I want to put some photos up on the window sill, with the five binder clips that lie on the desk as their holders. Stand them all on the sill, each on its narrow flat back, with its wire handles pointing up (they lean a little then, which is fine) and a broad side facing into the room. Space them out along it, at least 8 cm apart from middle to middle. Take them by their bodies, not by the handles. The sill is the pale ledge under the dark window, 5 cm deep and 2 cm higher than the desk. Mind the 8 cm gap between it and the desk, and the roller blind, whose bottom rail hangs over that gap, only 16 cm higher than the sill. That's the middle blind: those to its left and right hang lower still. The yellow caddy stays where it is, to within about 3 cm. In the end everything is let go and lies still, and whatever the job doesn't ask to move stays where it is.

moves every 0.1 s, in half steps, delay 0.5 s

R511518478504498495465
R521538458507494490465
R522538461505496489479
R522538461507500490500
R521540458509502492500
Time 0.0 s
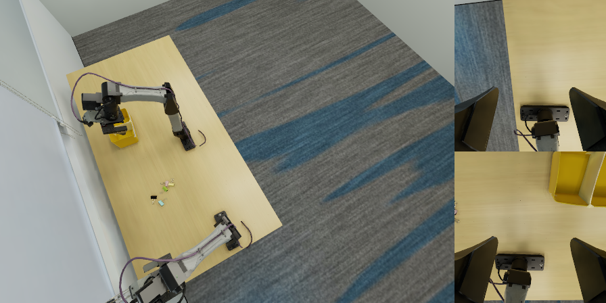C570 R364738368461590481455499589080 L440737207459589479457502590087

R529550446512498489500
R520538462511500493500
R517538465511504493500
R518546461513504491500
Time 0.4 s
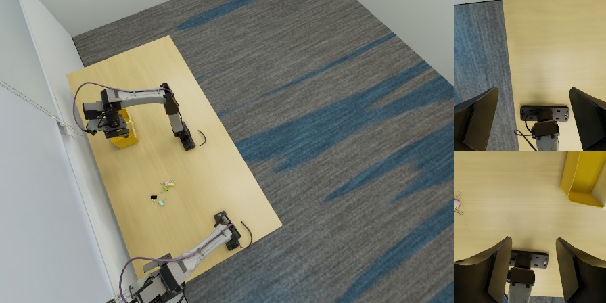C570 R368745361469593481450501587053 L440737207459589479457502590087

R528558448515500486500
R522548461514500488500
R522548463514502489500
R524548461514502489500
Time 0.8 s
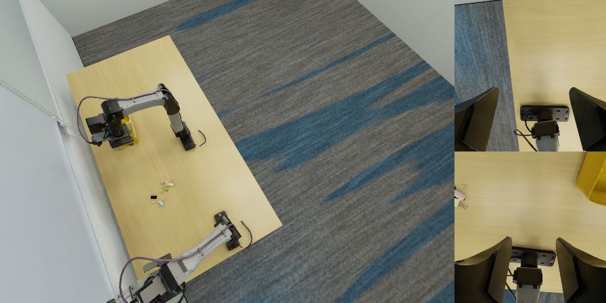C570 R372750354474595484447500585053 L440737207459589479457502590087

R533556451517498486500
R525548464514500488500
R525548464514500488500
R528550462514500488500
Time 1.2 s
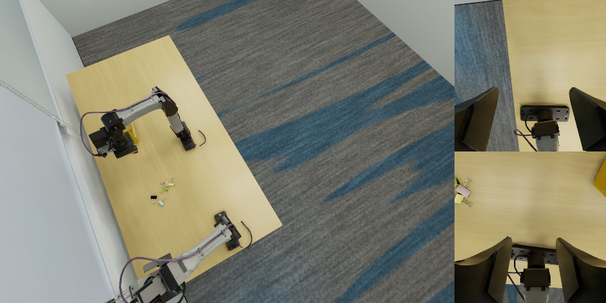C570 R377759344483598489443500582053 L440737207459589479457502590087

R537558453517496484500
R532550464517498486500
R533550466517498486500
R536548463515498486500
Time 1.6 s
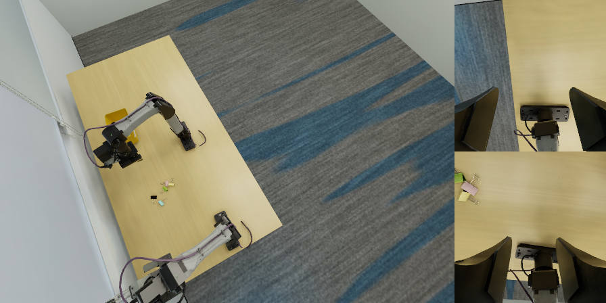C570 R381766338489599493441499580053 L440737207459589479457502590087

R543554452516496482500
R535544460513498485500
R533540458511498484500
R536534450508498486500
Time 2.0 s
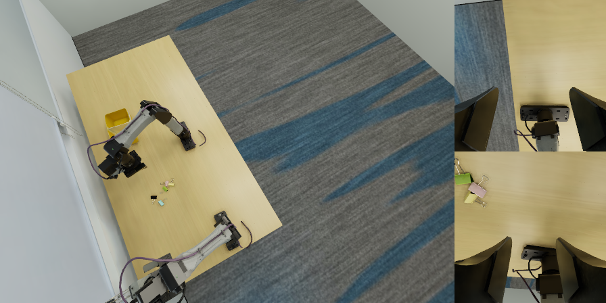C570 R385774330496600499437498578053 L440737207459589479457502590087

R543540440509496484500
R542534452508496486500
R542538456509498484500
R540534458507500483500
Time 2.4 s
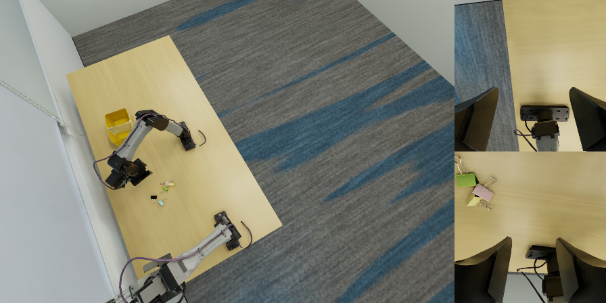C570 R390783324503600508434496575053 L440737207459589479457502590087

R542538452507500483500
R544536459509498484500
R535520475508500488500
R529512479507500490500
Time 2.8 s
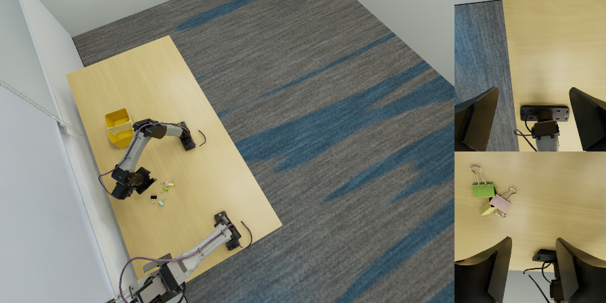C570 R395791316508599512431496572053 L440737207459589479457502590087

R526508483505502491500
R526512483507502490500
R529514488509500490500
R526512489509500490500
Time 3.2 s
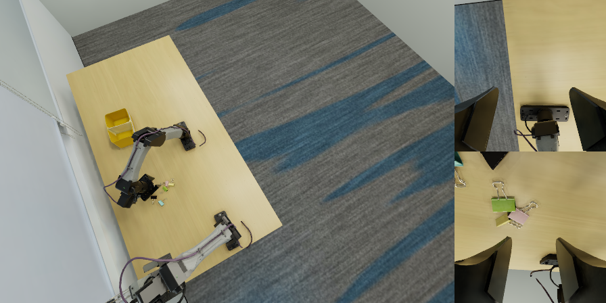C570 R399798309512598515429498570053 L440737207459589479457502590087

R527508493509500490500
R525506495507502490500
R526506495507502490500
R525506495509502490500
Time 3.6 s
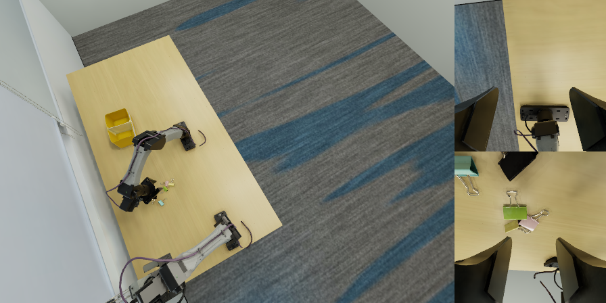C570 R401801305513598515429499570053 L440737207459589479457502590087

R522502496509500492500
R520498502509502492500
R521494508509502492500
R518494510509502492500
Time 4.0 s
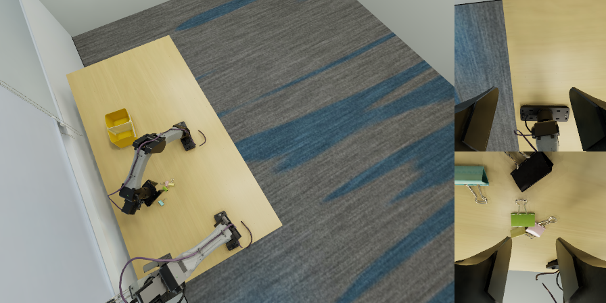C570 R402803304515598516428499570053 L440737207459589479457502590087

R518494510509502492500
R517494511509502492500
R515496513508500494500
R511496514507500496500
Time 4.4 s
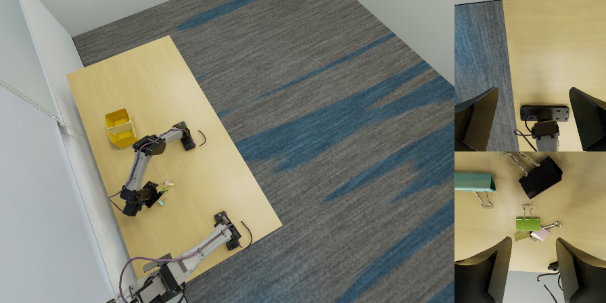C570 R403804302515598516428500569053 L440737207459589479457502590087

R504496507
R501498504
hold
hold
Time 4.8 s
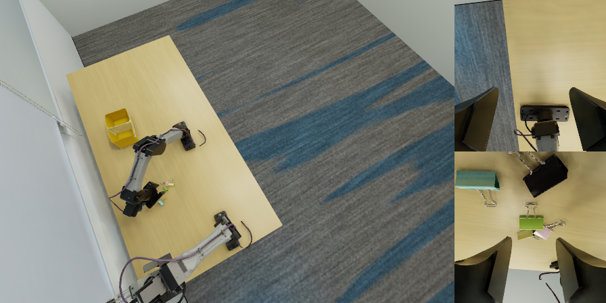C570 R404803302517597517428500570053 L440737207459589479457502590087

hold
R501514498
R502524499
R503532497500502500500
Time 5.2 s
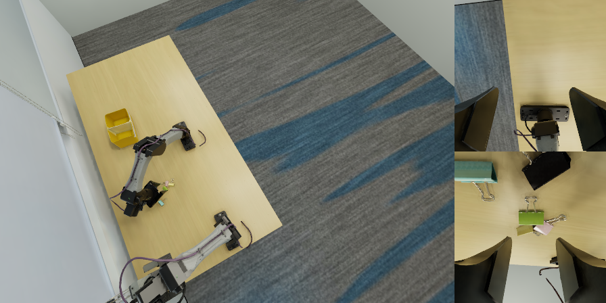C570 R405803303519596519428500570053 L440737207459589479457502590087

R505538497
R503540497
R501538496
R500536494
R500536494
R500534494
R501528496
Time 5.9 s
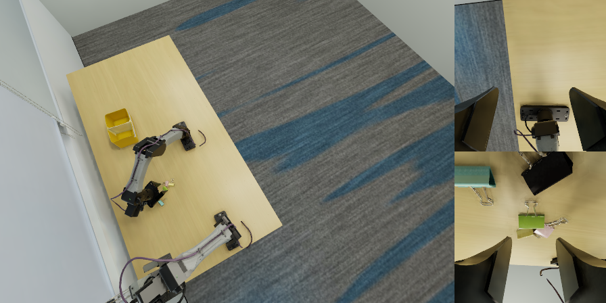C570 R406806304519596521429499570053 L440737207459589479457502590087

R501524496
R501518496
R501518496
R501516498
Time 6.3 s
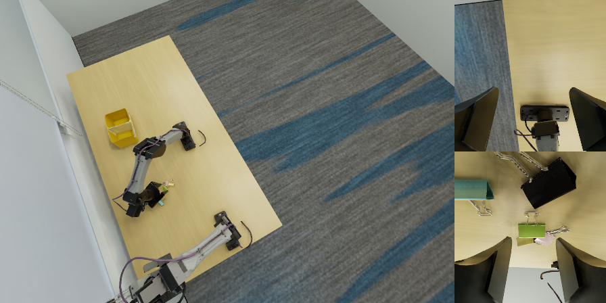C570 R406808303519596521429499570053 L440737207459589479457502590087

R501516498
R501514498
R499508496
R499504496
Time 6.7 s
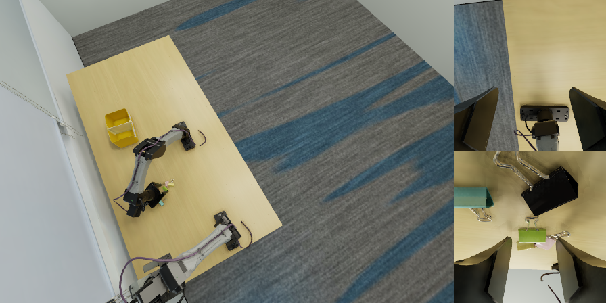C570 R406809303519596521429499570053 L440737207459589479457502590087

hold
hold
hold
hold
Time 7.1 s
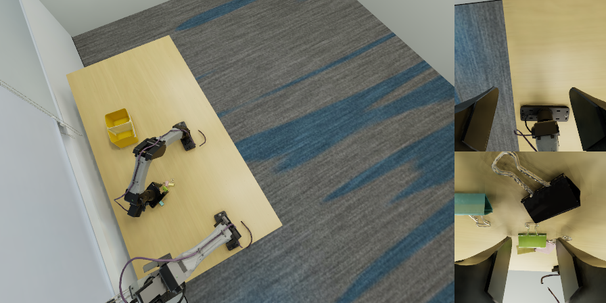C570 R406811303519596520429499570053 L440737207459589479457502590087

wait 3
R499500502500500500463 L495506509497510497465
R499498502500500500463 L491514516493520494465
R499500502500500500477 L483522528490534491480
R499500502500500500485 L480524532484544491500
R499490502500500500485 L480522534479550492500
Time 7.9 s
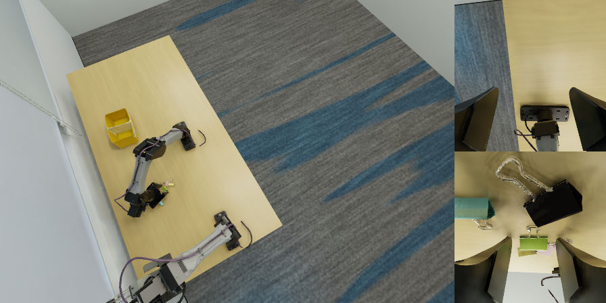C570 R406811303519596519429500570053 L440737207459589479457502590087

R499478502500500500485 L479522535477552493500
R499460502 L478518537475552494500
R499440502 L478518537474552496500
R488428498494502507490 L478520537476552497500
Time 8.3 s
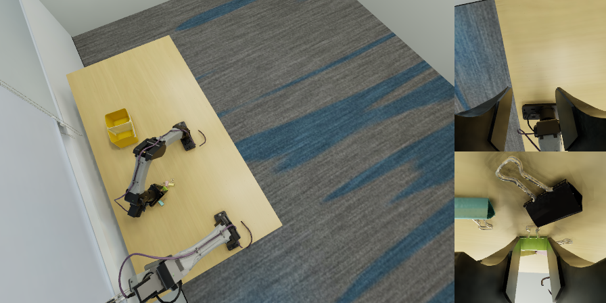C570 R406811303519596519429500570031 L438742212462591484469504595053

R473422494488502513490 L476522537476552497500
R454424493481504521490 L476524539476552497500
R436422489474504532490 L474524538476552497500
R417428486467504540490 L474524538476552497500
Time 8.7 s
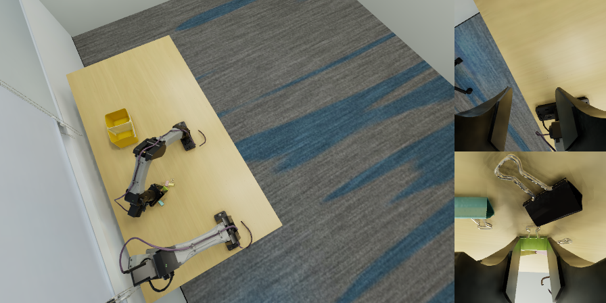C570 R406811303519596520429499570031 L434748220464593488497512599053

R400442485463506545490 L474524538476552497500
R387458481462506549490 L472528539478552498500
R382466475461506553490 L472530539478552496500
R378466468458504556490 L470534539479552494500
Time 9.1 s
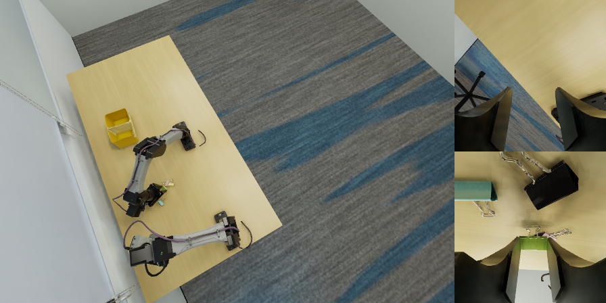C570 R404804302515598515429500571031 L429756229467594491528519594053

R374460462458504558490 L469538541477554493500
R366454458455504560490 L468544543478554491500
R361450456453504561490 L468544543478554491500
R360448458454504563490 L467542542478554491500
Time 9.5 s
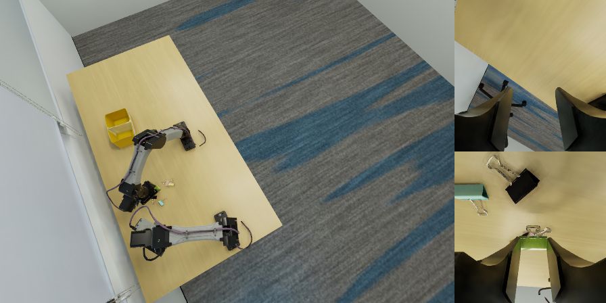C570 R394803302502600504432499574031 L426761236468594492550525583053

R359442456453504565490 L468544543478554491500
R356436451451506567490 L470546543478554491500
R354430450450506569490 L470546543478554489500
R380426456458506556490 L477530527483538493500
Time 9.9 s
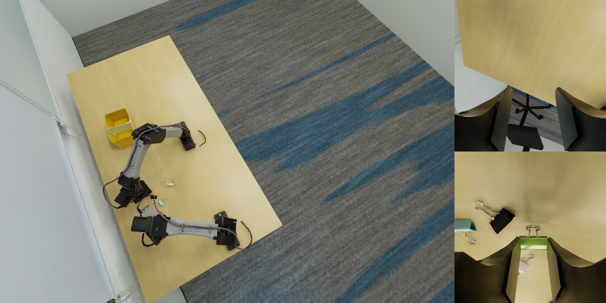C570 R382804300484598490434497575031 L422768245470595492572528564053

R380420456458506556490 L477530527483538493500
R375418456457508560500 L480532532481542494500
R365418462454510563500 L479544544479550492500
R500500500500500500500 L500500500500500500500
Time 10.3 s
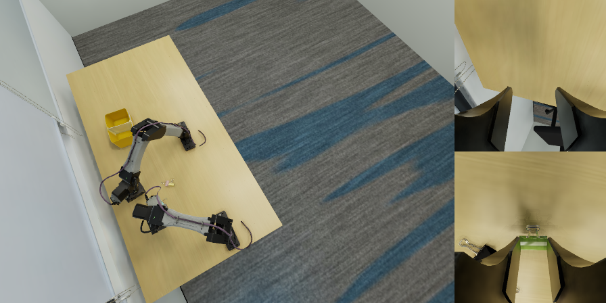C570 R369807298465591476436496577025 L418775254473596492587527540053

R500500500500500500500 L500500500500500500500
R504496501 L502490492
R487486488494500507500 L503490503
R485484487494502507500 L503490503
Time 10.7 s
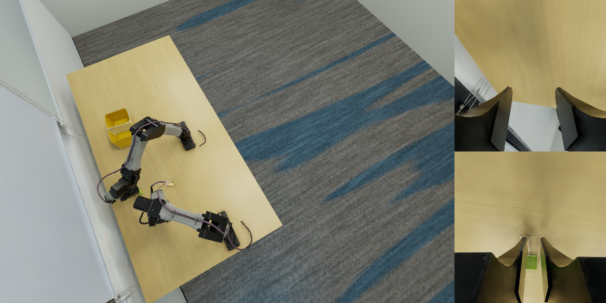C570 R358808295452581466438496578015 L415780260475596491594526520053

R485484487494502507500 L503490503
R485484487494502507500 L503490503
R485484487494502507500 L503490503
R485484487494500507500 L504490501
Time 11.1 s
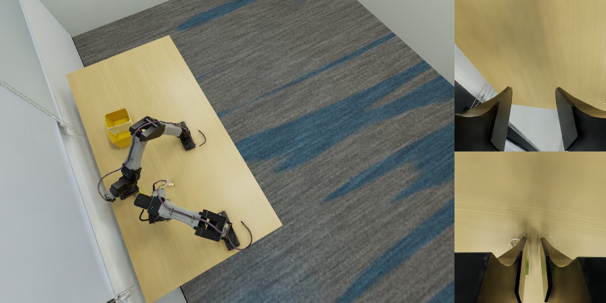C570 R359809297453583468438495578015 L414782260476597491595526520053

R485486487494500507500 L502490501
R487486488494500507500 L502492499
R487486488494500505500 L502494499
R488488490494500505500
R492488493
R493490494
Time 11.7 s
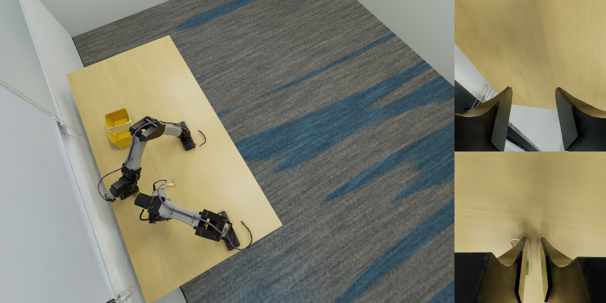C570 R359809297453582468438495578015 L414781260475596491594526520053

R495492496
R496494499
R496494499
R499494498
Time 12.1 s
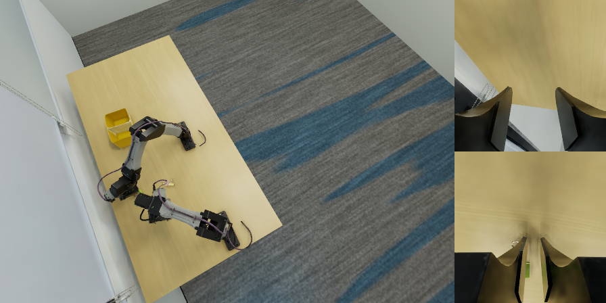C570 R358809296452581466438496578015 L414780260474596491594527520053

R499486498
R500480500
R499472502
R503466505
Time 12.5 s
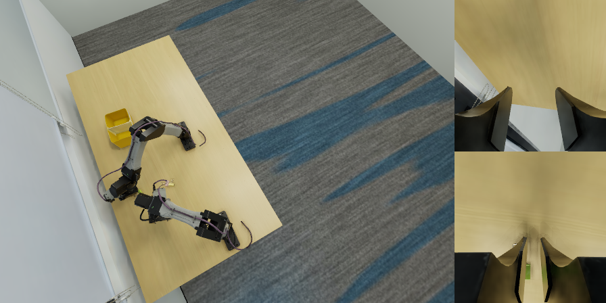C570 R358808295452581466438496578015 L414780260474596491594527520053

R514458510510500488537
R525452514516502480537
R539454518522502467522
R555474531530504457500
R570506546539504445500
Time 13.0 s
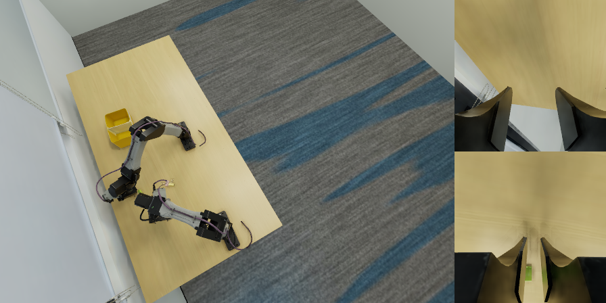C570 R357806294451580464438497578015 L414780260474596491594527520053

R580534555548506437500
R584550563553506434500
R583550564554506433500
R575548564550506438500
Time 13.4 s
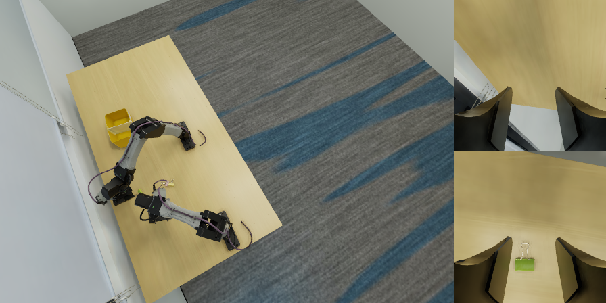C570 R356793290455582466438499579052 L414780260474596491594527520053

R566544559546506443500
R557538561540506449500
R544530557536506456500
R533524551530506461500
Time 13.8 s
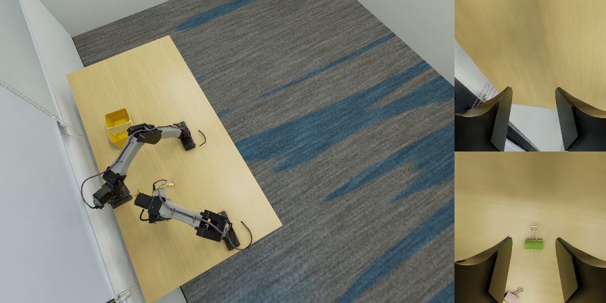C570 R362795291474595480439500579052 L414780260474596491594527520053

R524520545529506467500
R526520545526504468500
R532518547525502472500
R536514548524502474500
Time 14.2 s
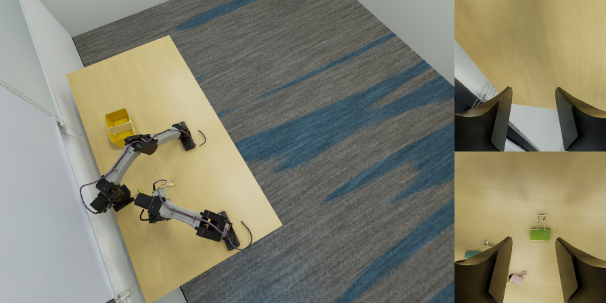C570 R365800292492599493439501579052 L414780260474596491594527520053

R534510546521502477500
R529510542518502480500
R529512542518502480500
R528512540518502482500
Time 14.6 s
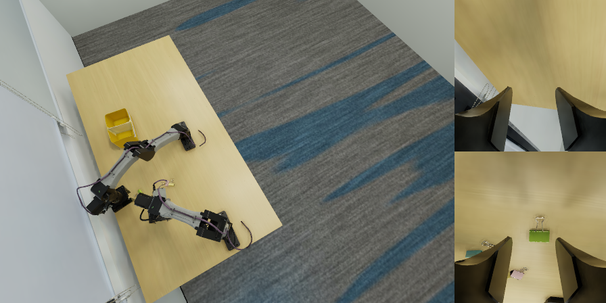C570 R364801292498600497440502580052 L414780260474596491594527520053

R525514537517502484500
R521512529514500488500
R517508522509500490500
R511502514506500493500
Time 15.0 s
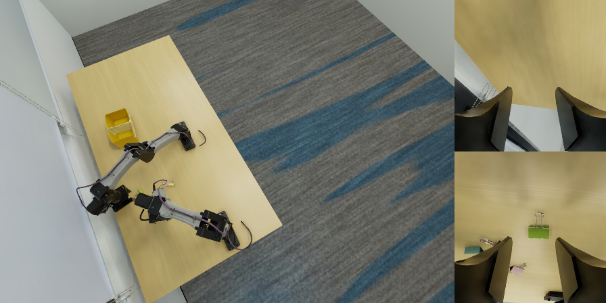C570 R365801292500600498441502580052 L414780260474596491594527520053

R506502508
R503500505
hold
hold
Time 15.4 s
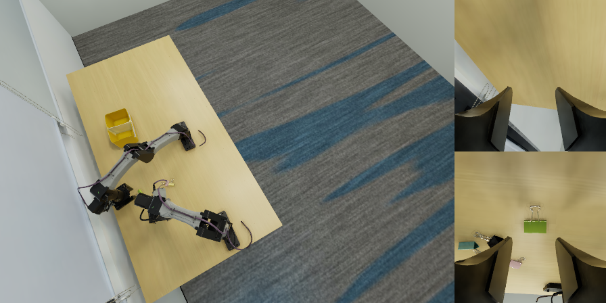C570 R367802296506600504441501581052 L414780260474596491594527520053

hold
hold
hold
hold
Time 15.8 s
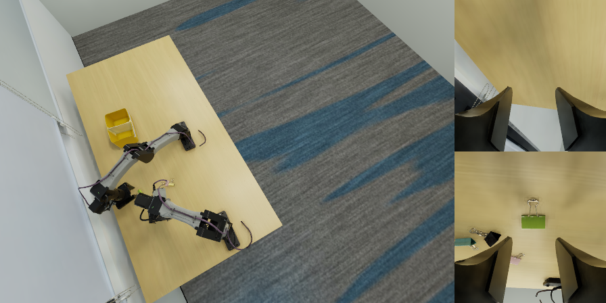C570 R368802297508600506441500581052 L414780260474596491594527520053

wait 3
R501514498
R504524501
R504532501500498500500
R500520494
R491498481489498507500
R491496481489498507500
R489492480489500507500
R491498481489500507500
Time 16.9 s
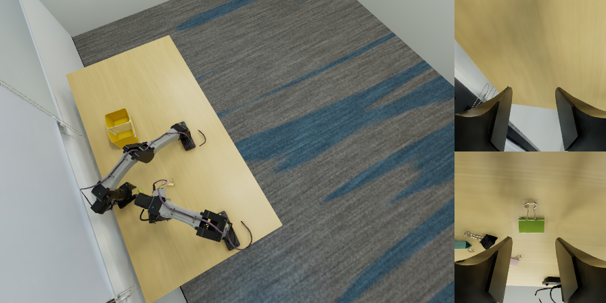C570 R370808300512599511441498581052 L414780260474596491594527520053

R493502483490500505500
R496504486492500506500
R494498486492500506500
R494496486492500506500
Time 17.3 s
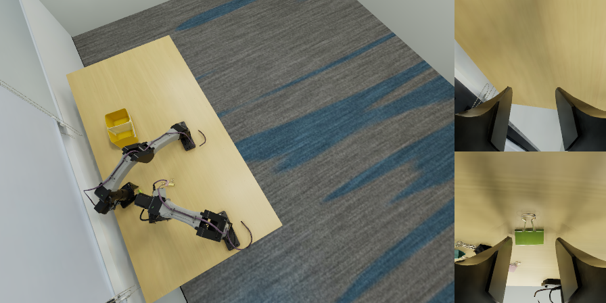C570 R370810300512599511441498581052 L414780260474596491594527520053

R494494486492498506500
R494494486492500506500
R494496486492500506500
R494496486492500506500
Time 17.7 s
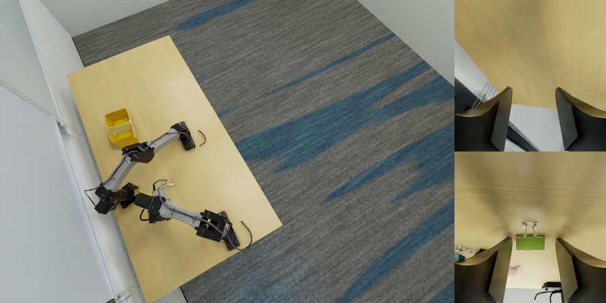C570 R370812300512599510441499581052 L414780260474596491594527520053

R494496486492500506500
R493496488494500507500
R495496488494500505500
R495494490494500505500
R495494490
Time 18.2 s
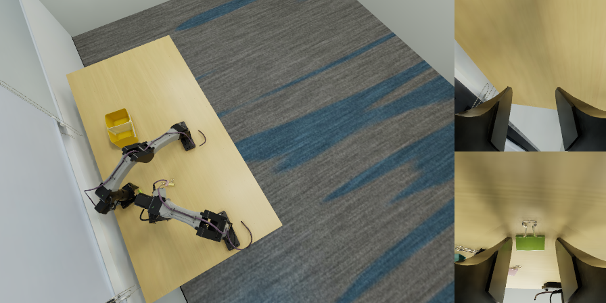C570 R370812300512599509441499581052 L414780260474596491594527520053

R495496490
R494496492
R495496494
R497496497
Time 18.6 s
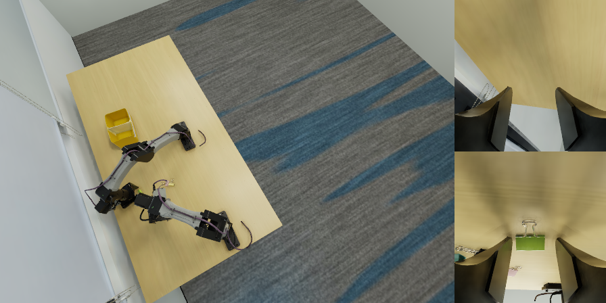C570 R370812300511599509441499581052 L414780260474596491594527520053

hold
hold
hold
hold
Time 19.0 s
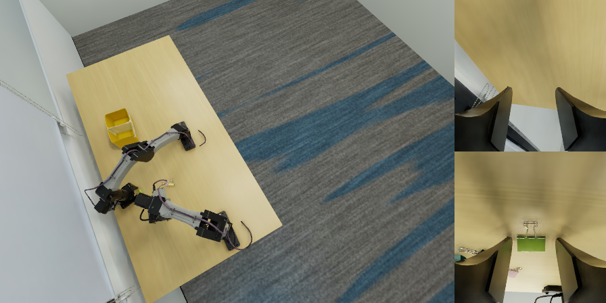C570 R369811299510599507441500581052 L414780260474596491594527520053

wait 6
R500498500500500500463 L496506505498506499500
R498498499500500500463 L495510511497512497500
R500498500500500500478 L490518520493520496500
R503498503502500499485 L488524528489528495500
R507488506503500497485 L483534530488532492500
R505478506503500497485 L479542529486534492500
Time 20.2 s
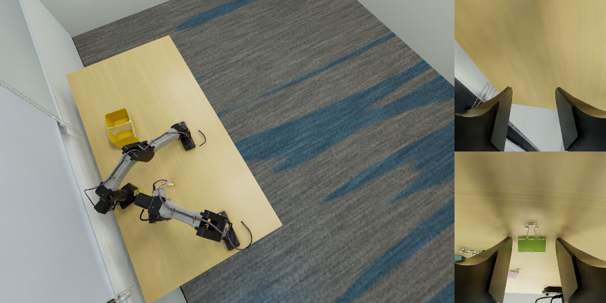C570 R369811298509599506441500581038 L414780260474596491594527520053

R508462509 L477544529484536491500
R514450517508500494490 L472542531483540493500
R526460526507500498490 L469542535483542495500
R536474534505502504490 L466544536483542495500
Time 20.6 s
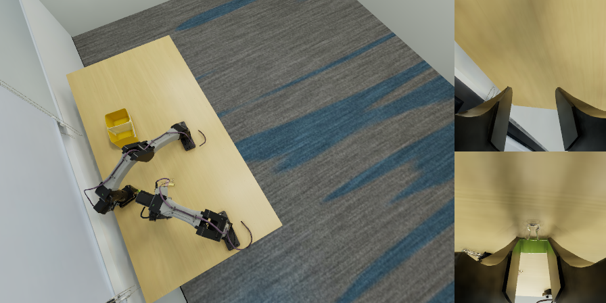C570 R368811297508600505441501581031 L414781264475597492596526509053

R526478533499504516490 L466544536483542495500
R498468508484504533490 L466544536483542495500
R465464485474504546490 L467544534483542495500
R444468479470504552490 L467546534480542496500
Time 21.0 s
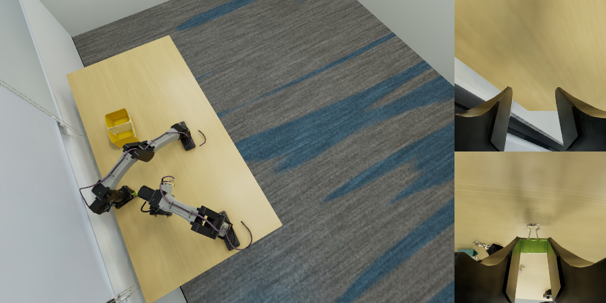C570 R366804295504600500441503581031 L413786269479597491597520490053

R428480476469506553490 L469546533480542496500
R419488478471506554490 L471546533481542494500
R411492478471506556490 L471546533483540495500
R404488473468506557490 L472544531483540495500
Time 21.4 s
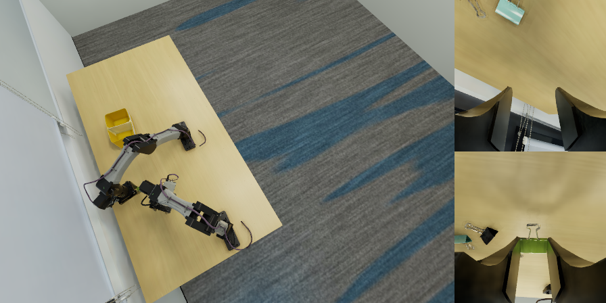C570 R370800300497600496441501581031 L411791274481598489594515469053

R397484475468506559490 L474546530483538495500
R388480475465506561490 L476544526483536495500
R384476476465506562490 L479544523485532495500
R384474476465506562490 L482544520485528495500
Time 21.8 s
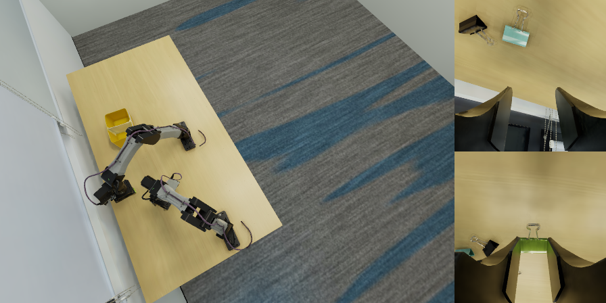C570 R363798297476595482442501582031 L408795280481597486586510451053

R385468474464506564490 L486536512488520498500
R385462474462508566490 L488530507490514499500
R387458474462508566490 L489524501492508500500
R388458477462508566490 L492524500492506500500
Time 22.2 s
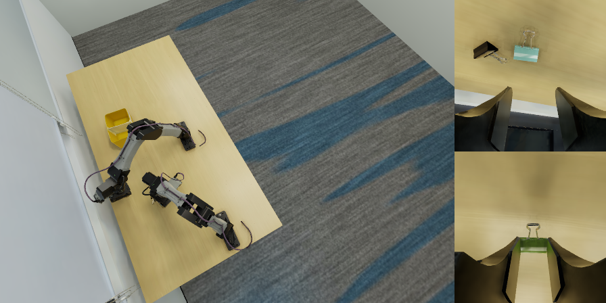C570 R350800294453582467443500582031 L405799284482597484576504435053

R391466480462508564490 L492524500494504500500
R396484484465510562490 L492524500494504500500
R405506490468510559490 L496522499494504498500
R414510495469510555490 L498514499
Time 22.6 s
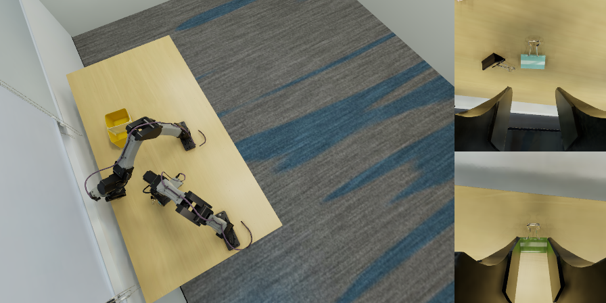C570 R339799291437565457444500583031 L405801286481597484573502431053

R434500503474508544490 L501508498
R442490506475508543490
R450488506475508541490
R455500503478508537490 L502502499
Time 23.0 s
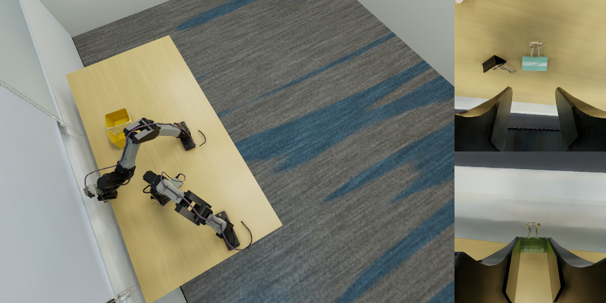C570 R325796286423538448445501583031 L404803286481597482571501430053

R463506506483508530490 L504502499
R463492504484506526490 L504502499
R463478504484506526490 L504502499
R463480506484506525490 L503502497
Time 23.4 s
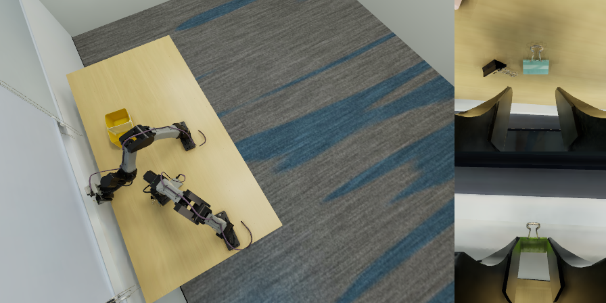C570 R317797285417517447446501584031 L403803286481596482571501429053

R469494507487506521490 L502502499
R472506508490506520490 L502502499
R475510507490504518490 L502502499
R481506509492504514490 L502502499
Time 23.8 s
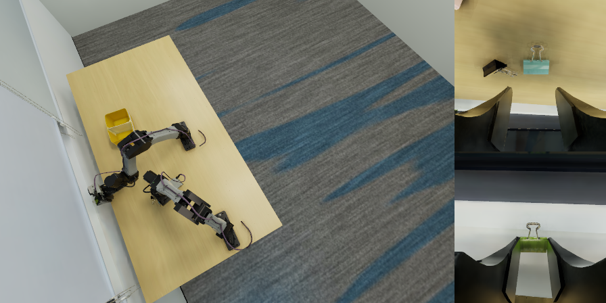C570 R314799284416507447446501584031 L403803286481596482571501429053

R486502511494504513490 L502502499
R488498511495504511490
R491500510495504509490
R491506510498504508490
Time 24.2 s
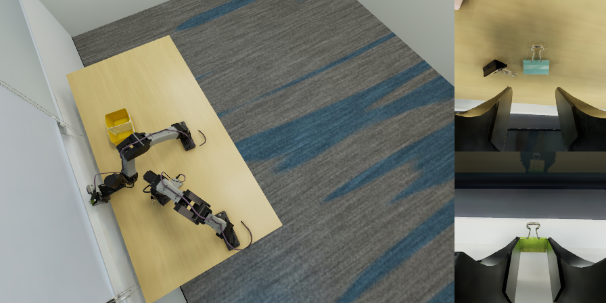C570 R310799283415499447447501585031 L403803286481596482571501429053

R491508510498504508490
R493508510498504506490
R495504509
R496494505
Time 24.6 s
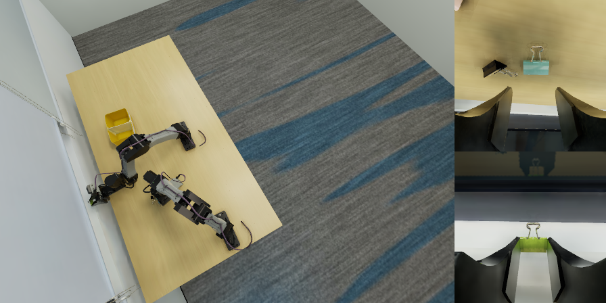C570 R309798283415496448448501585031 L403803286481596482571501429053

R499492502
R499498502
hold
hold
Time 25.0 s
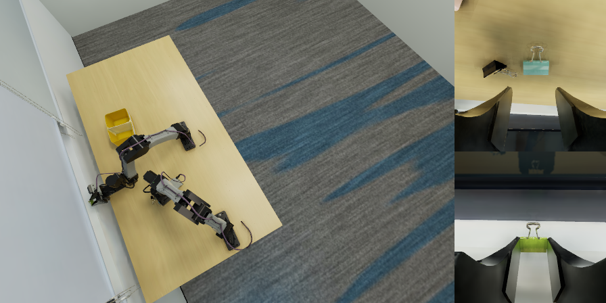C570 R309800284415495448448500585031 L403803286481596482571500429053

hold
hold
hold
hold
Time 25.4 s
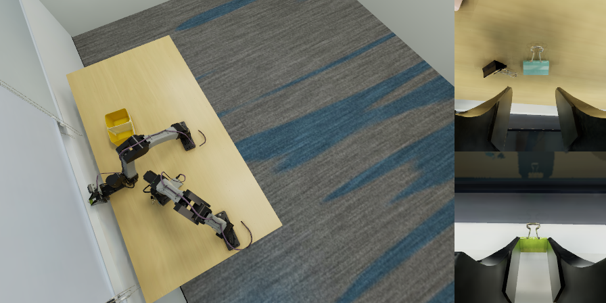C570 R308799284415493448448500586031 L403803286481596482571500429053

hold
R485506494 L506510500
R474508488 L508516500
R467512484 L510522501
R472522488 L508522502501500502500
R482528490504500493490 L500518506
R488532490506498493490 L493516508504500507500
R491532489504498493490 L488514511506500508500
R493532489504498495490 L488518511504500507500
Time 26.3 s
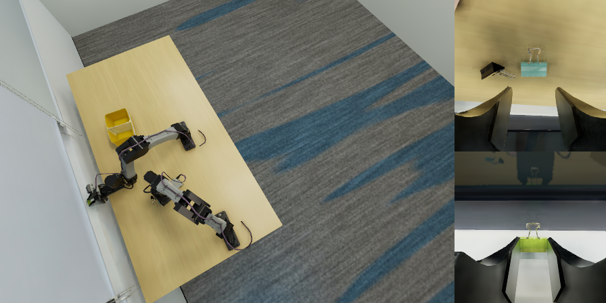C570 R305797283414489450449501586031 L405805285483597480571498429053

R492530491504498495490 L488522511504500507500
R492528491504498495490 L491520510504500507500
R495522494504498495490 L491512510504500507500
R497518495504498495490 L489506509504500507500
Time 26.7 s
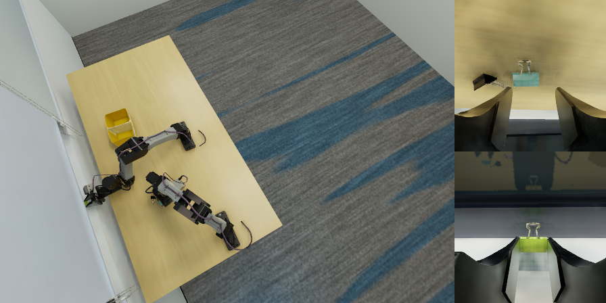C570 R302798281414489450450501586031 L406807285483597480570497429053

R499518496504498495490 L486502511504500507500
R499518496504498495490 L489502509504500507500
R499518496504498495490 L489502509504500507500
R501518498504498493490 L489502509504500507500
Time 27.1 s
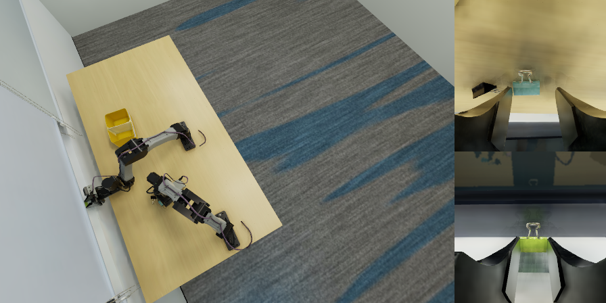C570 R301800281414489450450501586031 L406810285483597480570497429053

R501518498504498495490 L492500506
R501512498 L494500505
R501506498
R501502496
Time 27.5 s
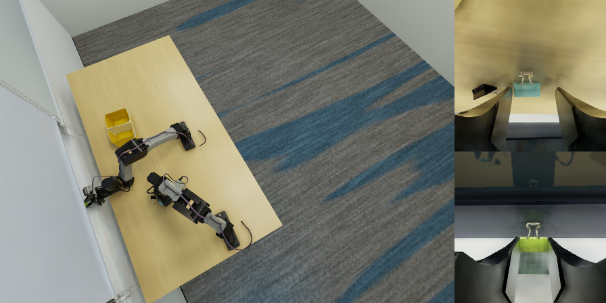C570 R301800280414489450450501587031 L406810285482597481570498429053

hold
hold
hold
hold
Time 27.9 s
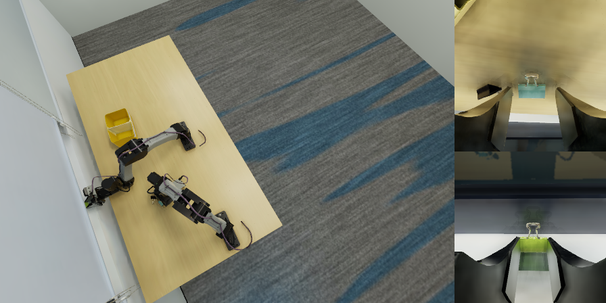C570 R301802281414492450450501587031 L405811286480596482570501429053

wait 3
R502502499501498498522 L501498498498500499463
R502502499501498498522 L501498498498500499463
R502502499500498500518 L501498498501500498478
L501498498501500498486
L502498501501500498486
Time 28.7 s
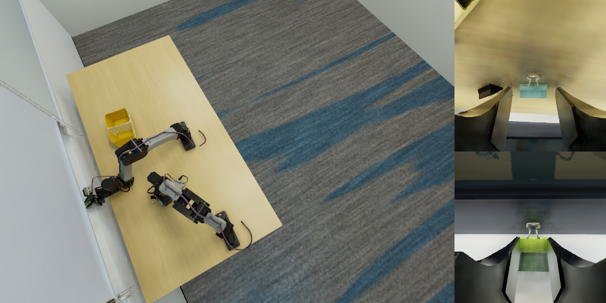C570 R300802281414492450450501587031 L405811286480596482570501429053

L502498501501500498486
hold
hold
R503490503 L502488501
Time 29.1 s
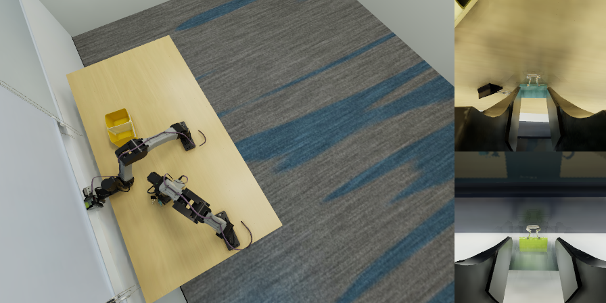C570 R301803280414493450450500586052 L405811286480596482570501429031

R505480506 L502478501
R516472511 L500460500
R526462516 L498440501
R544454528 L490432499508494507490
R555446531 L483430493515488513490
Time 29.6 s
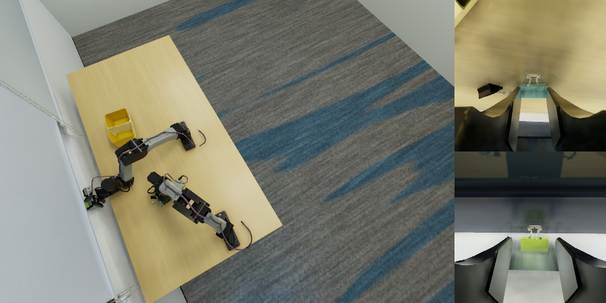C570 R301803280414493449449500586052 L405811286480596481570501429031

R562440529499502498500 L477434487523482520490
R563436527495504496500 L468442482529476523490
R563430521492504493500 L461454478534470527490
R564426515490506493500 L456466479539468530490
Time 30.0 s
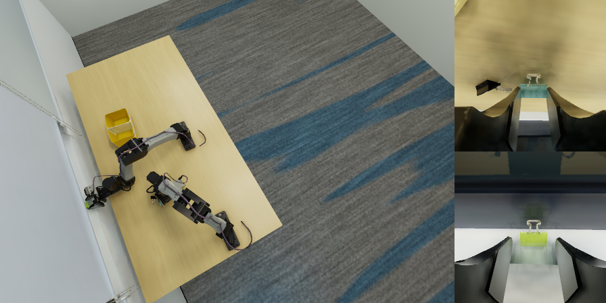C570 R304803283414494449449500586052 L405808286482596480570499429031

R564430515489508488500 L451472481542468533490
R565442519493510483500 L444470485545466538490
R566456522494510477500 L436466489548466542490
R566462524497512474500 L431464492548466543490
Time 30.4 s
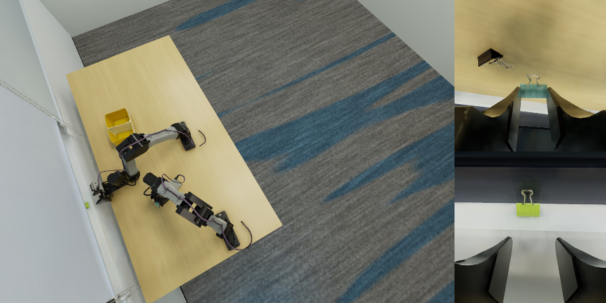C570 R313804289414502448448500586052 L402800282476596485577510437031

R568468524498512472500 L428464489549466546490
R569472527500512471500 L426460488548468548490
R571476528501512467500 L426458488548468548490
R572480530504512466500 L422450487550468550490
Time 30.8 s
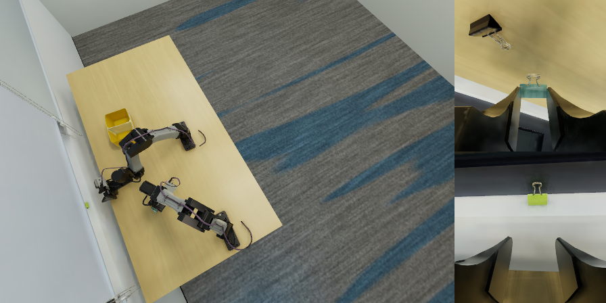C570 R323799292415509449449507586052 L399800275468594493585525453031

R576484533507514462500 L420446489550468550490
R580490534510514461500 L419444486549468552490
R581496537511514457500 L419442484549468552490
R584500542513514456500 L420440482549468554490
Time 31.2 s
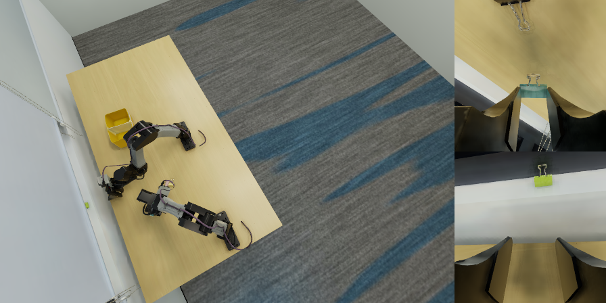C570 R333797294416522450452515587052 L393801270456590501587543475031

R585502544516514453500 L420440480549468554490
R586498540516514453500 L420440480549468554490
R586490534516514453500 L421442478547468554490
R588482528516512453500 L423446477547468554490
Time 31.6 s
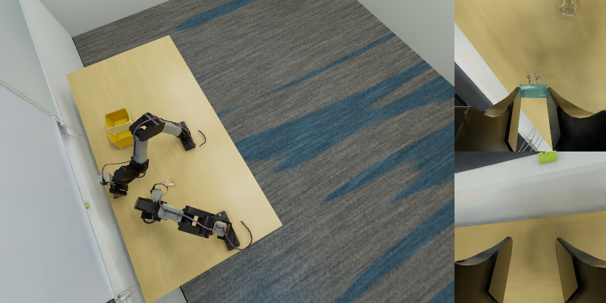C570 R344795296421541453459523588052 L385801264441580506581559502031

R591480529514510452500 L426456474545470551490
R597482531515510448500 L429464471546470549490
R600486534518510447500 L433464467546470549490
R603484533518508447500 L433458467545470551490
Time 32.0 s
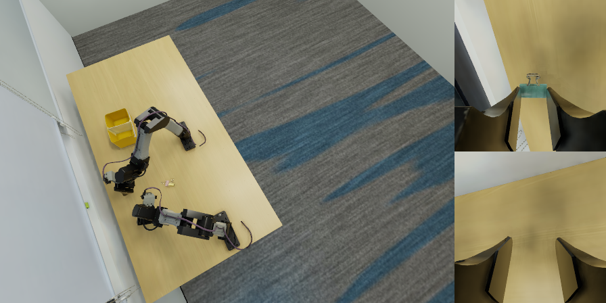C570 R354798300430560461469524592052 L379798259428569507569568525031

R607488534519508445500 L433452467545470553490
R610492537521508444500 L434450463543468552490
R612496538523508442500 L437450460542468554490
R612502538524508440500 L438448454540466554490
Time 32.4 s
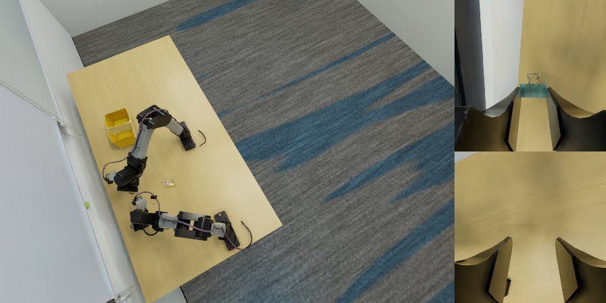C570 R365799303446578469480524595052 L372798253418557504551571548031

R613510540527506439500 L437442452540464556490
R613512542528506440500 L436436450539462558490
R611512540528506442500 L434430449540462560490
R608510538527506443500 L433424446540462562490
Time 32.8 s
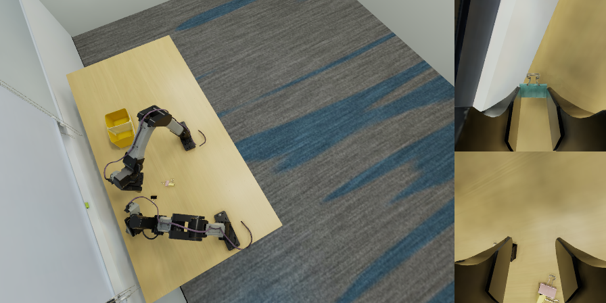C570 R376797304465590475491523597052 L366799249410544500533566568031

R604512537525504445500 L437426444540462562490
R598512536524504447500 L442428443540462562490
R589510531523502452500 L446434444538462561490
R579508528521502458500 L448438443539462560490
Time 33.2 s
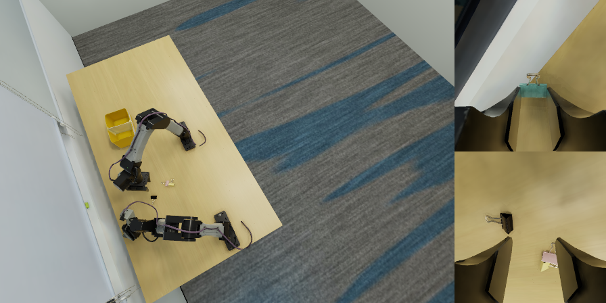C570 R388799306490598484500516599052 L361801243406534490511556582031

R562496525515500469500 L452444444537464559490
R548488523512500481500 L458448446535466556490
R537482522510498486500 L469448457525474549490
R532484524512498489500 L474452463522478546490
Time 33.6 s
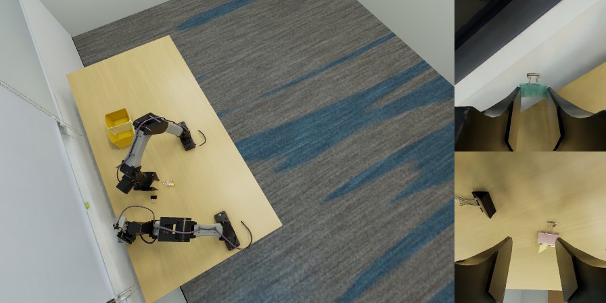C570 R398804309513599492507508599052 L354800236405521477487541590031

R532484526511496491500 L477452466518480543490
R530486526513496491500 L477456466517482543490
R526486524511496493500 L481458467516484538490
R519486520510498495500 L482460470514484538490
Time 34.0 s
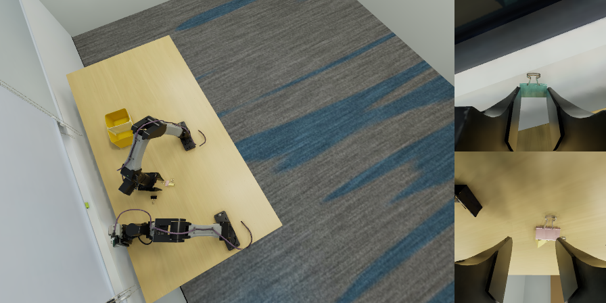C570 R402806309522597493509505599052 L349801231408512464468524591031

R512488516506500495500 L481458471512484537490
R506490508 L481460471512486537490
R501492502 L483462474511488534490
R498492499 L486458477507490531490
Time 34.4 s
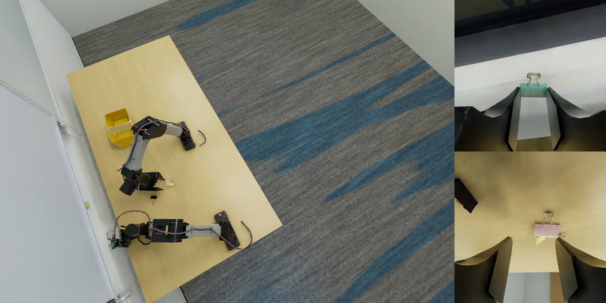C570 R405805310524597496508503600052 L347803228410508458459515590031

R497494497 L489456480504492528490
R497494497 L491452483503494526490
R497494497 L490454484501496525490
R497494497 L490454484501496525490
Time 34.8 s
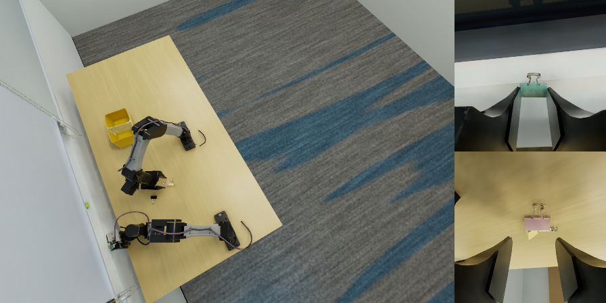C570 R407805312527596499508499600052 L346804226412506453453508588031

R497498497 L490454484501496525490
L491458487501496523490
L494466492501498519490
L497474497500500513490
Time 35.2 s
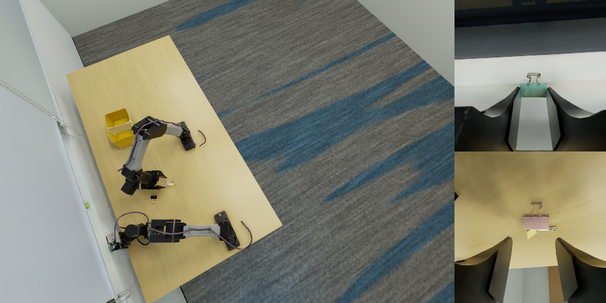C570 R407804312527596499508499600052 L346804226413505451452506587031

L498482501500500508490
L499490502
L499494502
hold
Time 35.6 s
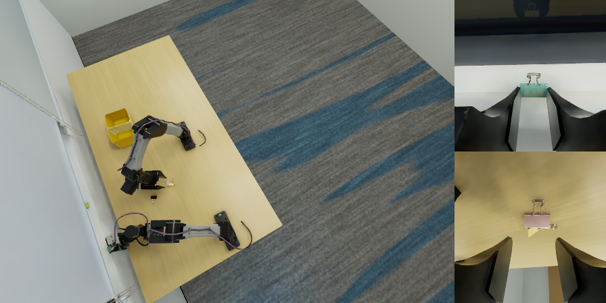C570 R406804312527596498508500600052 L345800224414499450450502586031

hold
hold
R500510500 L489510495
R501518502 L481516488
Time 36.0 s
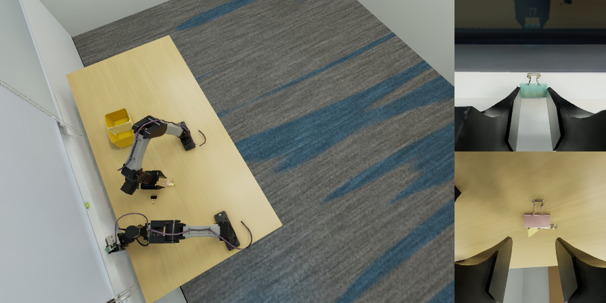C570 R407804312527596498508500600052 L344798223414496450450500586031

R501524504 L475522484
R502528507 L482530484500500494490
R505528510 L487528488500502492490
R507532512 L489528495501502490490
R507534511 L490530497499504489490
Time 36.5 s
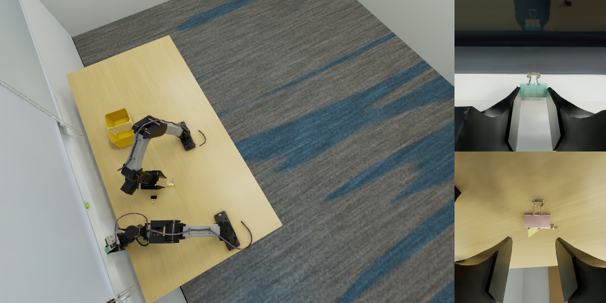C570 R406804312526596498508500600052 L343797223414494449449499586031

R507538511 L490534497499504489490
R507540511 L490540497500504487490
R507542512505500497500 L492538498500504487490
R508540515507500496500 L494532500500504487490
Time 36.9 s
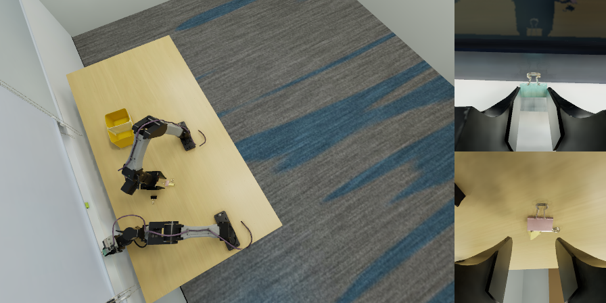C570 R406805311525597496508502600052 L340798220415493448448498585031

R508536515507500496500 L495528503499506489490
R508534515507500496500 L496526505499506489490
R508534515508500494500 L499528504499506489490
R509534517508500494500 L498526506499506489490
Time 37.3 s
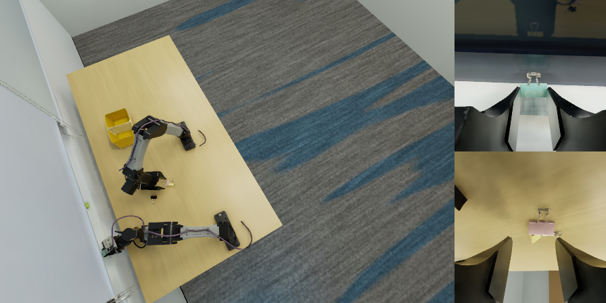C570 R406806311525597495508503600052 L339800219415493447447498585031

R509534517508500494500 L498526506499506489490
R510530516507500496500 L499524504501504490490
R506518508 L499520504500504492490
R501506502 L499512502
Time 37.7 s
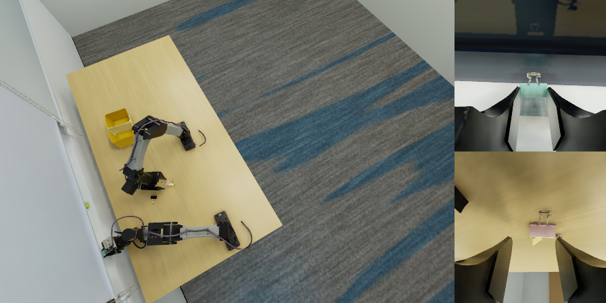C570 R406807310524597494508504600052 L339800219415493447447498585031

R498500499 L499504502
hold
hold
hold
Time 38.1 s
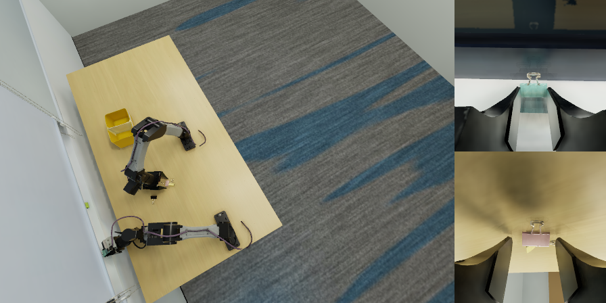C570 R407811313527596498508500600052 L339803219414496449449500586031

R499500502502500501463 L500500500500500500522
R499500502502500501463 L500500500500500500522
R499500502502500501477 L501500498500498500518
R499500502502500501485
R499500502502500501485
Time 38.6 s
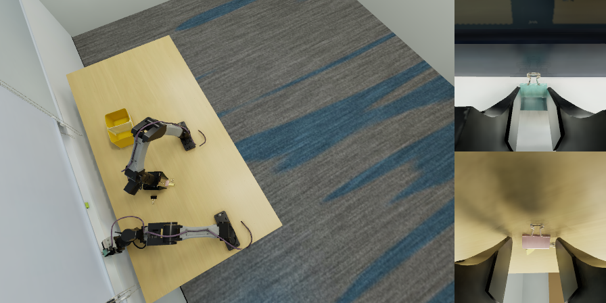C570 R407811312526596497508501600052 L338803220414497449449500586031

R499500502502500501485
hold
hold
hold
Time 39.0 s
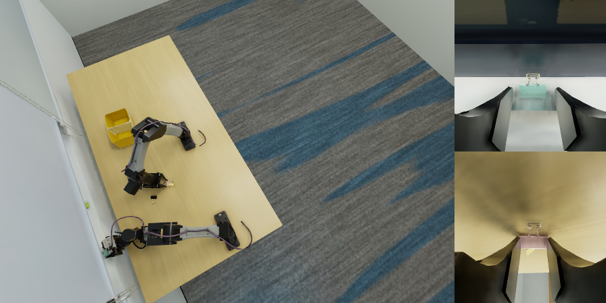C570 R407811312526596497508501600031 L338803220413497450450501587052

R499490502 L504490501
R499480502 L506482502
R499460502 L515470506
R498440499 L522460511
R478432496495498509490 L540452520
R464430495490496518490 L552442528
R444434498487494530490 L552438534511498499500
R426436497485492537490 L549436540521498500500
R406444495482488545490 L542434540534496498500
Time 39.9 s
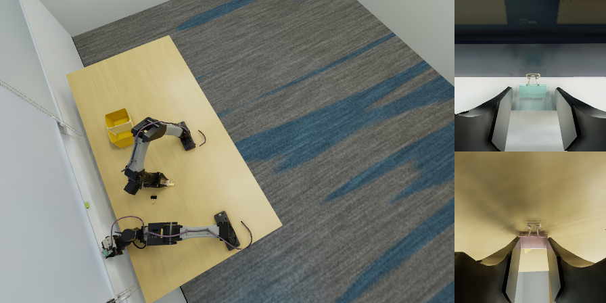C570 R407809313528596500508498600031 L339803220414497450450501587052

R395450494483486551490 L544438536543494496500
R388456492481484557490 L545450537548492492500
R378456482477484562490 L549468540552492486500
R400458478479486550490 L541482531539494489500
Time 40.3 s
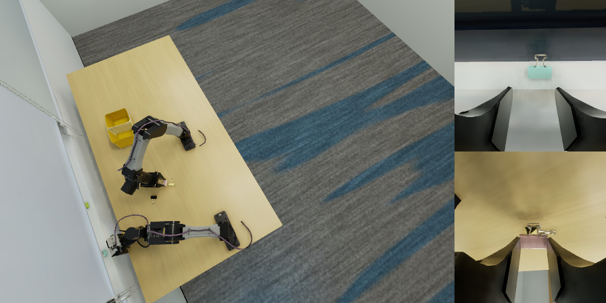C570 R403804312521598498507501600031 L347803223414505449449501586052

R398460478478486552490 L544492534538494484500
R391462480478486554490 L549496538541492481500
R406462480479488548490 L542488535534494485500
R398462484480488553490 L542474542537494488500
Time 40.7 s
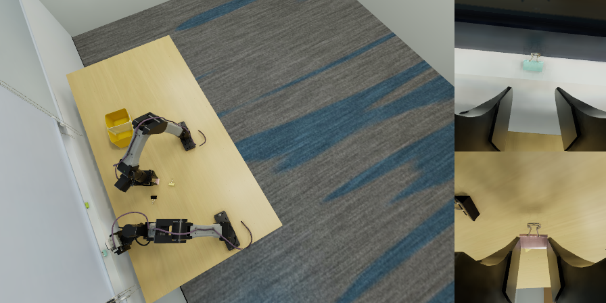C570 R391802313503600495502505600031 L352795227416519449447485583052

R393464483481486555490 L540468547541494489500
R405464482481488549490 L531464543535496494500
R393458481480490554490 L529456550538496492500
R385454478478488558490 L531456555542494492500
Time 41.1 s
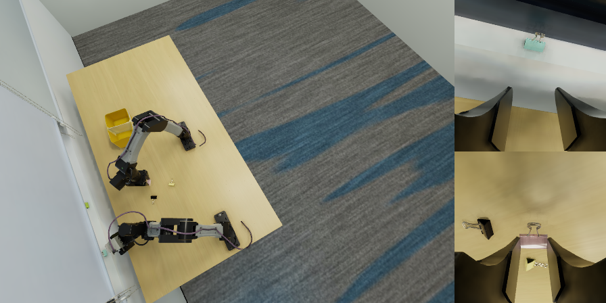C570 R380801312487599489496510599031 L358798231421536450441477577052

R399452480480490553490 L527456550535496494500
R390446478481490557490 L533458556538494492500
R382444475479488563490 L539462560541494487500
R396444477481490557490 L532462553534496491500
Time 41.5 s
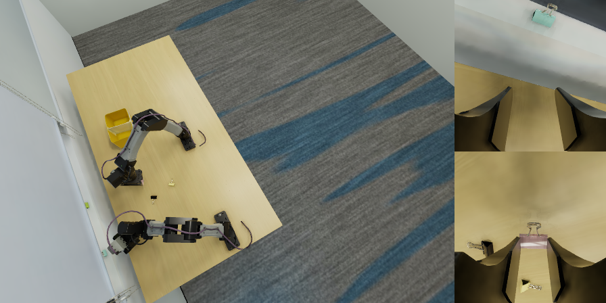C570 R369803312472595484489513599031 L364800235428553454434470569052

R389442479480492559490 L537460559536494490500
R378436474479490565490 L545462566539490487500
R394438477481492557490 L537460559534492489500
R387438479480492559490 L539458564535490488500
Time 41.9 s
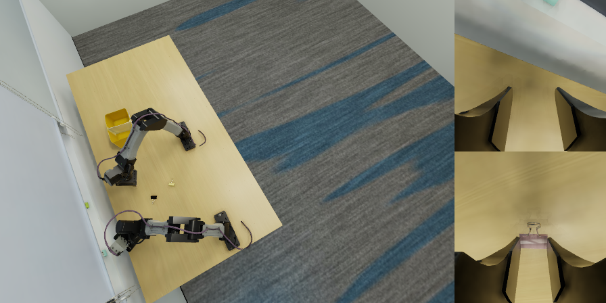C570 R360803311459589479482515597031 L368800240434564460429465561052

R382442477481492563490 L546462568538490484500
R399450480484494554490 L539462558533492489500
R394456483485494558490 L545466568536490484500
R388452483484492562490 L551468574539488480500
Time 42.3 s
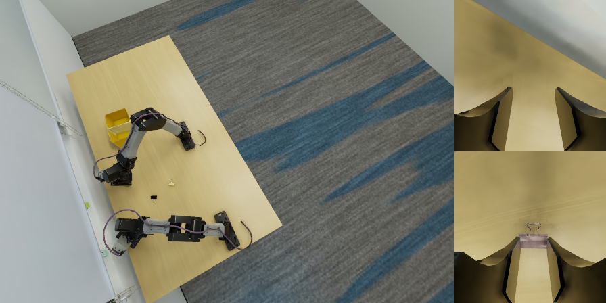C570 R349803310446579473475516596031 L372800247443575468423463551052

R404450486484494554490 L539464564532490484500
R398446486483494557490 L546474570533488481500
R394436479481492563490 L552482578537486474500
R385438478479490569490 L555490589541484468500
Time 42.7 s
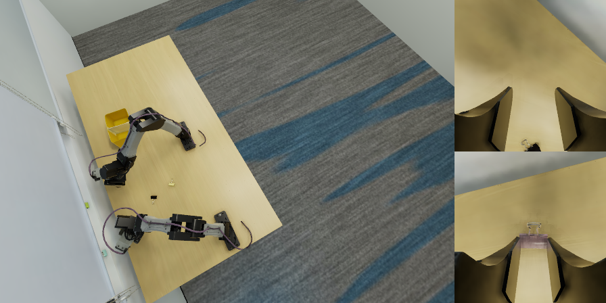C570 R338801309434567466468516593031 L377800254452584476417464541052

R384440482479488571490 L557498596544484463500
R387434481478486575490 L559516597544482457500
R392420476478486575490 L559524591543482454500
R416412475479488565490 L550518569532486462500
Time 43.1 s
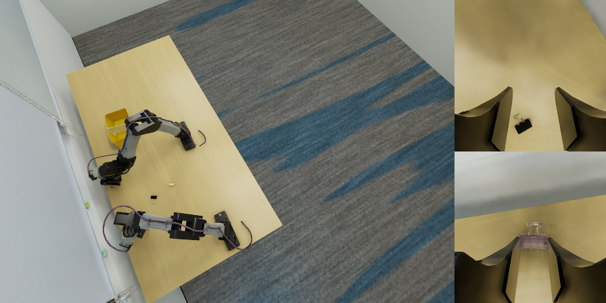C570 R326802308424553463464513592031 L381797262460591487411465530052

R424406473480488561490 L544514561529488465500
R432404476479488556490 L540510556526490468500
R434408478480490554490 L536512555524490470500
R443414483483492551490 L537512551521492471500
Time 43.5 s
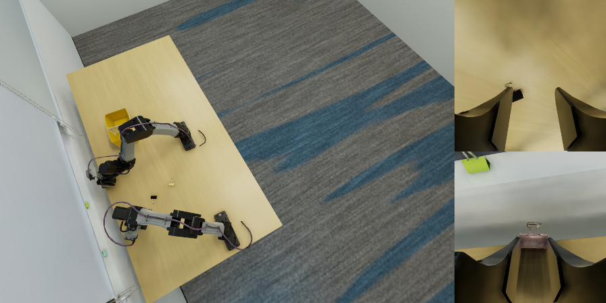C570 R313808309416536458458508591031 L384798275473596502405473516052

R452416486484492547490 L536510546519494472500
R458416485485494544490 L532506539518496476500
R460416488485494542490 L531504534517496478500
R460418488485494542490 L532504533515496477500
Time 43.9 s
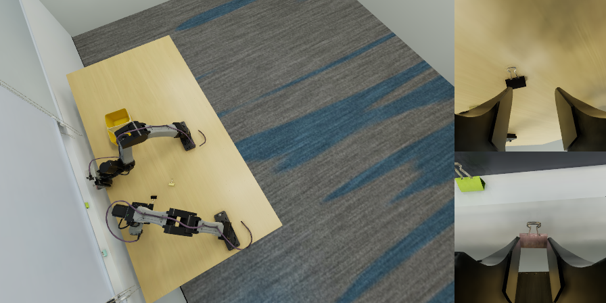C570 R306808308414522454454506588031 L386801281484598512402483507052

R461424490486494540490 L531506534515496477500
R464426494487496538490 L530504532513496479500
R473424494488496534490 L532502526511498483500
R477420493488498532490 L531498522508500486500
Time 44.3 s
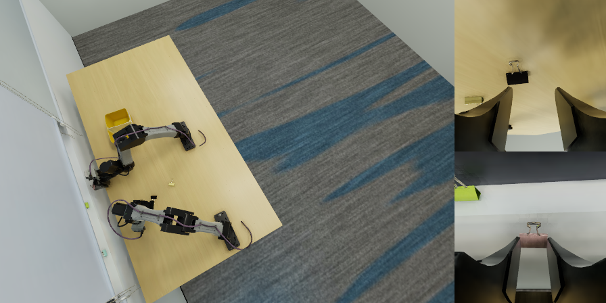C570 R301808307414514451451504587031 L387803286491598520400491503052

R479422494489498530490 L528496519506502487500
R479424494489498530490 L528496517506502487500
R479424494489498530490 L528496517504502487500
R483430495490498526490 L525498514503502489500
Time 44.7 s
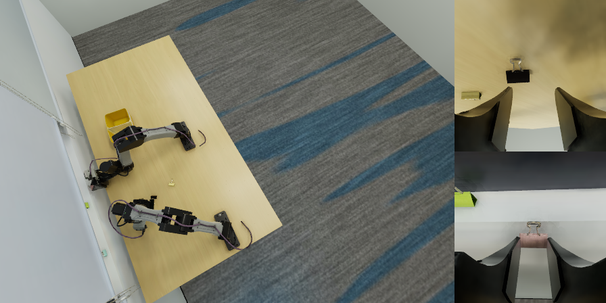C570 R299809306414510450450503587031 L388804288495597523400495500052

R490446499492498521490 L516498509502500492500
R492456498493500517490 L510500503
R492456498491500516490
R492456498491500516490
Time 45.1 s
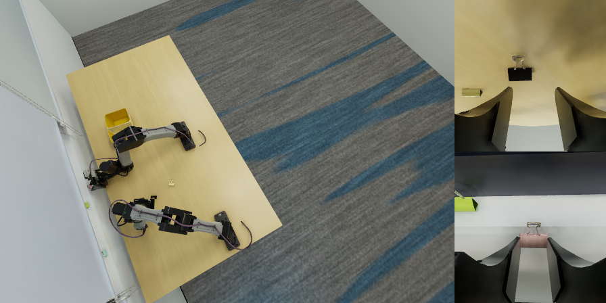C570 R298806306414506450450502586031 L389804289497597525400497500052

R492456498491500516490
R492456498491500516490
R492456498492500514490
R492456500492500514490
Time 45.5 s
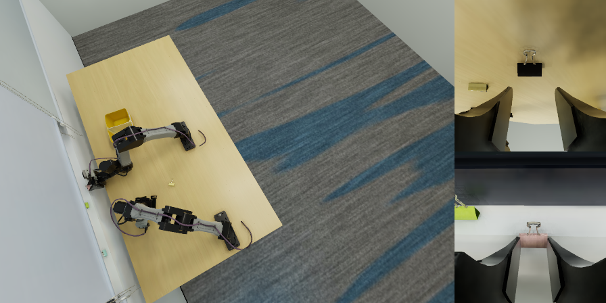C570 R297805306414504449449501586031 L391803290501597526400500501052

R492456500492500514490
R492456500492500514490
R492456498492500514490
R500500500500500500490 L500500500
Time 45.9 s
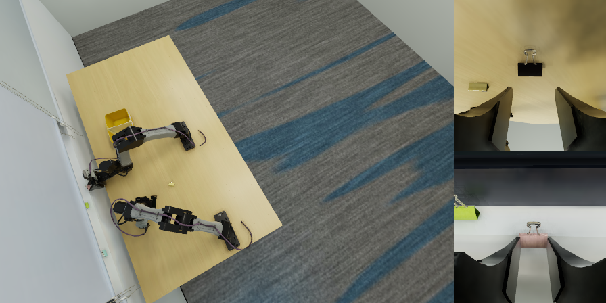C570 R297805306414504449449501586031 L391803290501597526400501500052

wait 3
R503494503 L503516503
R507490504 L507528506499502502500
R509490505 L506534508
R509482505 L495530509500504506500
R509474505 L486524511502502509500
R509468505 L485524508502502509500
R509464505 L488526507500502506500
R507458504496500505490 L488520507
R505450506493500510490 L489516507
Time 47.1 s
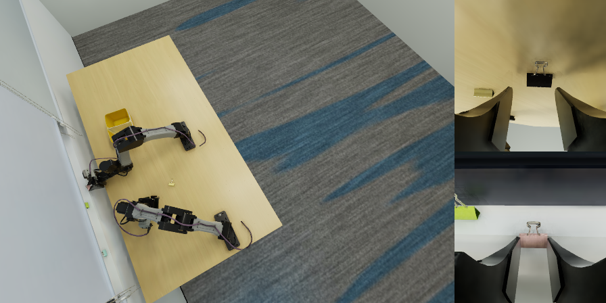C570 R297805306414504449449501586031 L394808290504597525400504501052

R503444505492500514490 L490512505
R503444505492500514490 L492510506
R503448503492500512490 L493510504
R503450503492500512490 L493510504
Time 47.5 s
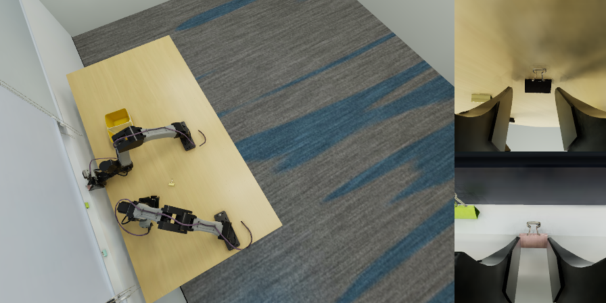C570 R298805306414504449449500586031 L394810291502597526400502501052

R503450503492500512490 L494510505
R503450503492500512490 L497508503
R503450503492500512490 L498506499
R503456503493500508490
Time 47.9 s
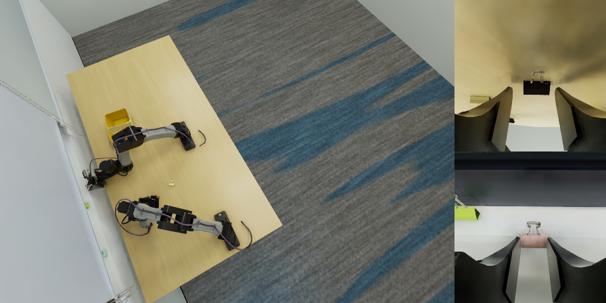C570 R297804306414503449449500586031 L393810291501597526400501501052

R503464503496500505490
R502474501
R501488498
R502506499
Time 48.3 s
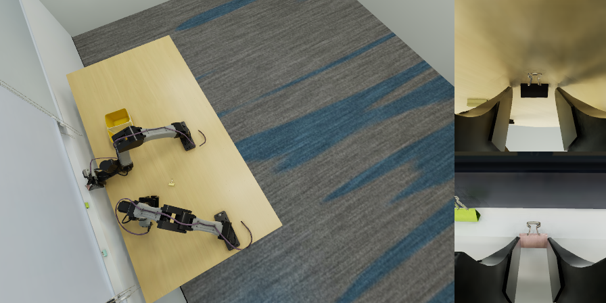C570 R298803306414500449449500586031 L393811292501597526400500501052

R502516501
R502516501
R502514501
R502514501
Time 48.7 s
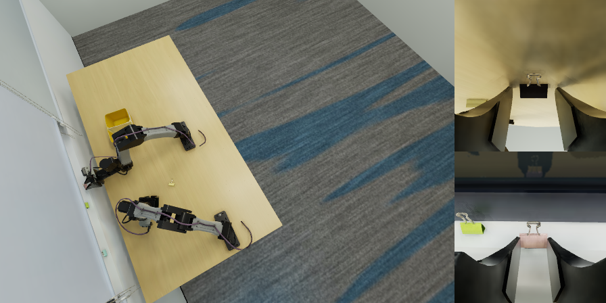C570 R297796306414495449449500586031 L392811292500597526400500501052

R502514501
R500512500
R500512500
R500510500
R500506500
R501504498
hold
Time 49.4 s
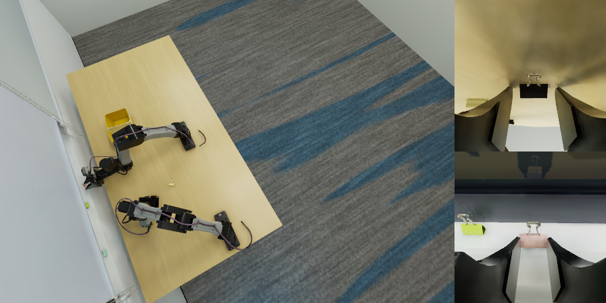C570 R298797306414496449449500586031 L392811292500597526400500501052

hold
hold
hold
R486508492
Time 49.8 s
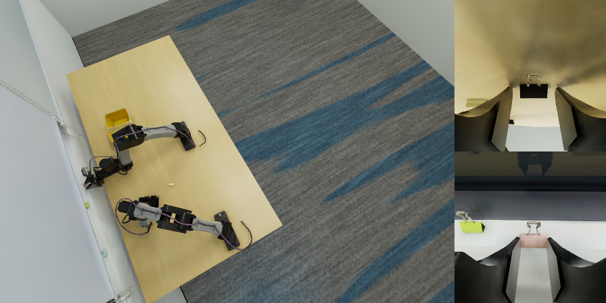C570 R298798306414497449449500586031 L392811292500597526400500501052

R475512484498500501490
R469514478
R469524478
R476540482
R483544489
R484542489
R486540490
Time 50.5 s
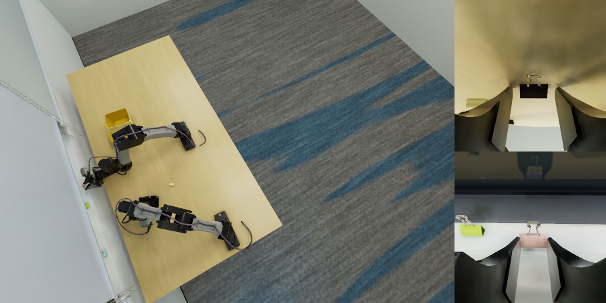C570 R295795305414494449449500586031 L392811292500597526400500501052

R484540489
R484542489
R488540492
R492534493
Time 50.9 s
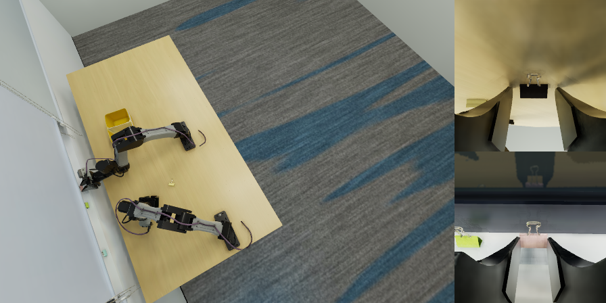C570 R293797303414494449449500586031 L392811292500597526400500501052

R495530496
R495526496
R495526496
R495526494
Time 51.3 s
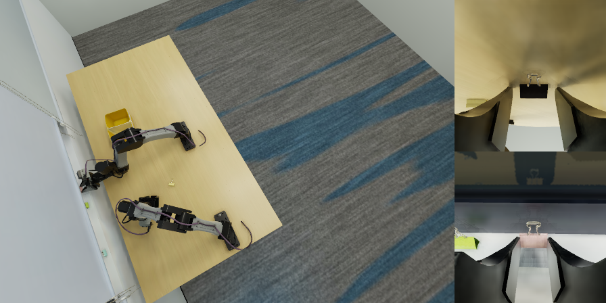C570 R291799302414494449449500586031 L392811292500597526400500501052

R497524497
R499516498
R499504498
hold
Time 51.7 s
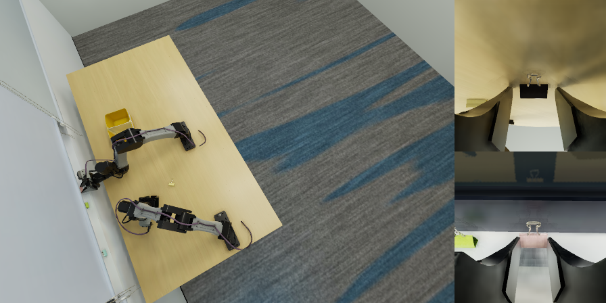C570 R291800302414495449449500586031 L392811292500597526400500501052

hold
hold
hold
R500502500500500500522 L500498500500500500463
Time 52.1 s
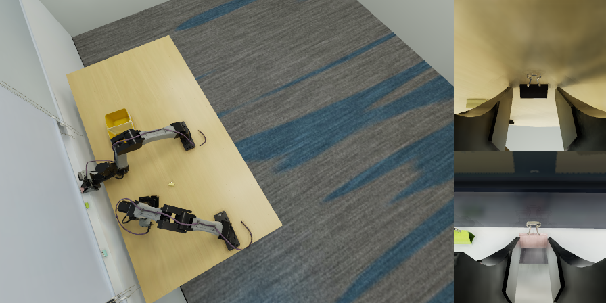C570 R290803302414496449449500586031 L392811292500597526400500501052

R500502500500500500522 L500500500500500500463
R500502500500500500518 L500498500500500500478
L500500500500500500485
L500500500500500500485
L500498500500500500485
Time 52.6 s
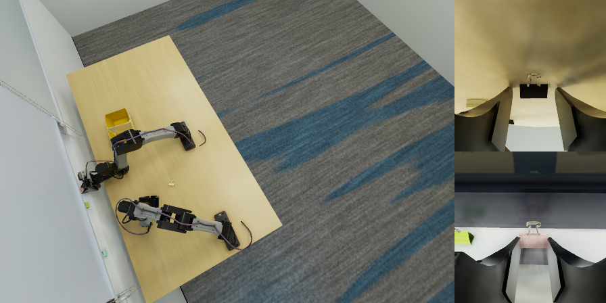C570 R290803302414496449449500586034 L392811292500597526400500502037

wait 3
R504490501 L500490500
R506482502 L500480500
R514472508 L500460500
R523462513 L500440500
R541452525 L492428491493504508490
R553442531 L484422485486506519490
R547434537500500500500 L475422472477510529490
R535428542 L467416463470514537490
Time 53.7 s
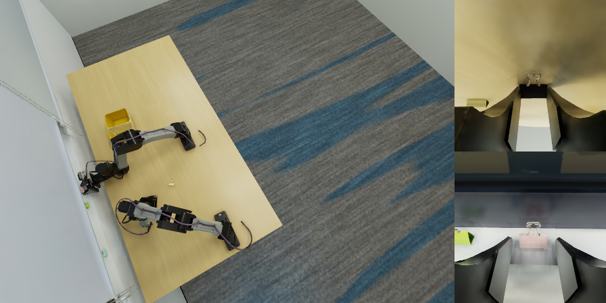C570 R291803302414496449449500586051 L393811291502597526400502502031

R517420547499500502500 L458410460466518544490
R506420556500500500500 L450408458463518547490
R500424563502500499500 L442412456462518549490
R500434563504498495500 L435414453461518553490
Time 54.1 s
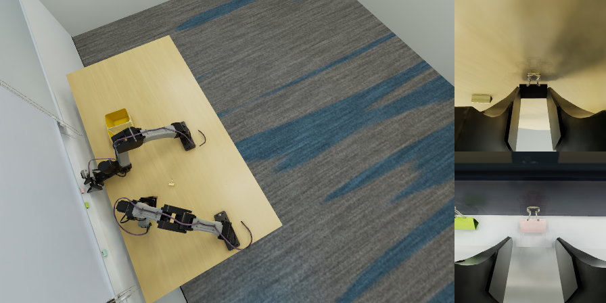C570 R297803306414502449449500586051 L393808289502598520400501504031

R503448559507496492500 L425412450461520555490
R504458557508496488500 L419412451460520557490
R504460557508496488500 L416412452460518557490
R504462557510496488500 L412414451459518559490
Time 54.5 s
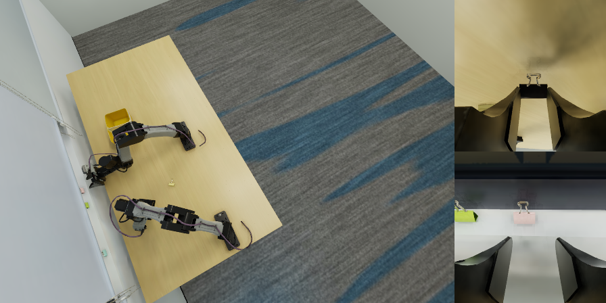C570 R298797313413504450450500587051 L391803283491600503401490514031

R507462554510496488500 L410416452458516558490
R507464552509494490500 L404412452457516560490
R508464544509494492500 L397408455456516562490
R507462540508494494500 L394404456458514565490
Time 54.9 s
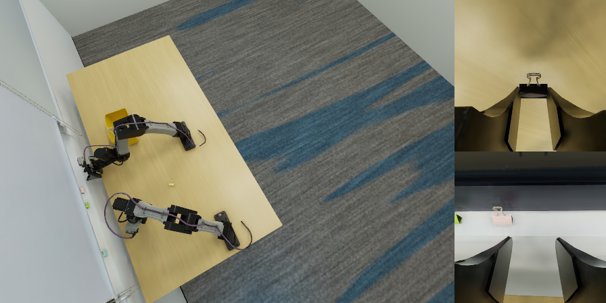C570 R295793323414511451451501587051 L383798274472595485407477529031

R510460524506494500500 L392400457457512567490
R509454511505494504500 L390394457457512567490
R507448504503496509500 L390390457455510566490
R505444504503496511500 L390392457455508566490
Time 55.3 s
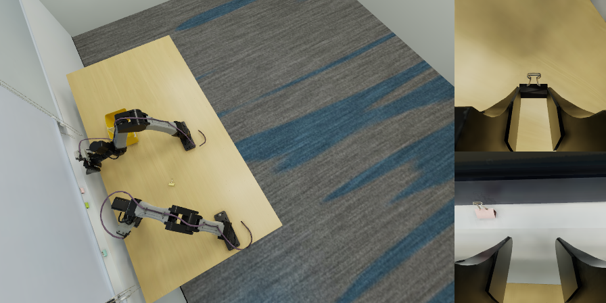C570 R294793331415519451451503587051 L375797268457586472414471542031

R503440503502496513500 L394400456453506565490
R503440503500496513500 L398410457454504563490
R503446503501498511500 L403428454453502559490
R503464505500500506500 L408442452452500555490
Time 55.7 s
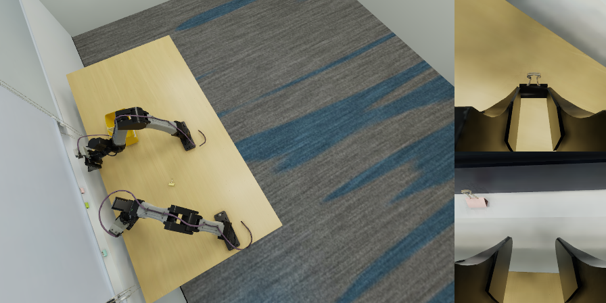C570 R295795333416525451450504587051 L365795262440570462425466557031

R503492505 L419452451451498552490
R505512506 L425450450451498552490
R505518504 L433452453452498548490
R503516503 L440454455451500546490
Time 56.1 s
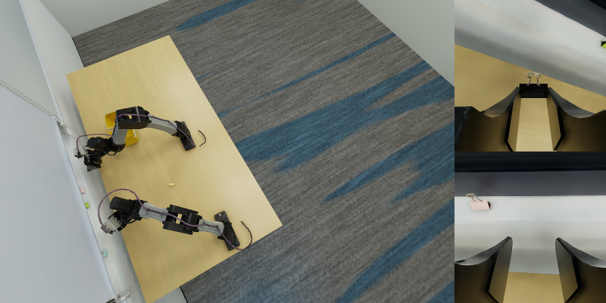C570 R295789333416521450449501586051 L353789258424547455437466570031

R502510501 L450458458454500541490
R500506500 L457456462461500539490
R500506500 L461444470468500536490
R500506500 L462432480477500535490
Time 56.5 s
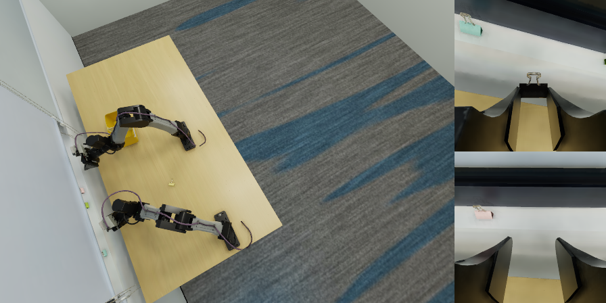C570 R295787333416520450449500586051 L344795253418526450444478580031

R500506500 L464426487484502533490
R500504500 L467428492491502531490
R500504500 L471438491494502527490
R500504500 L473448492494502525490
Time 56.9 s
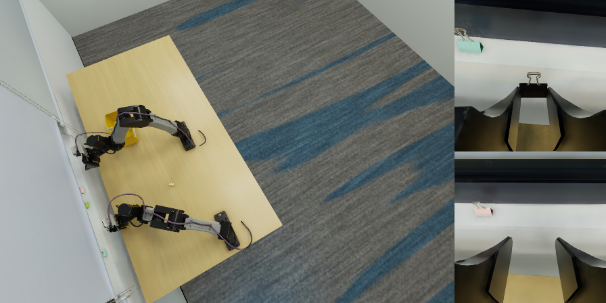C570 R296787334416520450449501586051 L340804247415512448447497585031

L476454491495502524490
L475456493495504524490
L476450495497504524490
L476442497501504525490
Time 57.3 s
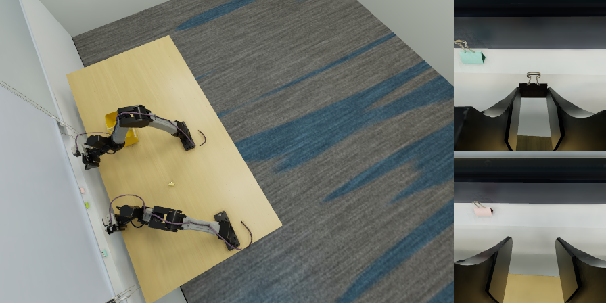C570 R296787334416520450449501586051 L338803246415506448448503585031

L475436499502504528490
L475434499504504528490
L475434499504502528490
L477436499504502528490
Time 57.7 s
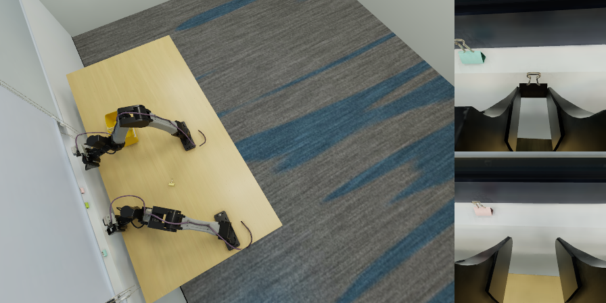C570 R296787334416520450449501586051 L338806245415506448448507585031

L482442499503502526490
L490458499503502520490
L494474500502502513490
L498484501502500507490
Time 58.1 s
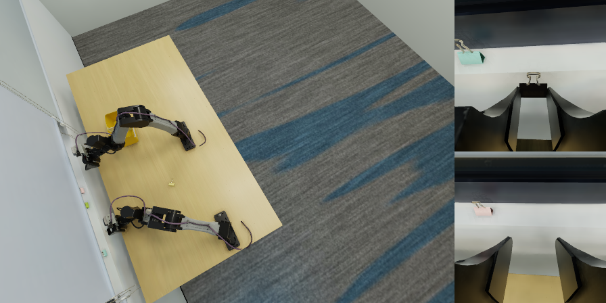C570 R296787334416520450449501586051 L337805245415505448449507586031

L498492501
hold
hold
hold
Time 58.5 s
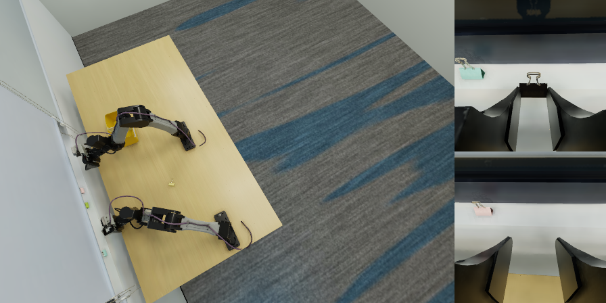C570 R296787334416520450449501586051 L335799245414497449449501586031

hold
hold
hold
hold
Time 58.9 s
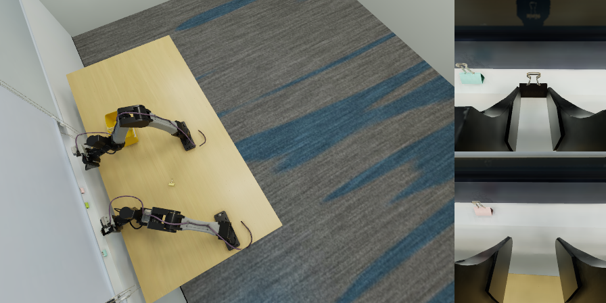C570 R296787334416520450449501586052 L334798245414496449449500586031

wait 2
L485508494
L473514486
L468520482499502498490
L473534479498502491490
L479538481499502489490
L481534488499504489490
L485532495498504491490
L488534498498504491490
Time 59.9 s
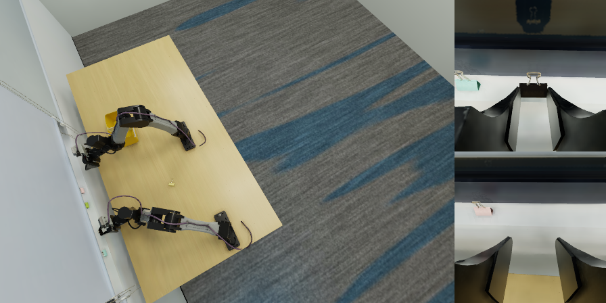C570 R296787334416520450449501586052 L330796244415493448449497586031

L489538497498504491490
L489540495498504491490
L492534493498504491490
L495526494498502491490
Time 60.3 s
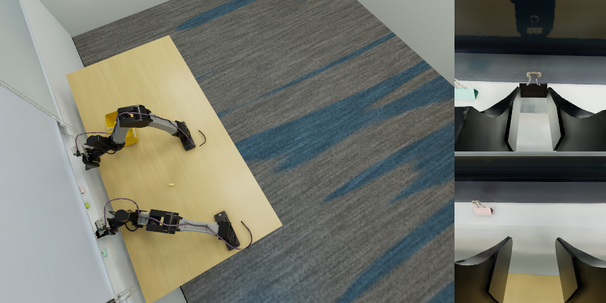C570 R296788334416521450449501586052 L327798241415494448448498585031

L499520498500502494490
L498518499500502494490
L498520499500502494490
L500520500500502494490
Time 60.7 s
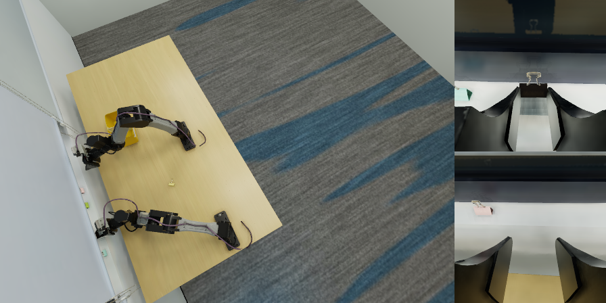C570 R296788334416521450449501586052 L326801241414494449449499586031

L500518500500502494490
L501514498
L501510498
L501506498
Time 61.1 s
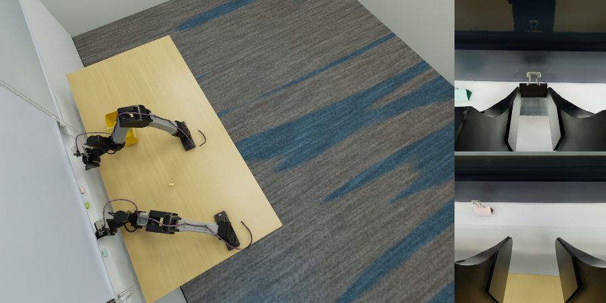C570 R296788334416521450449501586052 L325801241414495449449499586031

hold
hold
hold
L502502501500500500522
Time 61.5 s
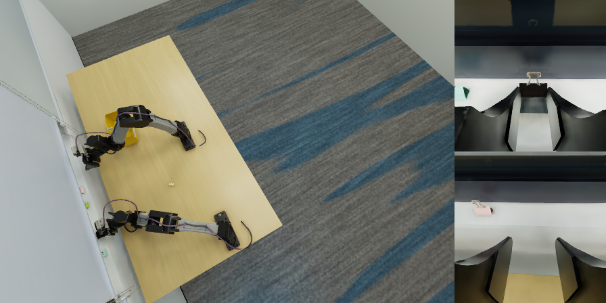C570 R296788334416521450449501586052 L325803241414497449449500586031

L502502501500500500522
L501502498500500500518
hold
hold
hold
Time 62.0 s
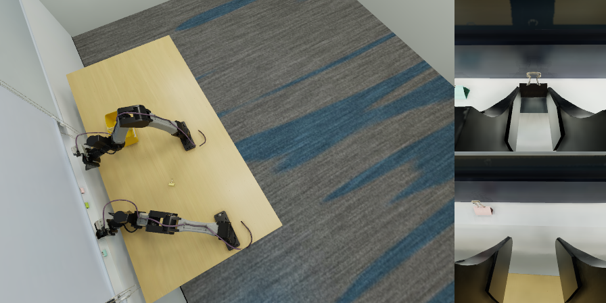C570 R296788334416521450449501586052 L325803241414497450450500586034

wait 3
L504492501
L506482502
L517472507
L526462512
L541454523
L551444532
L554438543495504494500
L550434557493508489500
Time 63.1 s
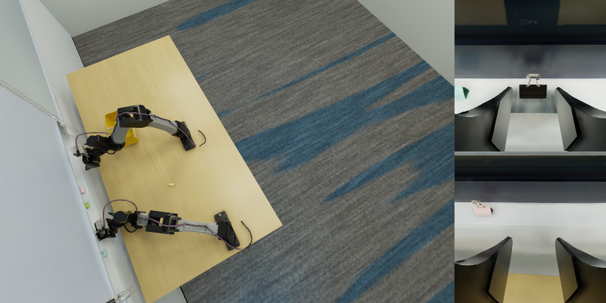C570 R296788334416521450449501586052 L326803241414497450450500587052

L543426565486514483500
L537414565483516480500
L537412565478522475500
L536422567476526470500
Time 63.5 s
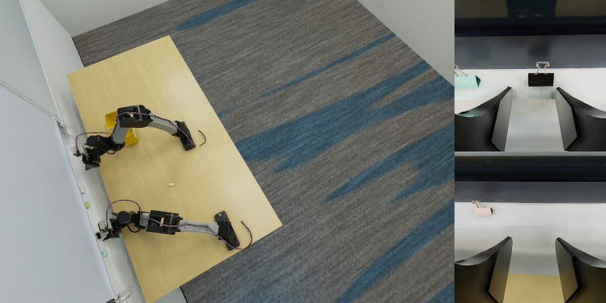C570 R296787334416521450449501586052 L333804242413501451451503587052

L539438572474528463500
L541450573474530461500
L547458574473532458500
L552462572473532458500
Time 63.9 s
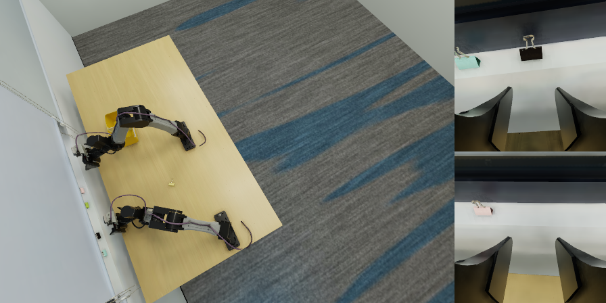C570 R296787334416521450449501586052 L340802250410510457458514590052

L552460570473532458500
L555460569471532458500
L557458567473534458500
L555450567472534460500
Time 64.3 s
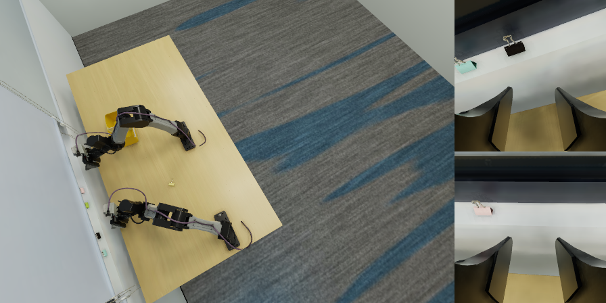C570 R296787334416521450449501586052 L345798259409524467475530592052

L551440565473534465500
L551432565474534467500
L554432564475536465500
L559436561475536465500
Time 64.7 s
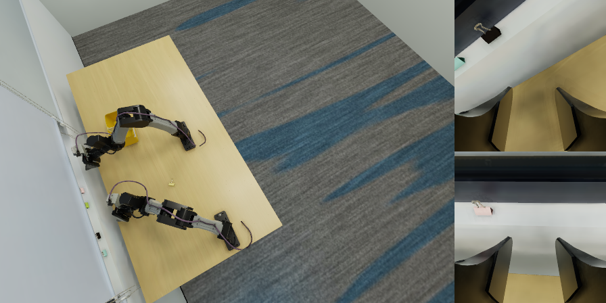C570 R296787334416521450449501586052 L352801269413543477499544590052

L562440558475536465500
L567444555475536465500
L569446556475536463500
L571446555475538463500
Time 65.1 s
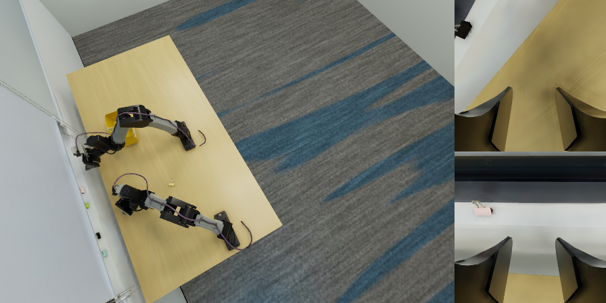C570 R296787334416521450449501586052 L359801278421559485523552582052

L574454551474538463500
L580470547472538460500
L585482542471538458500
L589494539469538455500
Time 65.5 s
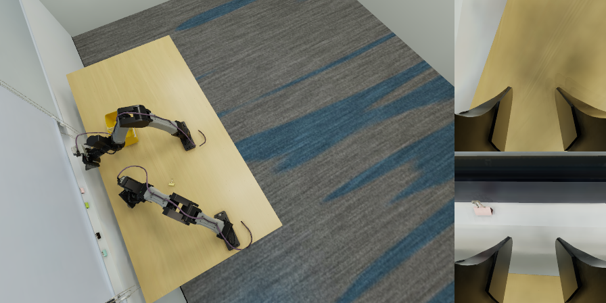C570 R296787334416521450449501586052 L367800286432573490546553571052

L592504536468540453500
L597508533467540450500
L600504530467542450500
L600500528466542452500
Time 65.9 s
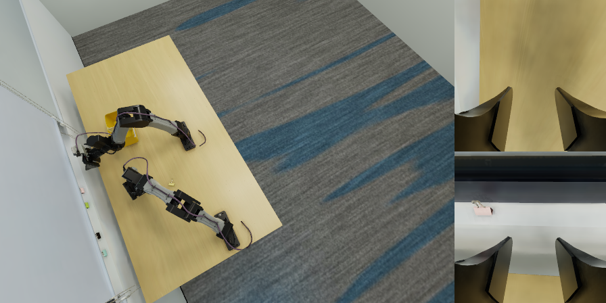C570 R296787334416521450449501586052 L375794295443582494565550557052

L604500523468542453500
L607502519468542453500
L608506516468542453500
L602504514468540455500
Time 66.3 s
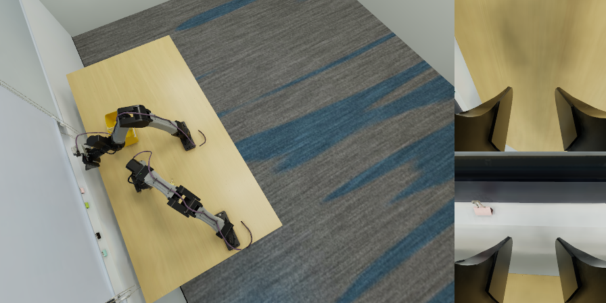C570 R296787334416521450449501586052 L385796303459591492582541539052

L582500504473530465500
L573498499476526468500
L566498495479524473500
L560496495480522475500
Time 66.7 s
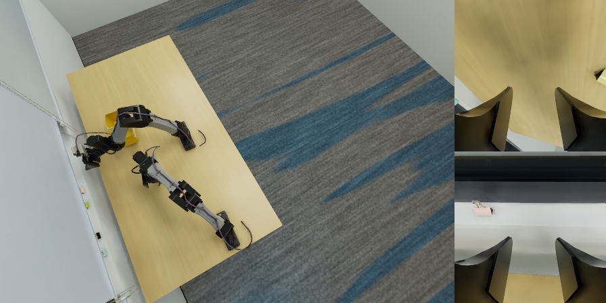C570 R296787334416521450449501586052 L396799309475596488594527519052

L557496498482522476500
L553496497483520478500
L547494495485518481500
L544492492484516483500
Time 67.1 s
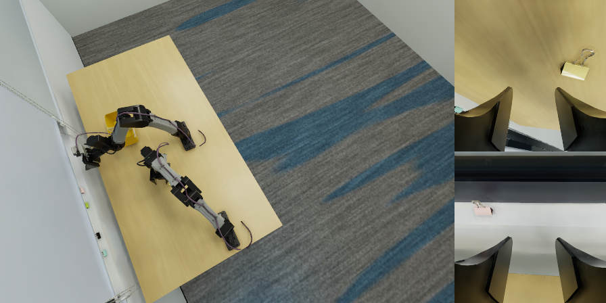C570 R296787334416521450449501586052 L404801312486597482599516506052

L542494492484514483500
L542496494484514483500
L542494494486514483500
L538488492488514486500
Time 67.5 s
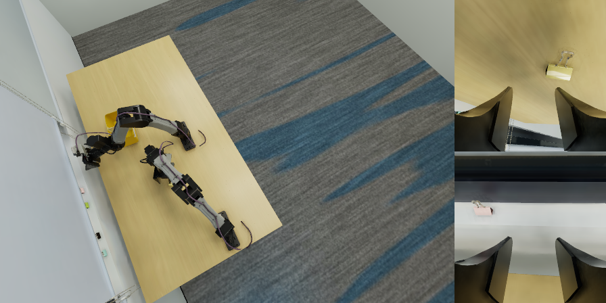C570 R296787334416521450449501586052 L409804314491597479600509499052

L532482491489512488500
L529482488488510490500
L529482486488508490500
L529482486488508490500
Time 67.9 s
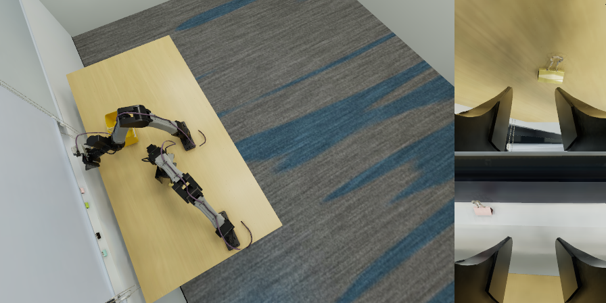C570 R296787334416521450449501586052 L411806314494597477600506496052

L529482486488508490500
L525482487490508491500
L519484487492506493500
L510486488495502496500
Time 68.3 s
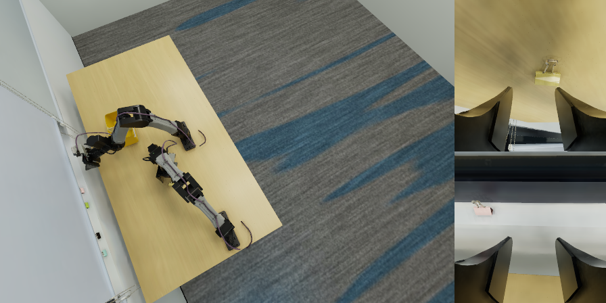C570 R296787334416521450449501586052 L412806315494597477600505495052

L505488491
L501490496
L498492499
L498492501
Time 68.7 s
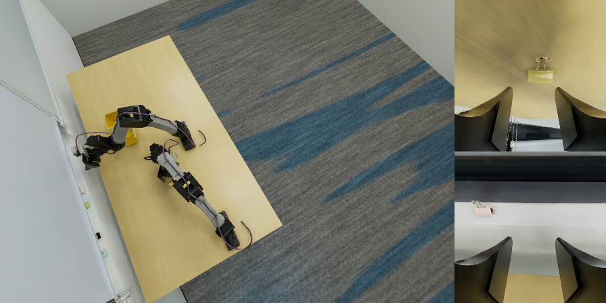C570 R296787334416521450449501586052 L415805314497596474600501492052

L498494501
L498494501
L498494501
L498494501
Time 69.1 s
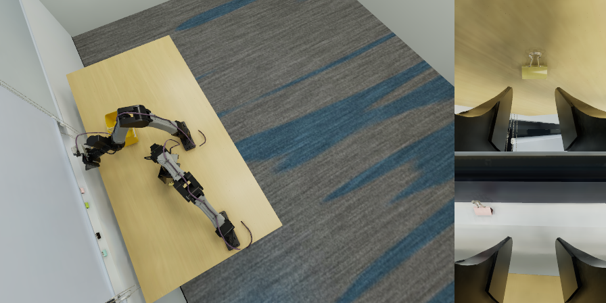C570 R296788334416521450449501586052 L416805313498596472600499491052

L498494501
L498494501
L498494501
L498494501
L498496501
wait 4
L501514498
L502524499
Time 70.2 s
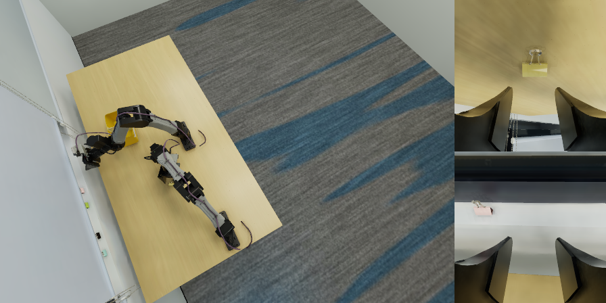C570 R296788334416521450449501586052 L415804313498596473600500491052

L501530498
L496526505
L493522508
L491522510
L491524508
L493526508
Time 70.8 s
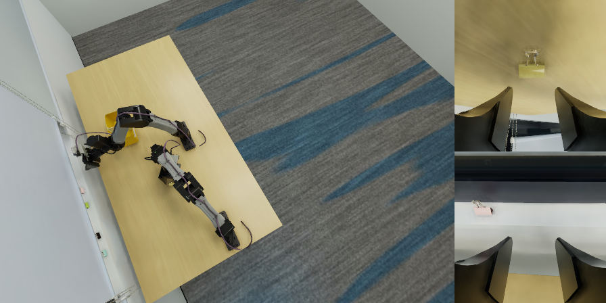C570 R296788334416521450449501586052 L417806312499596471600498491052

L494526507
L494522507
L494516507
L494514507
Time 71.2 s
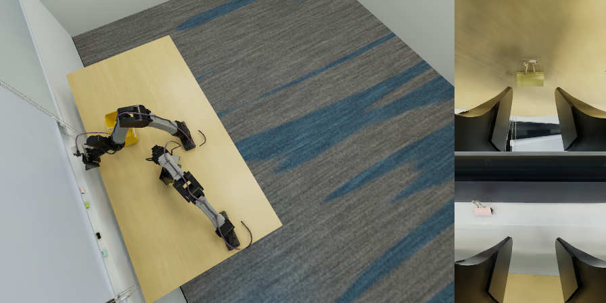C570 R296788334416521450449501586052 L417808312499596472600499491052

L496514505
L497512503
L499512502
L500510500
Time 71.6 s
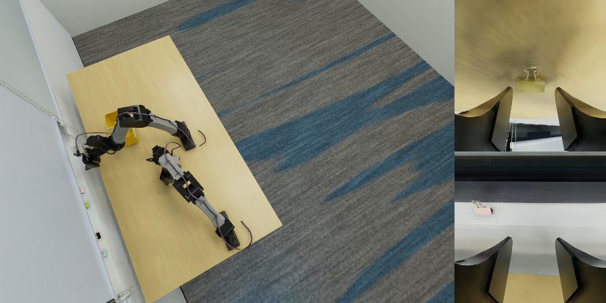C570 R296788334416521450449501586052 L416810312498596472600499491052

L500508500
L502508499
L502506499
L502506499
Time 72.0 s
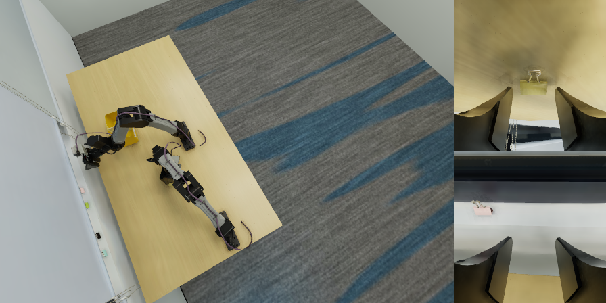C570 R296788334416521450449501586052 L416810313497596474600501491052

L502506499
L502506499
L502506499
L501506498
L502506499
L502506499
L503510497
L503514497
L503512497499500498463
L500508500500500500463
L499506502500500500479
L499504502500500500486
L499504502500500500485
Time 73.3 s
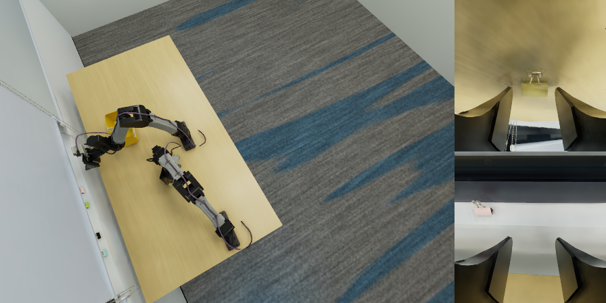C570 R296788334416521450449501586052 L416811313497596473600500491052

L499504502500500500485
L499504502
L499504502
L499494502
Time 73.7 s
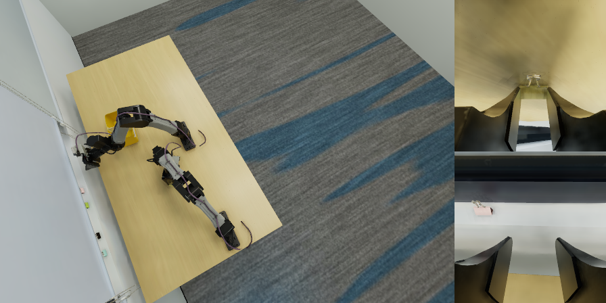C570 R296788334416521450449501586052 L416811313498596473600500491031

L499484502
L500464500
L500446500
L492434493503496505490
L485432487505490510490
L471432479509484519490
L456424479515480527490
L437416475520476537490
L421410477526472545490
L414412481529470550490
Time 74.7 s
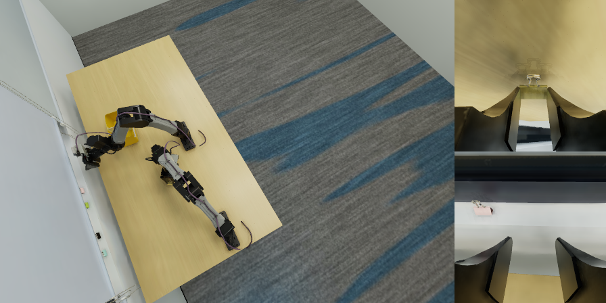C570 R296788334416521450449501586052 L415808314496597475600502492031

L411416484530470553490
L408420485531470555490
L405420484533470556490
L398416484533470558490
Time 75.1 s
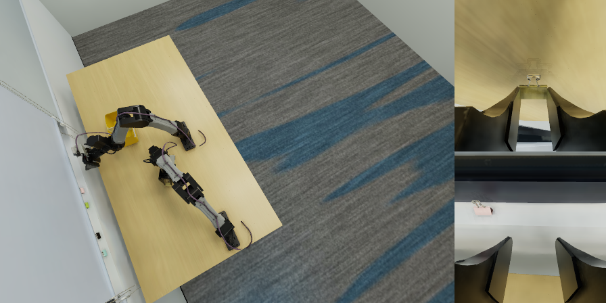C570 R296788334416521450449501586052 L410805311489597478599511502031

L394410483534468560490
L392408484536468563490
L394408483536468563490
L393406483536468563490
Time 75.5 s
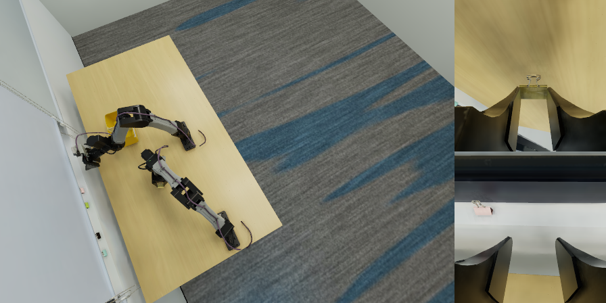C570 R296788334416521450449501586052 L400801308474595484594528518031

L391404482537468565490
L391402480537468565490
L392398476536468567490
L393394474538468568490
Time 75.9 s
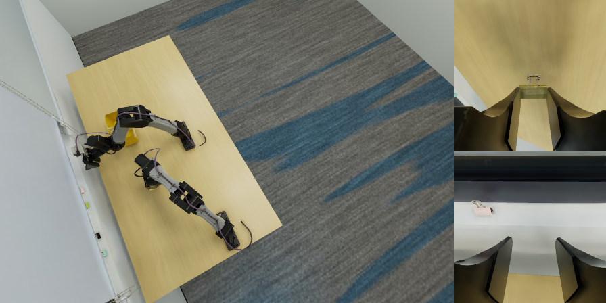C570 R296788334416521450449501586052 L389799304458590489583543534031

L396392471538468568490
L397390469538466568490
L397388469536466567490
L399388468536466567490
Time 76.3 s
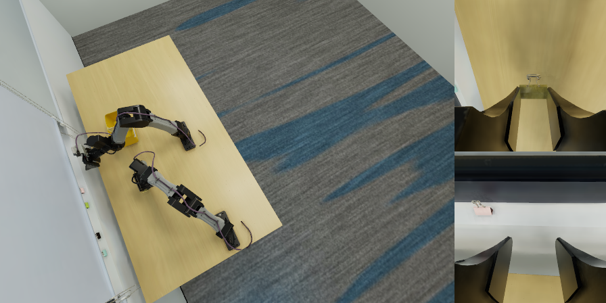C570 R296788334416521450449501586052 L377798301442581492568554550031

L402396464537468565490
L408410460536468563490
L411418457534468562490
L413428457534468560490
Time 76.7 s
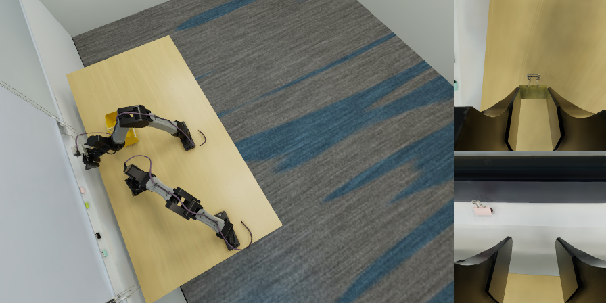C570 R296788334416521450449501586052 L366796296428569491548559565031

L415442456533468558490
L418454455533468556490
L421452451533468558490
L421448451534468560490
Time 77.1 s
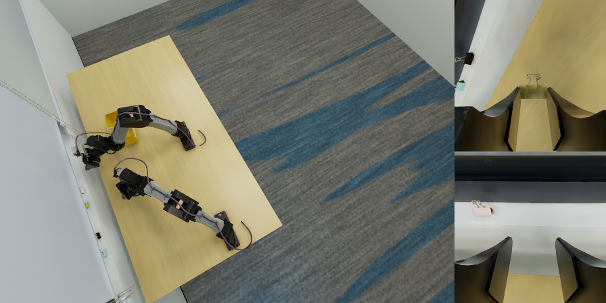C570 R296788334416521450449501586052 L355790291416553488525557578031

L421438451534468562490
L421436451535468565490
L421430451537468565490
L426432449537470565490
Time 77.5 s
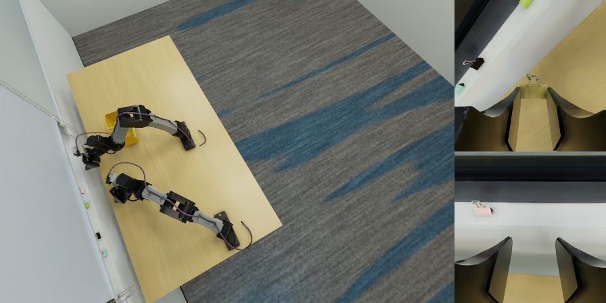C570 R296788334416521450449501586052 L346792286410540481505551586031

L430436448535470565490
L436444448534470562490
L444446450532472560490
L458440460525478549490
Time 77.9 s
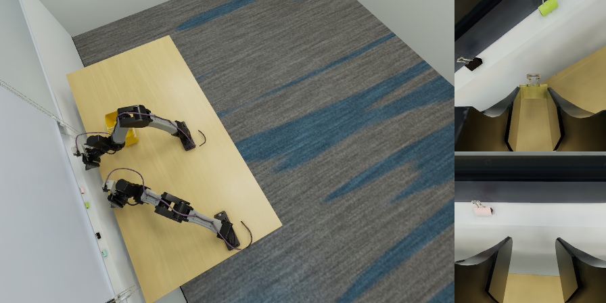C570 R296788334416521450449501586052 L338797280408527473485540590031

L463436462524480547490
L467432465520482544490
L466434467520484544490
L472442467516486536490
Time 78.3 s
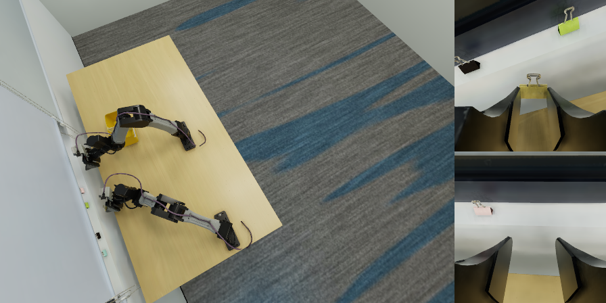C570 R296788334416521450449501586052 L330801274408514463467526591031

L476446468516488532490
L478446470514488531490
L477444472514488531490
L477448472512490531490
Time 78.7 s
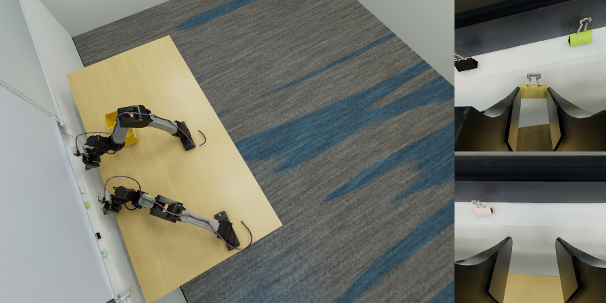C570 R296788334416521450449501586052 L327803272410507457459516590031

L481450471512490529490
L483446474511492526490
L484440476510492524490
L485434479507494525490
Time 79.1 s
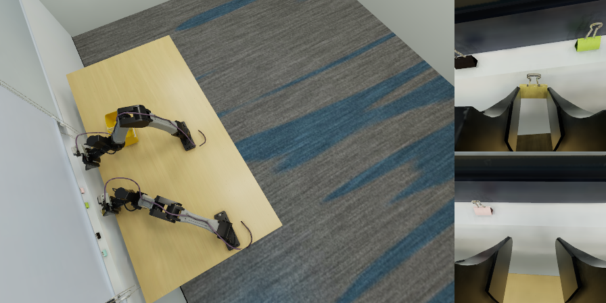C570 R296788334416521450449501586052 L325805270411505454455511589031

L485434481508494523490
L487438481508494523490
L487440481506496523490
L488444484506496521490
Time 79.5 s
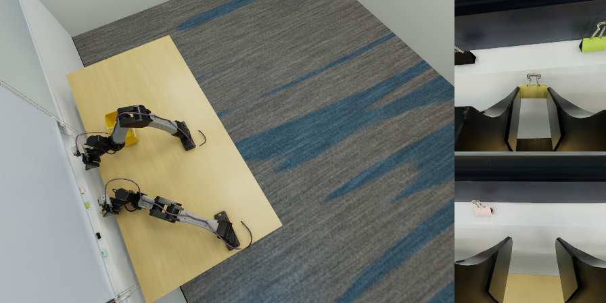C570 R296788334416521450449501586052 L325806269412504452453509588031

L491458487504498516490
L495470496503498509490
L498480501
L498488506
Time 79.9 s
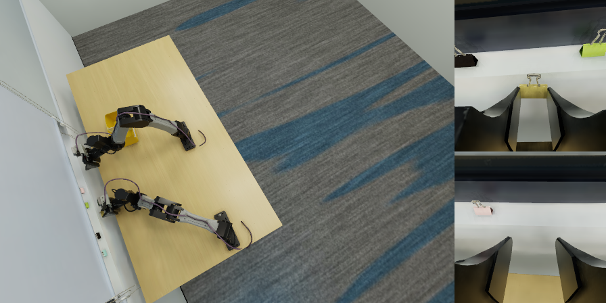C570 R296788334416521450449501586052 L324804268413501451451506587031

L500494506
L500494506
L501494504
L501494504
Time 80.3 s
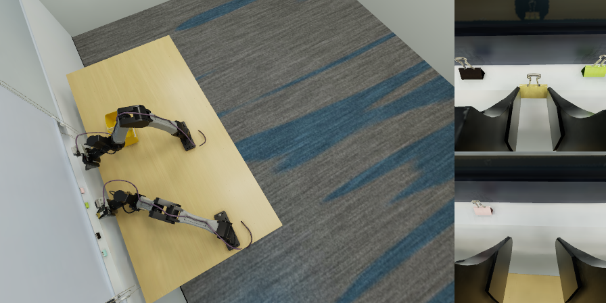C570 R296788334416521450449501586052 L323799266414497450450501586031

L499496504
L499496502
L500496500
L500496500
L499496502
L500496500
L500496500
L500496500
hold
L500496500
L484502491
L471506485
L465512485
L469548478498502493490
L478596475494502484490
L483616480492504477490
L487612488494504479490
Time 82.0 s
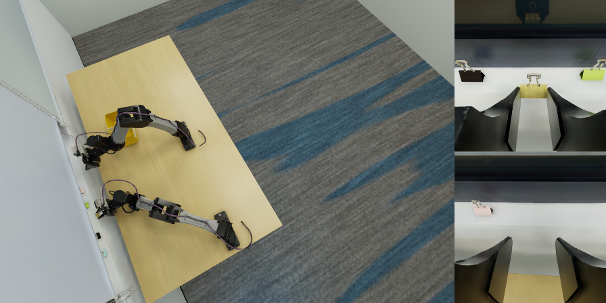C570 R296788334416521450449501586052 L321794266414495449450498586031

L487594494494506484490
L487582496496506486490
L487582494496506486490
L490582493496506486490
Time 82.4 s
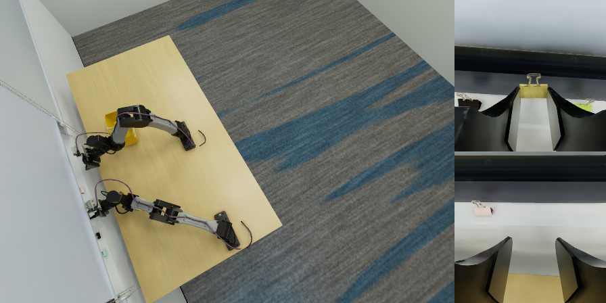C570 R296788334416521450449501586052 L316790263415491447448494585031

L493584494494506486490
L497582495494506486490
L499578498496506486490
L499574498496506486490
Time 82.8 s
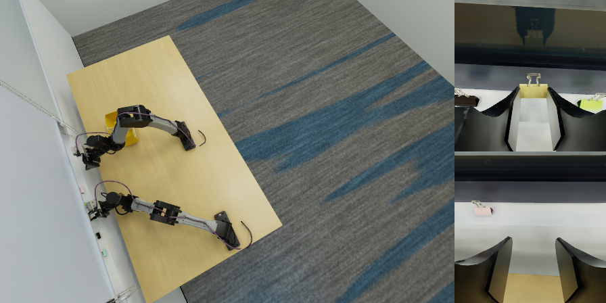C570 R296788334416521450449501586052 L314793262415492447448495585031

L499574498496506486490
L499568498495504488490
L501550498497502491490
L500520500
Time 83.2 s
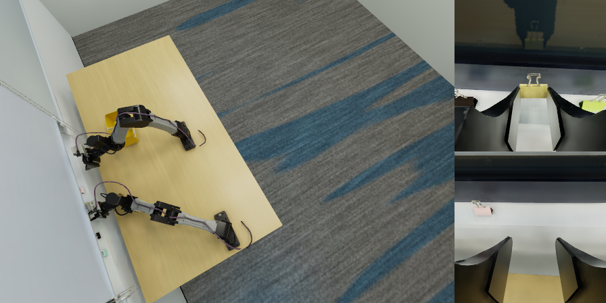C570 R296788334416521450449501586052 L314794262415492447448496585031

hold
hold
L500500500501500498522
L500500500501500498522
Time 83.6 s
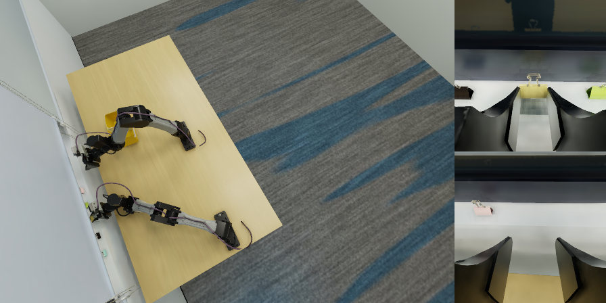C570 R296788334416521450449501586052 L314803261414496449449500586031

L500500500500500500517
hold
hold
hold
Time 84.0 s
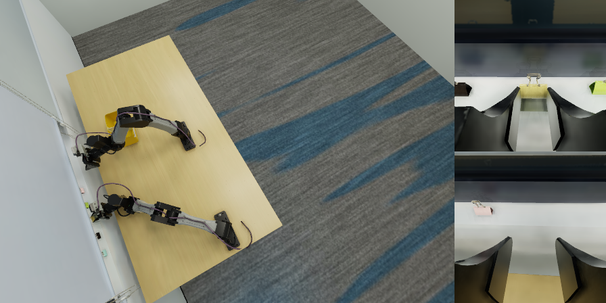C570 R296788334416521450449501586052 L314803262414496450450500586034

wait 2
L504490499
L506480500
L515470505
L524462511
L537452522
L547444531
L539442528
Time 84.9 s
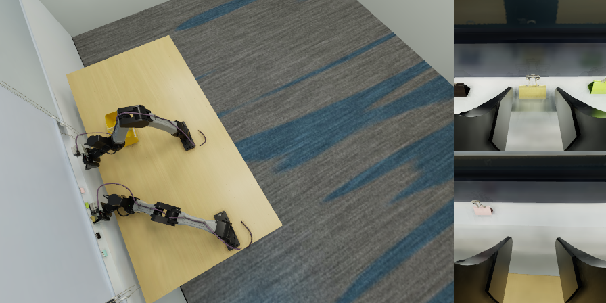C570 R296788334416521450449501586052 L314803262413496450450500587051

L536436534502498507500
L533430535504498507500
L529412528505498512500
L522390523507498517500
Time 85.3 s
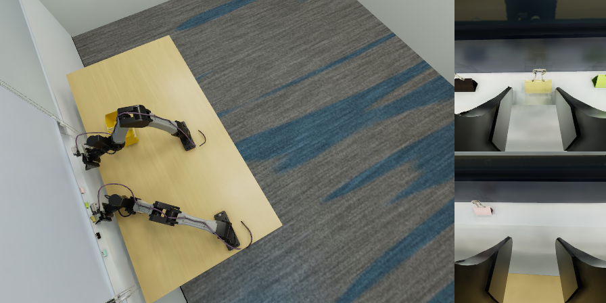C570 R296788334416521450449501586052 L318803261413500450450502587051

L518392522510498516500
L518400522510496516500
L517410522509496513500
L519420520507498511500
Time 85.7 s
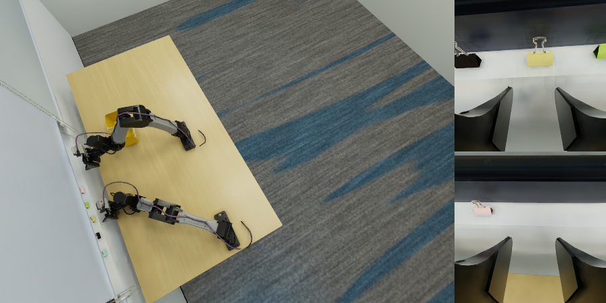C570 R296788334416521450449501586052 L324806265413505451451507587051

L521426521506498508500
L520426518507498506500
L514424517507498511500
L510422516507498512500
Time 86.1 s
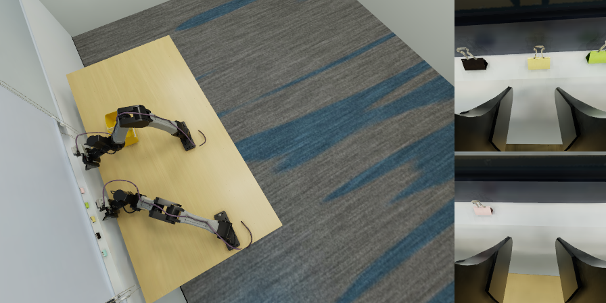C570 R296788334416521450449501586052 L326801267413505450451505587051

L509426513505498512500
L509430513505498512500
L509430513505498512500
L507428512505498512500
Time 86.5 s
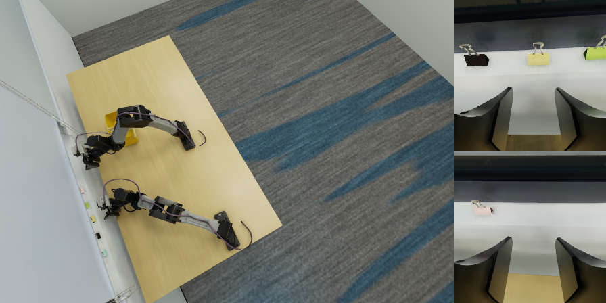C570 R296788334416521450449501586052 L328801268413507451451505587051

L503428511504498514500
L502442507503498511500
L502470501502498507500
L501496496
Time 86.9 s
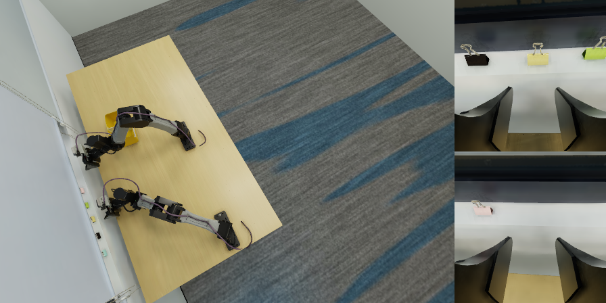C570 R296788334416521450449501586052 L328801268414508450451505587051

L499510496
L499510498
L498508499
L498508499
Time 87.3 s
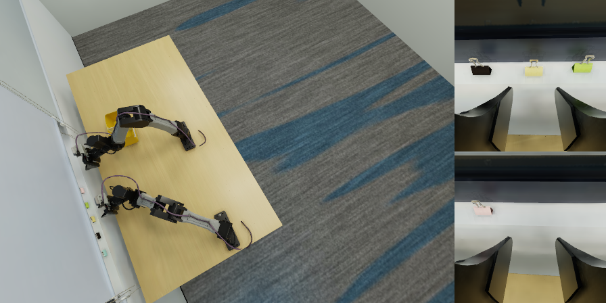C570 R296788334416521450449501586052 L329790270414504450450501586051

L498508499
L498508499
L498508499
L498510499
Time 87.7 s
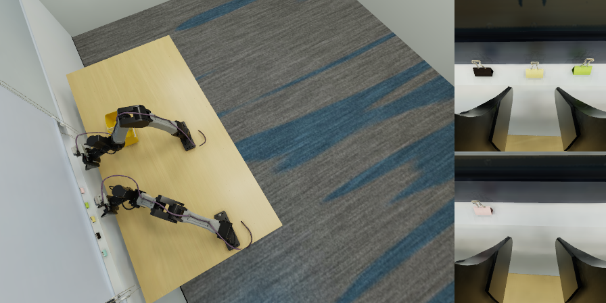C570 R296788334416521450449501586052 L329791270414504450450501586051

L498510499
L500510500
L500510500
L500510500
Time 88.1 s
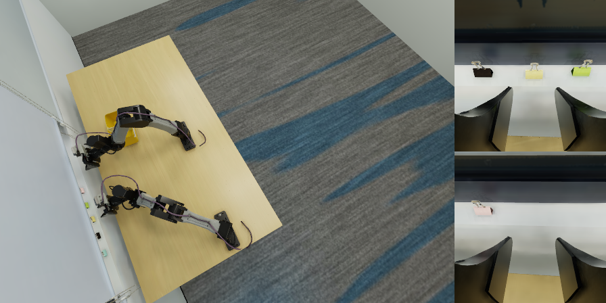C570 R296788334416521450449501586052 L329790270414503450450500586051

L500510500
L499510502
L500510500
L500510500
L500510500
L499508502
L499506502
hold
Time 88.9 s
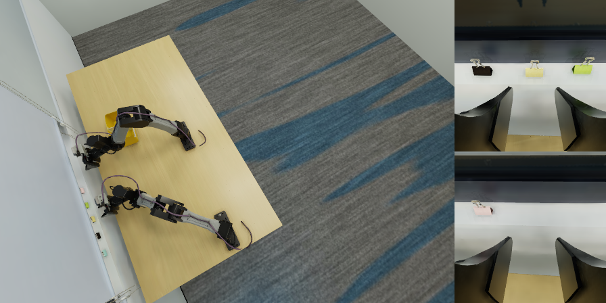C570 R296788334416521450449501586052 L329792270414504450450501586051

done
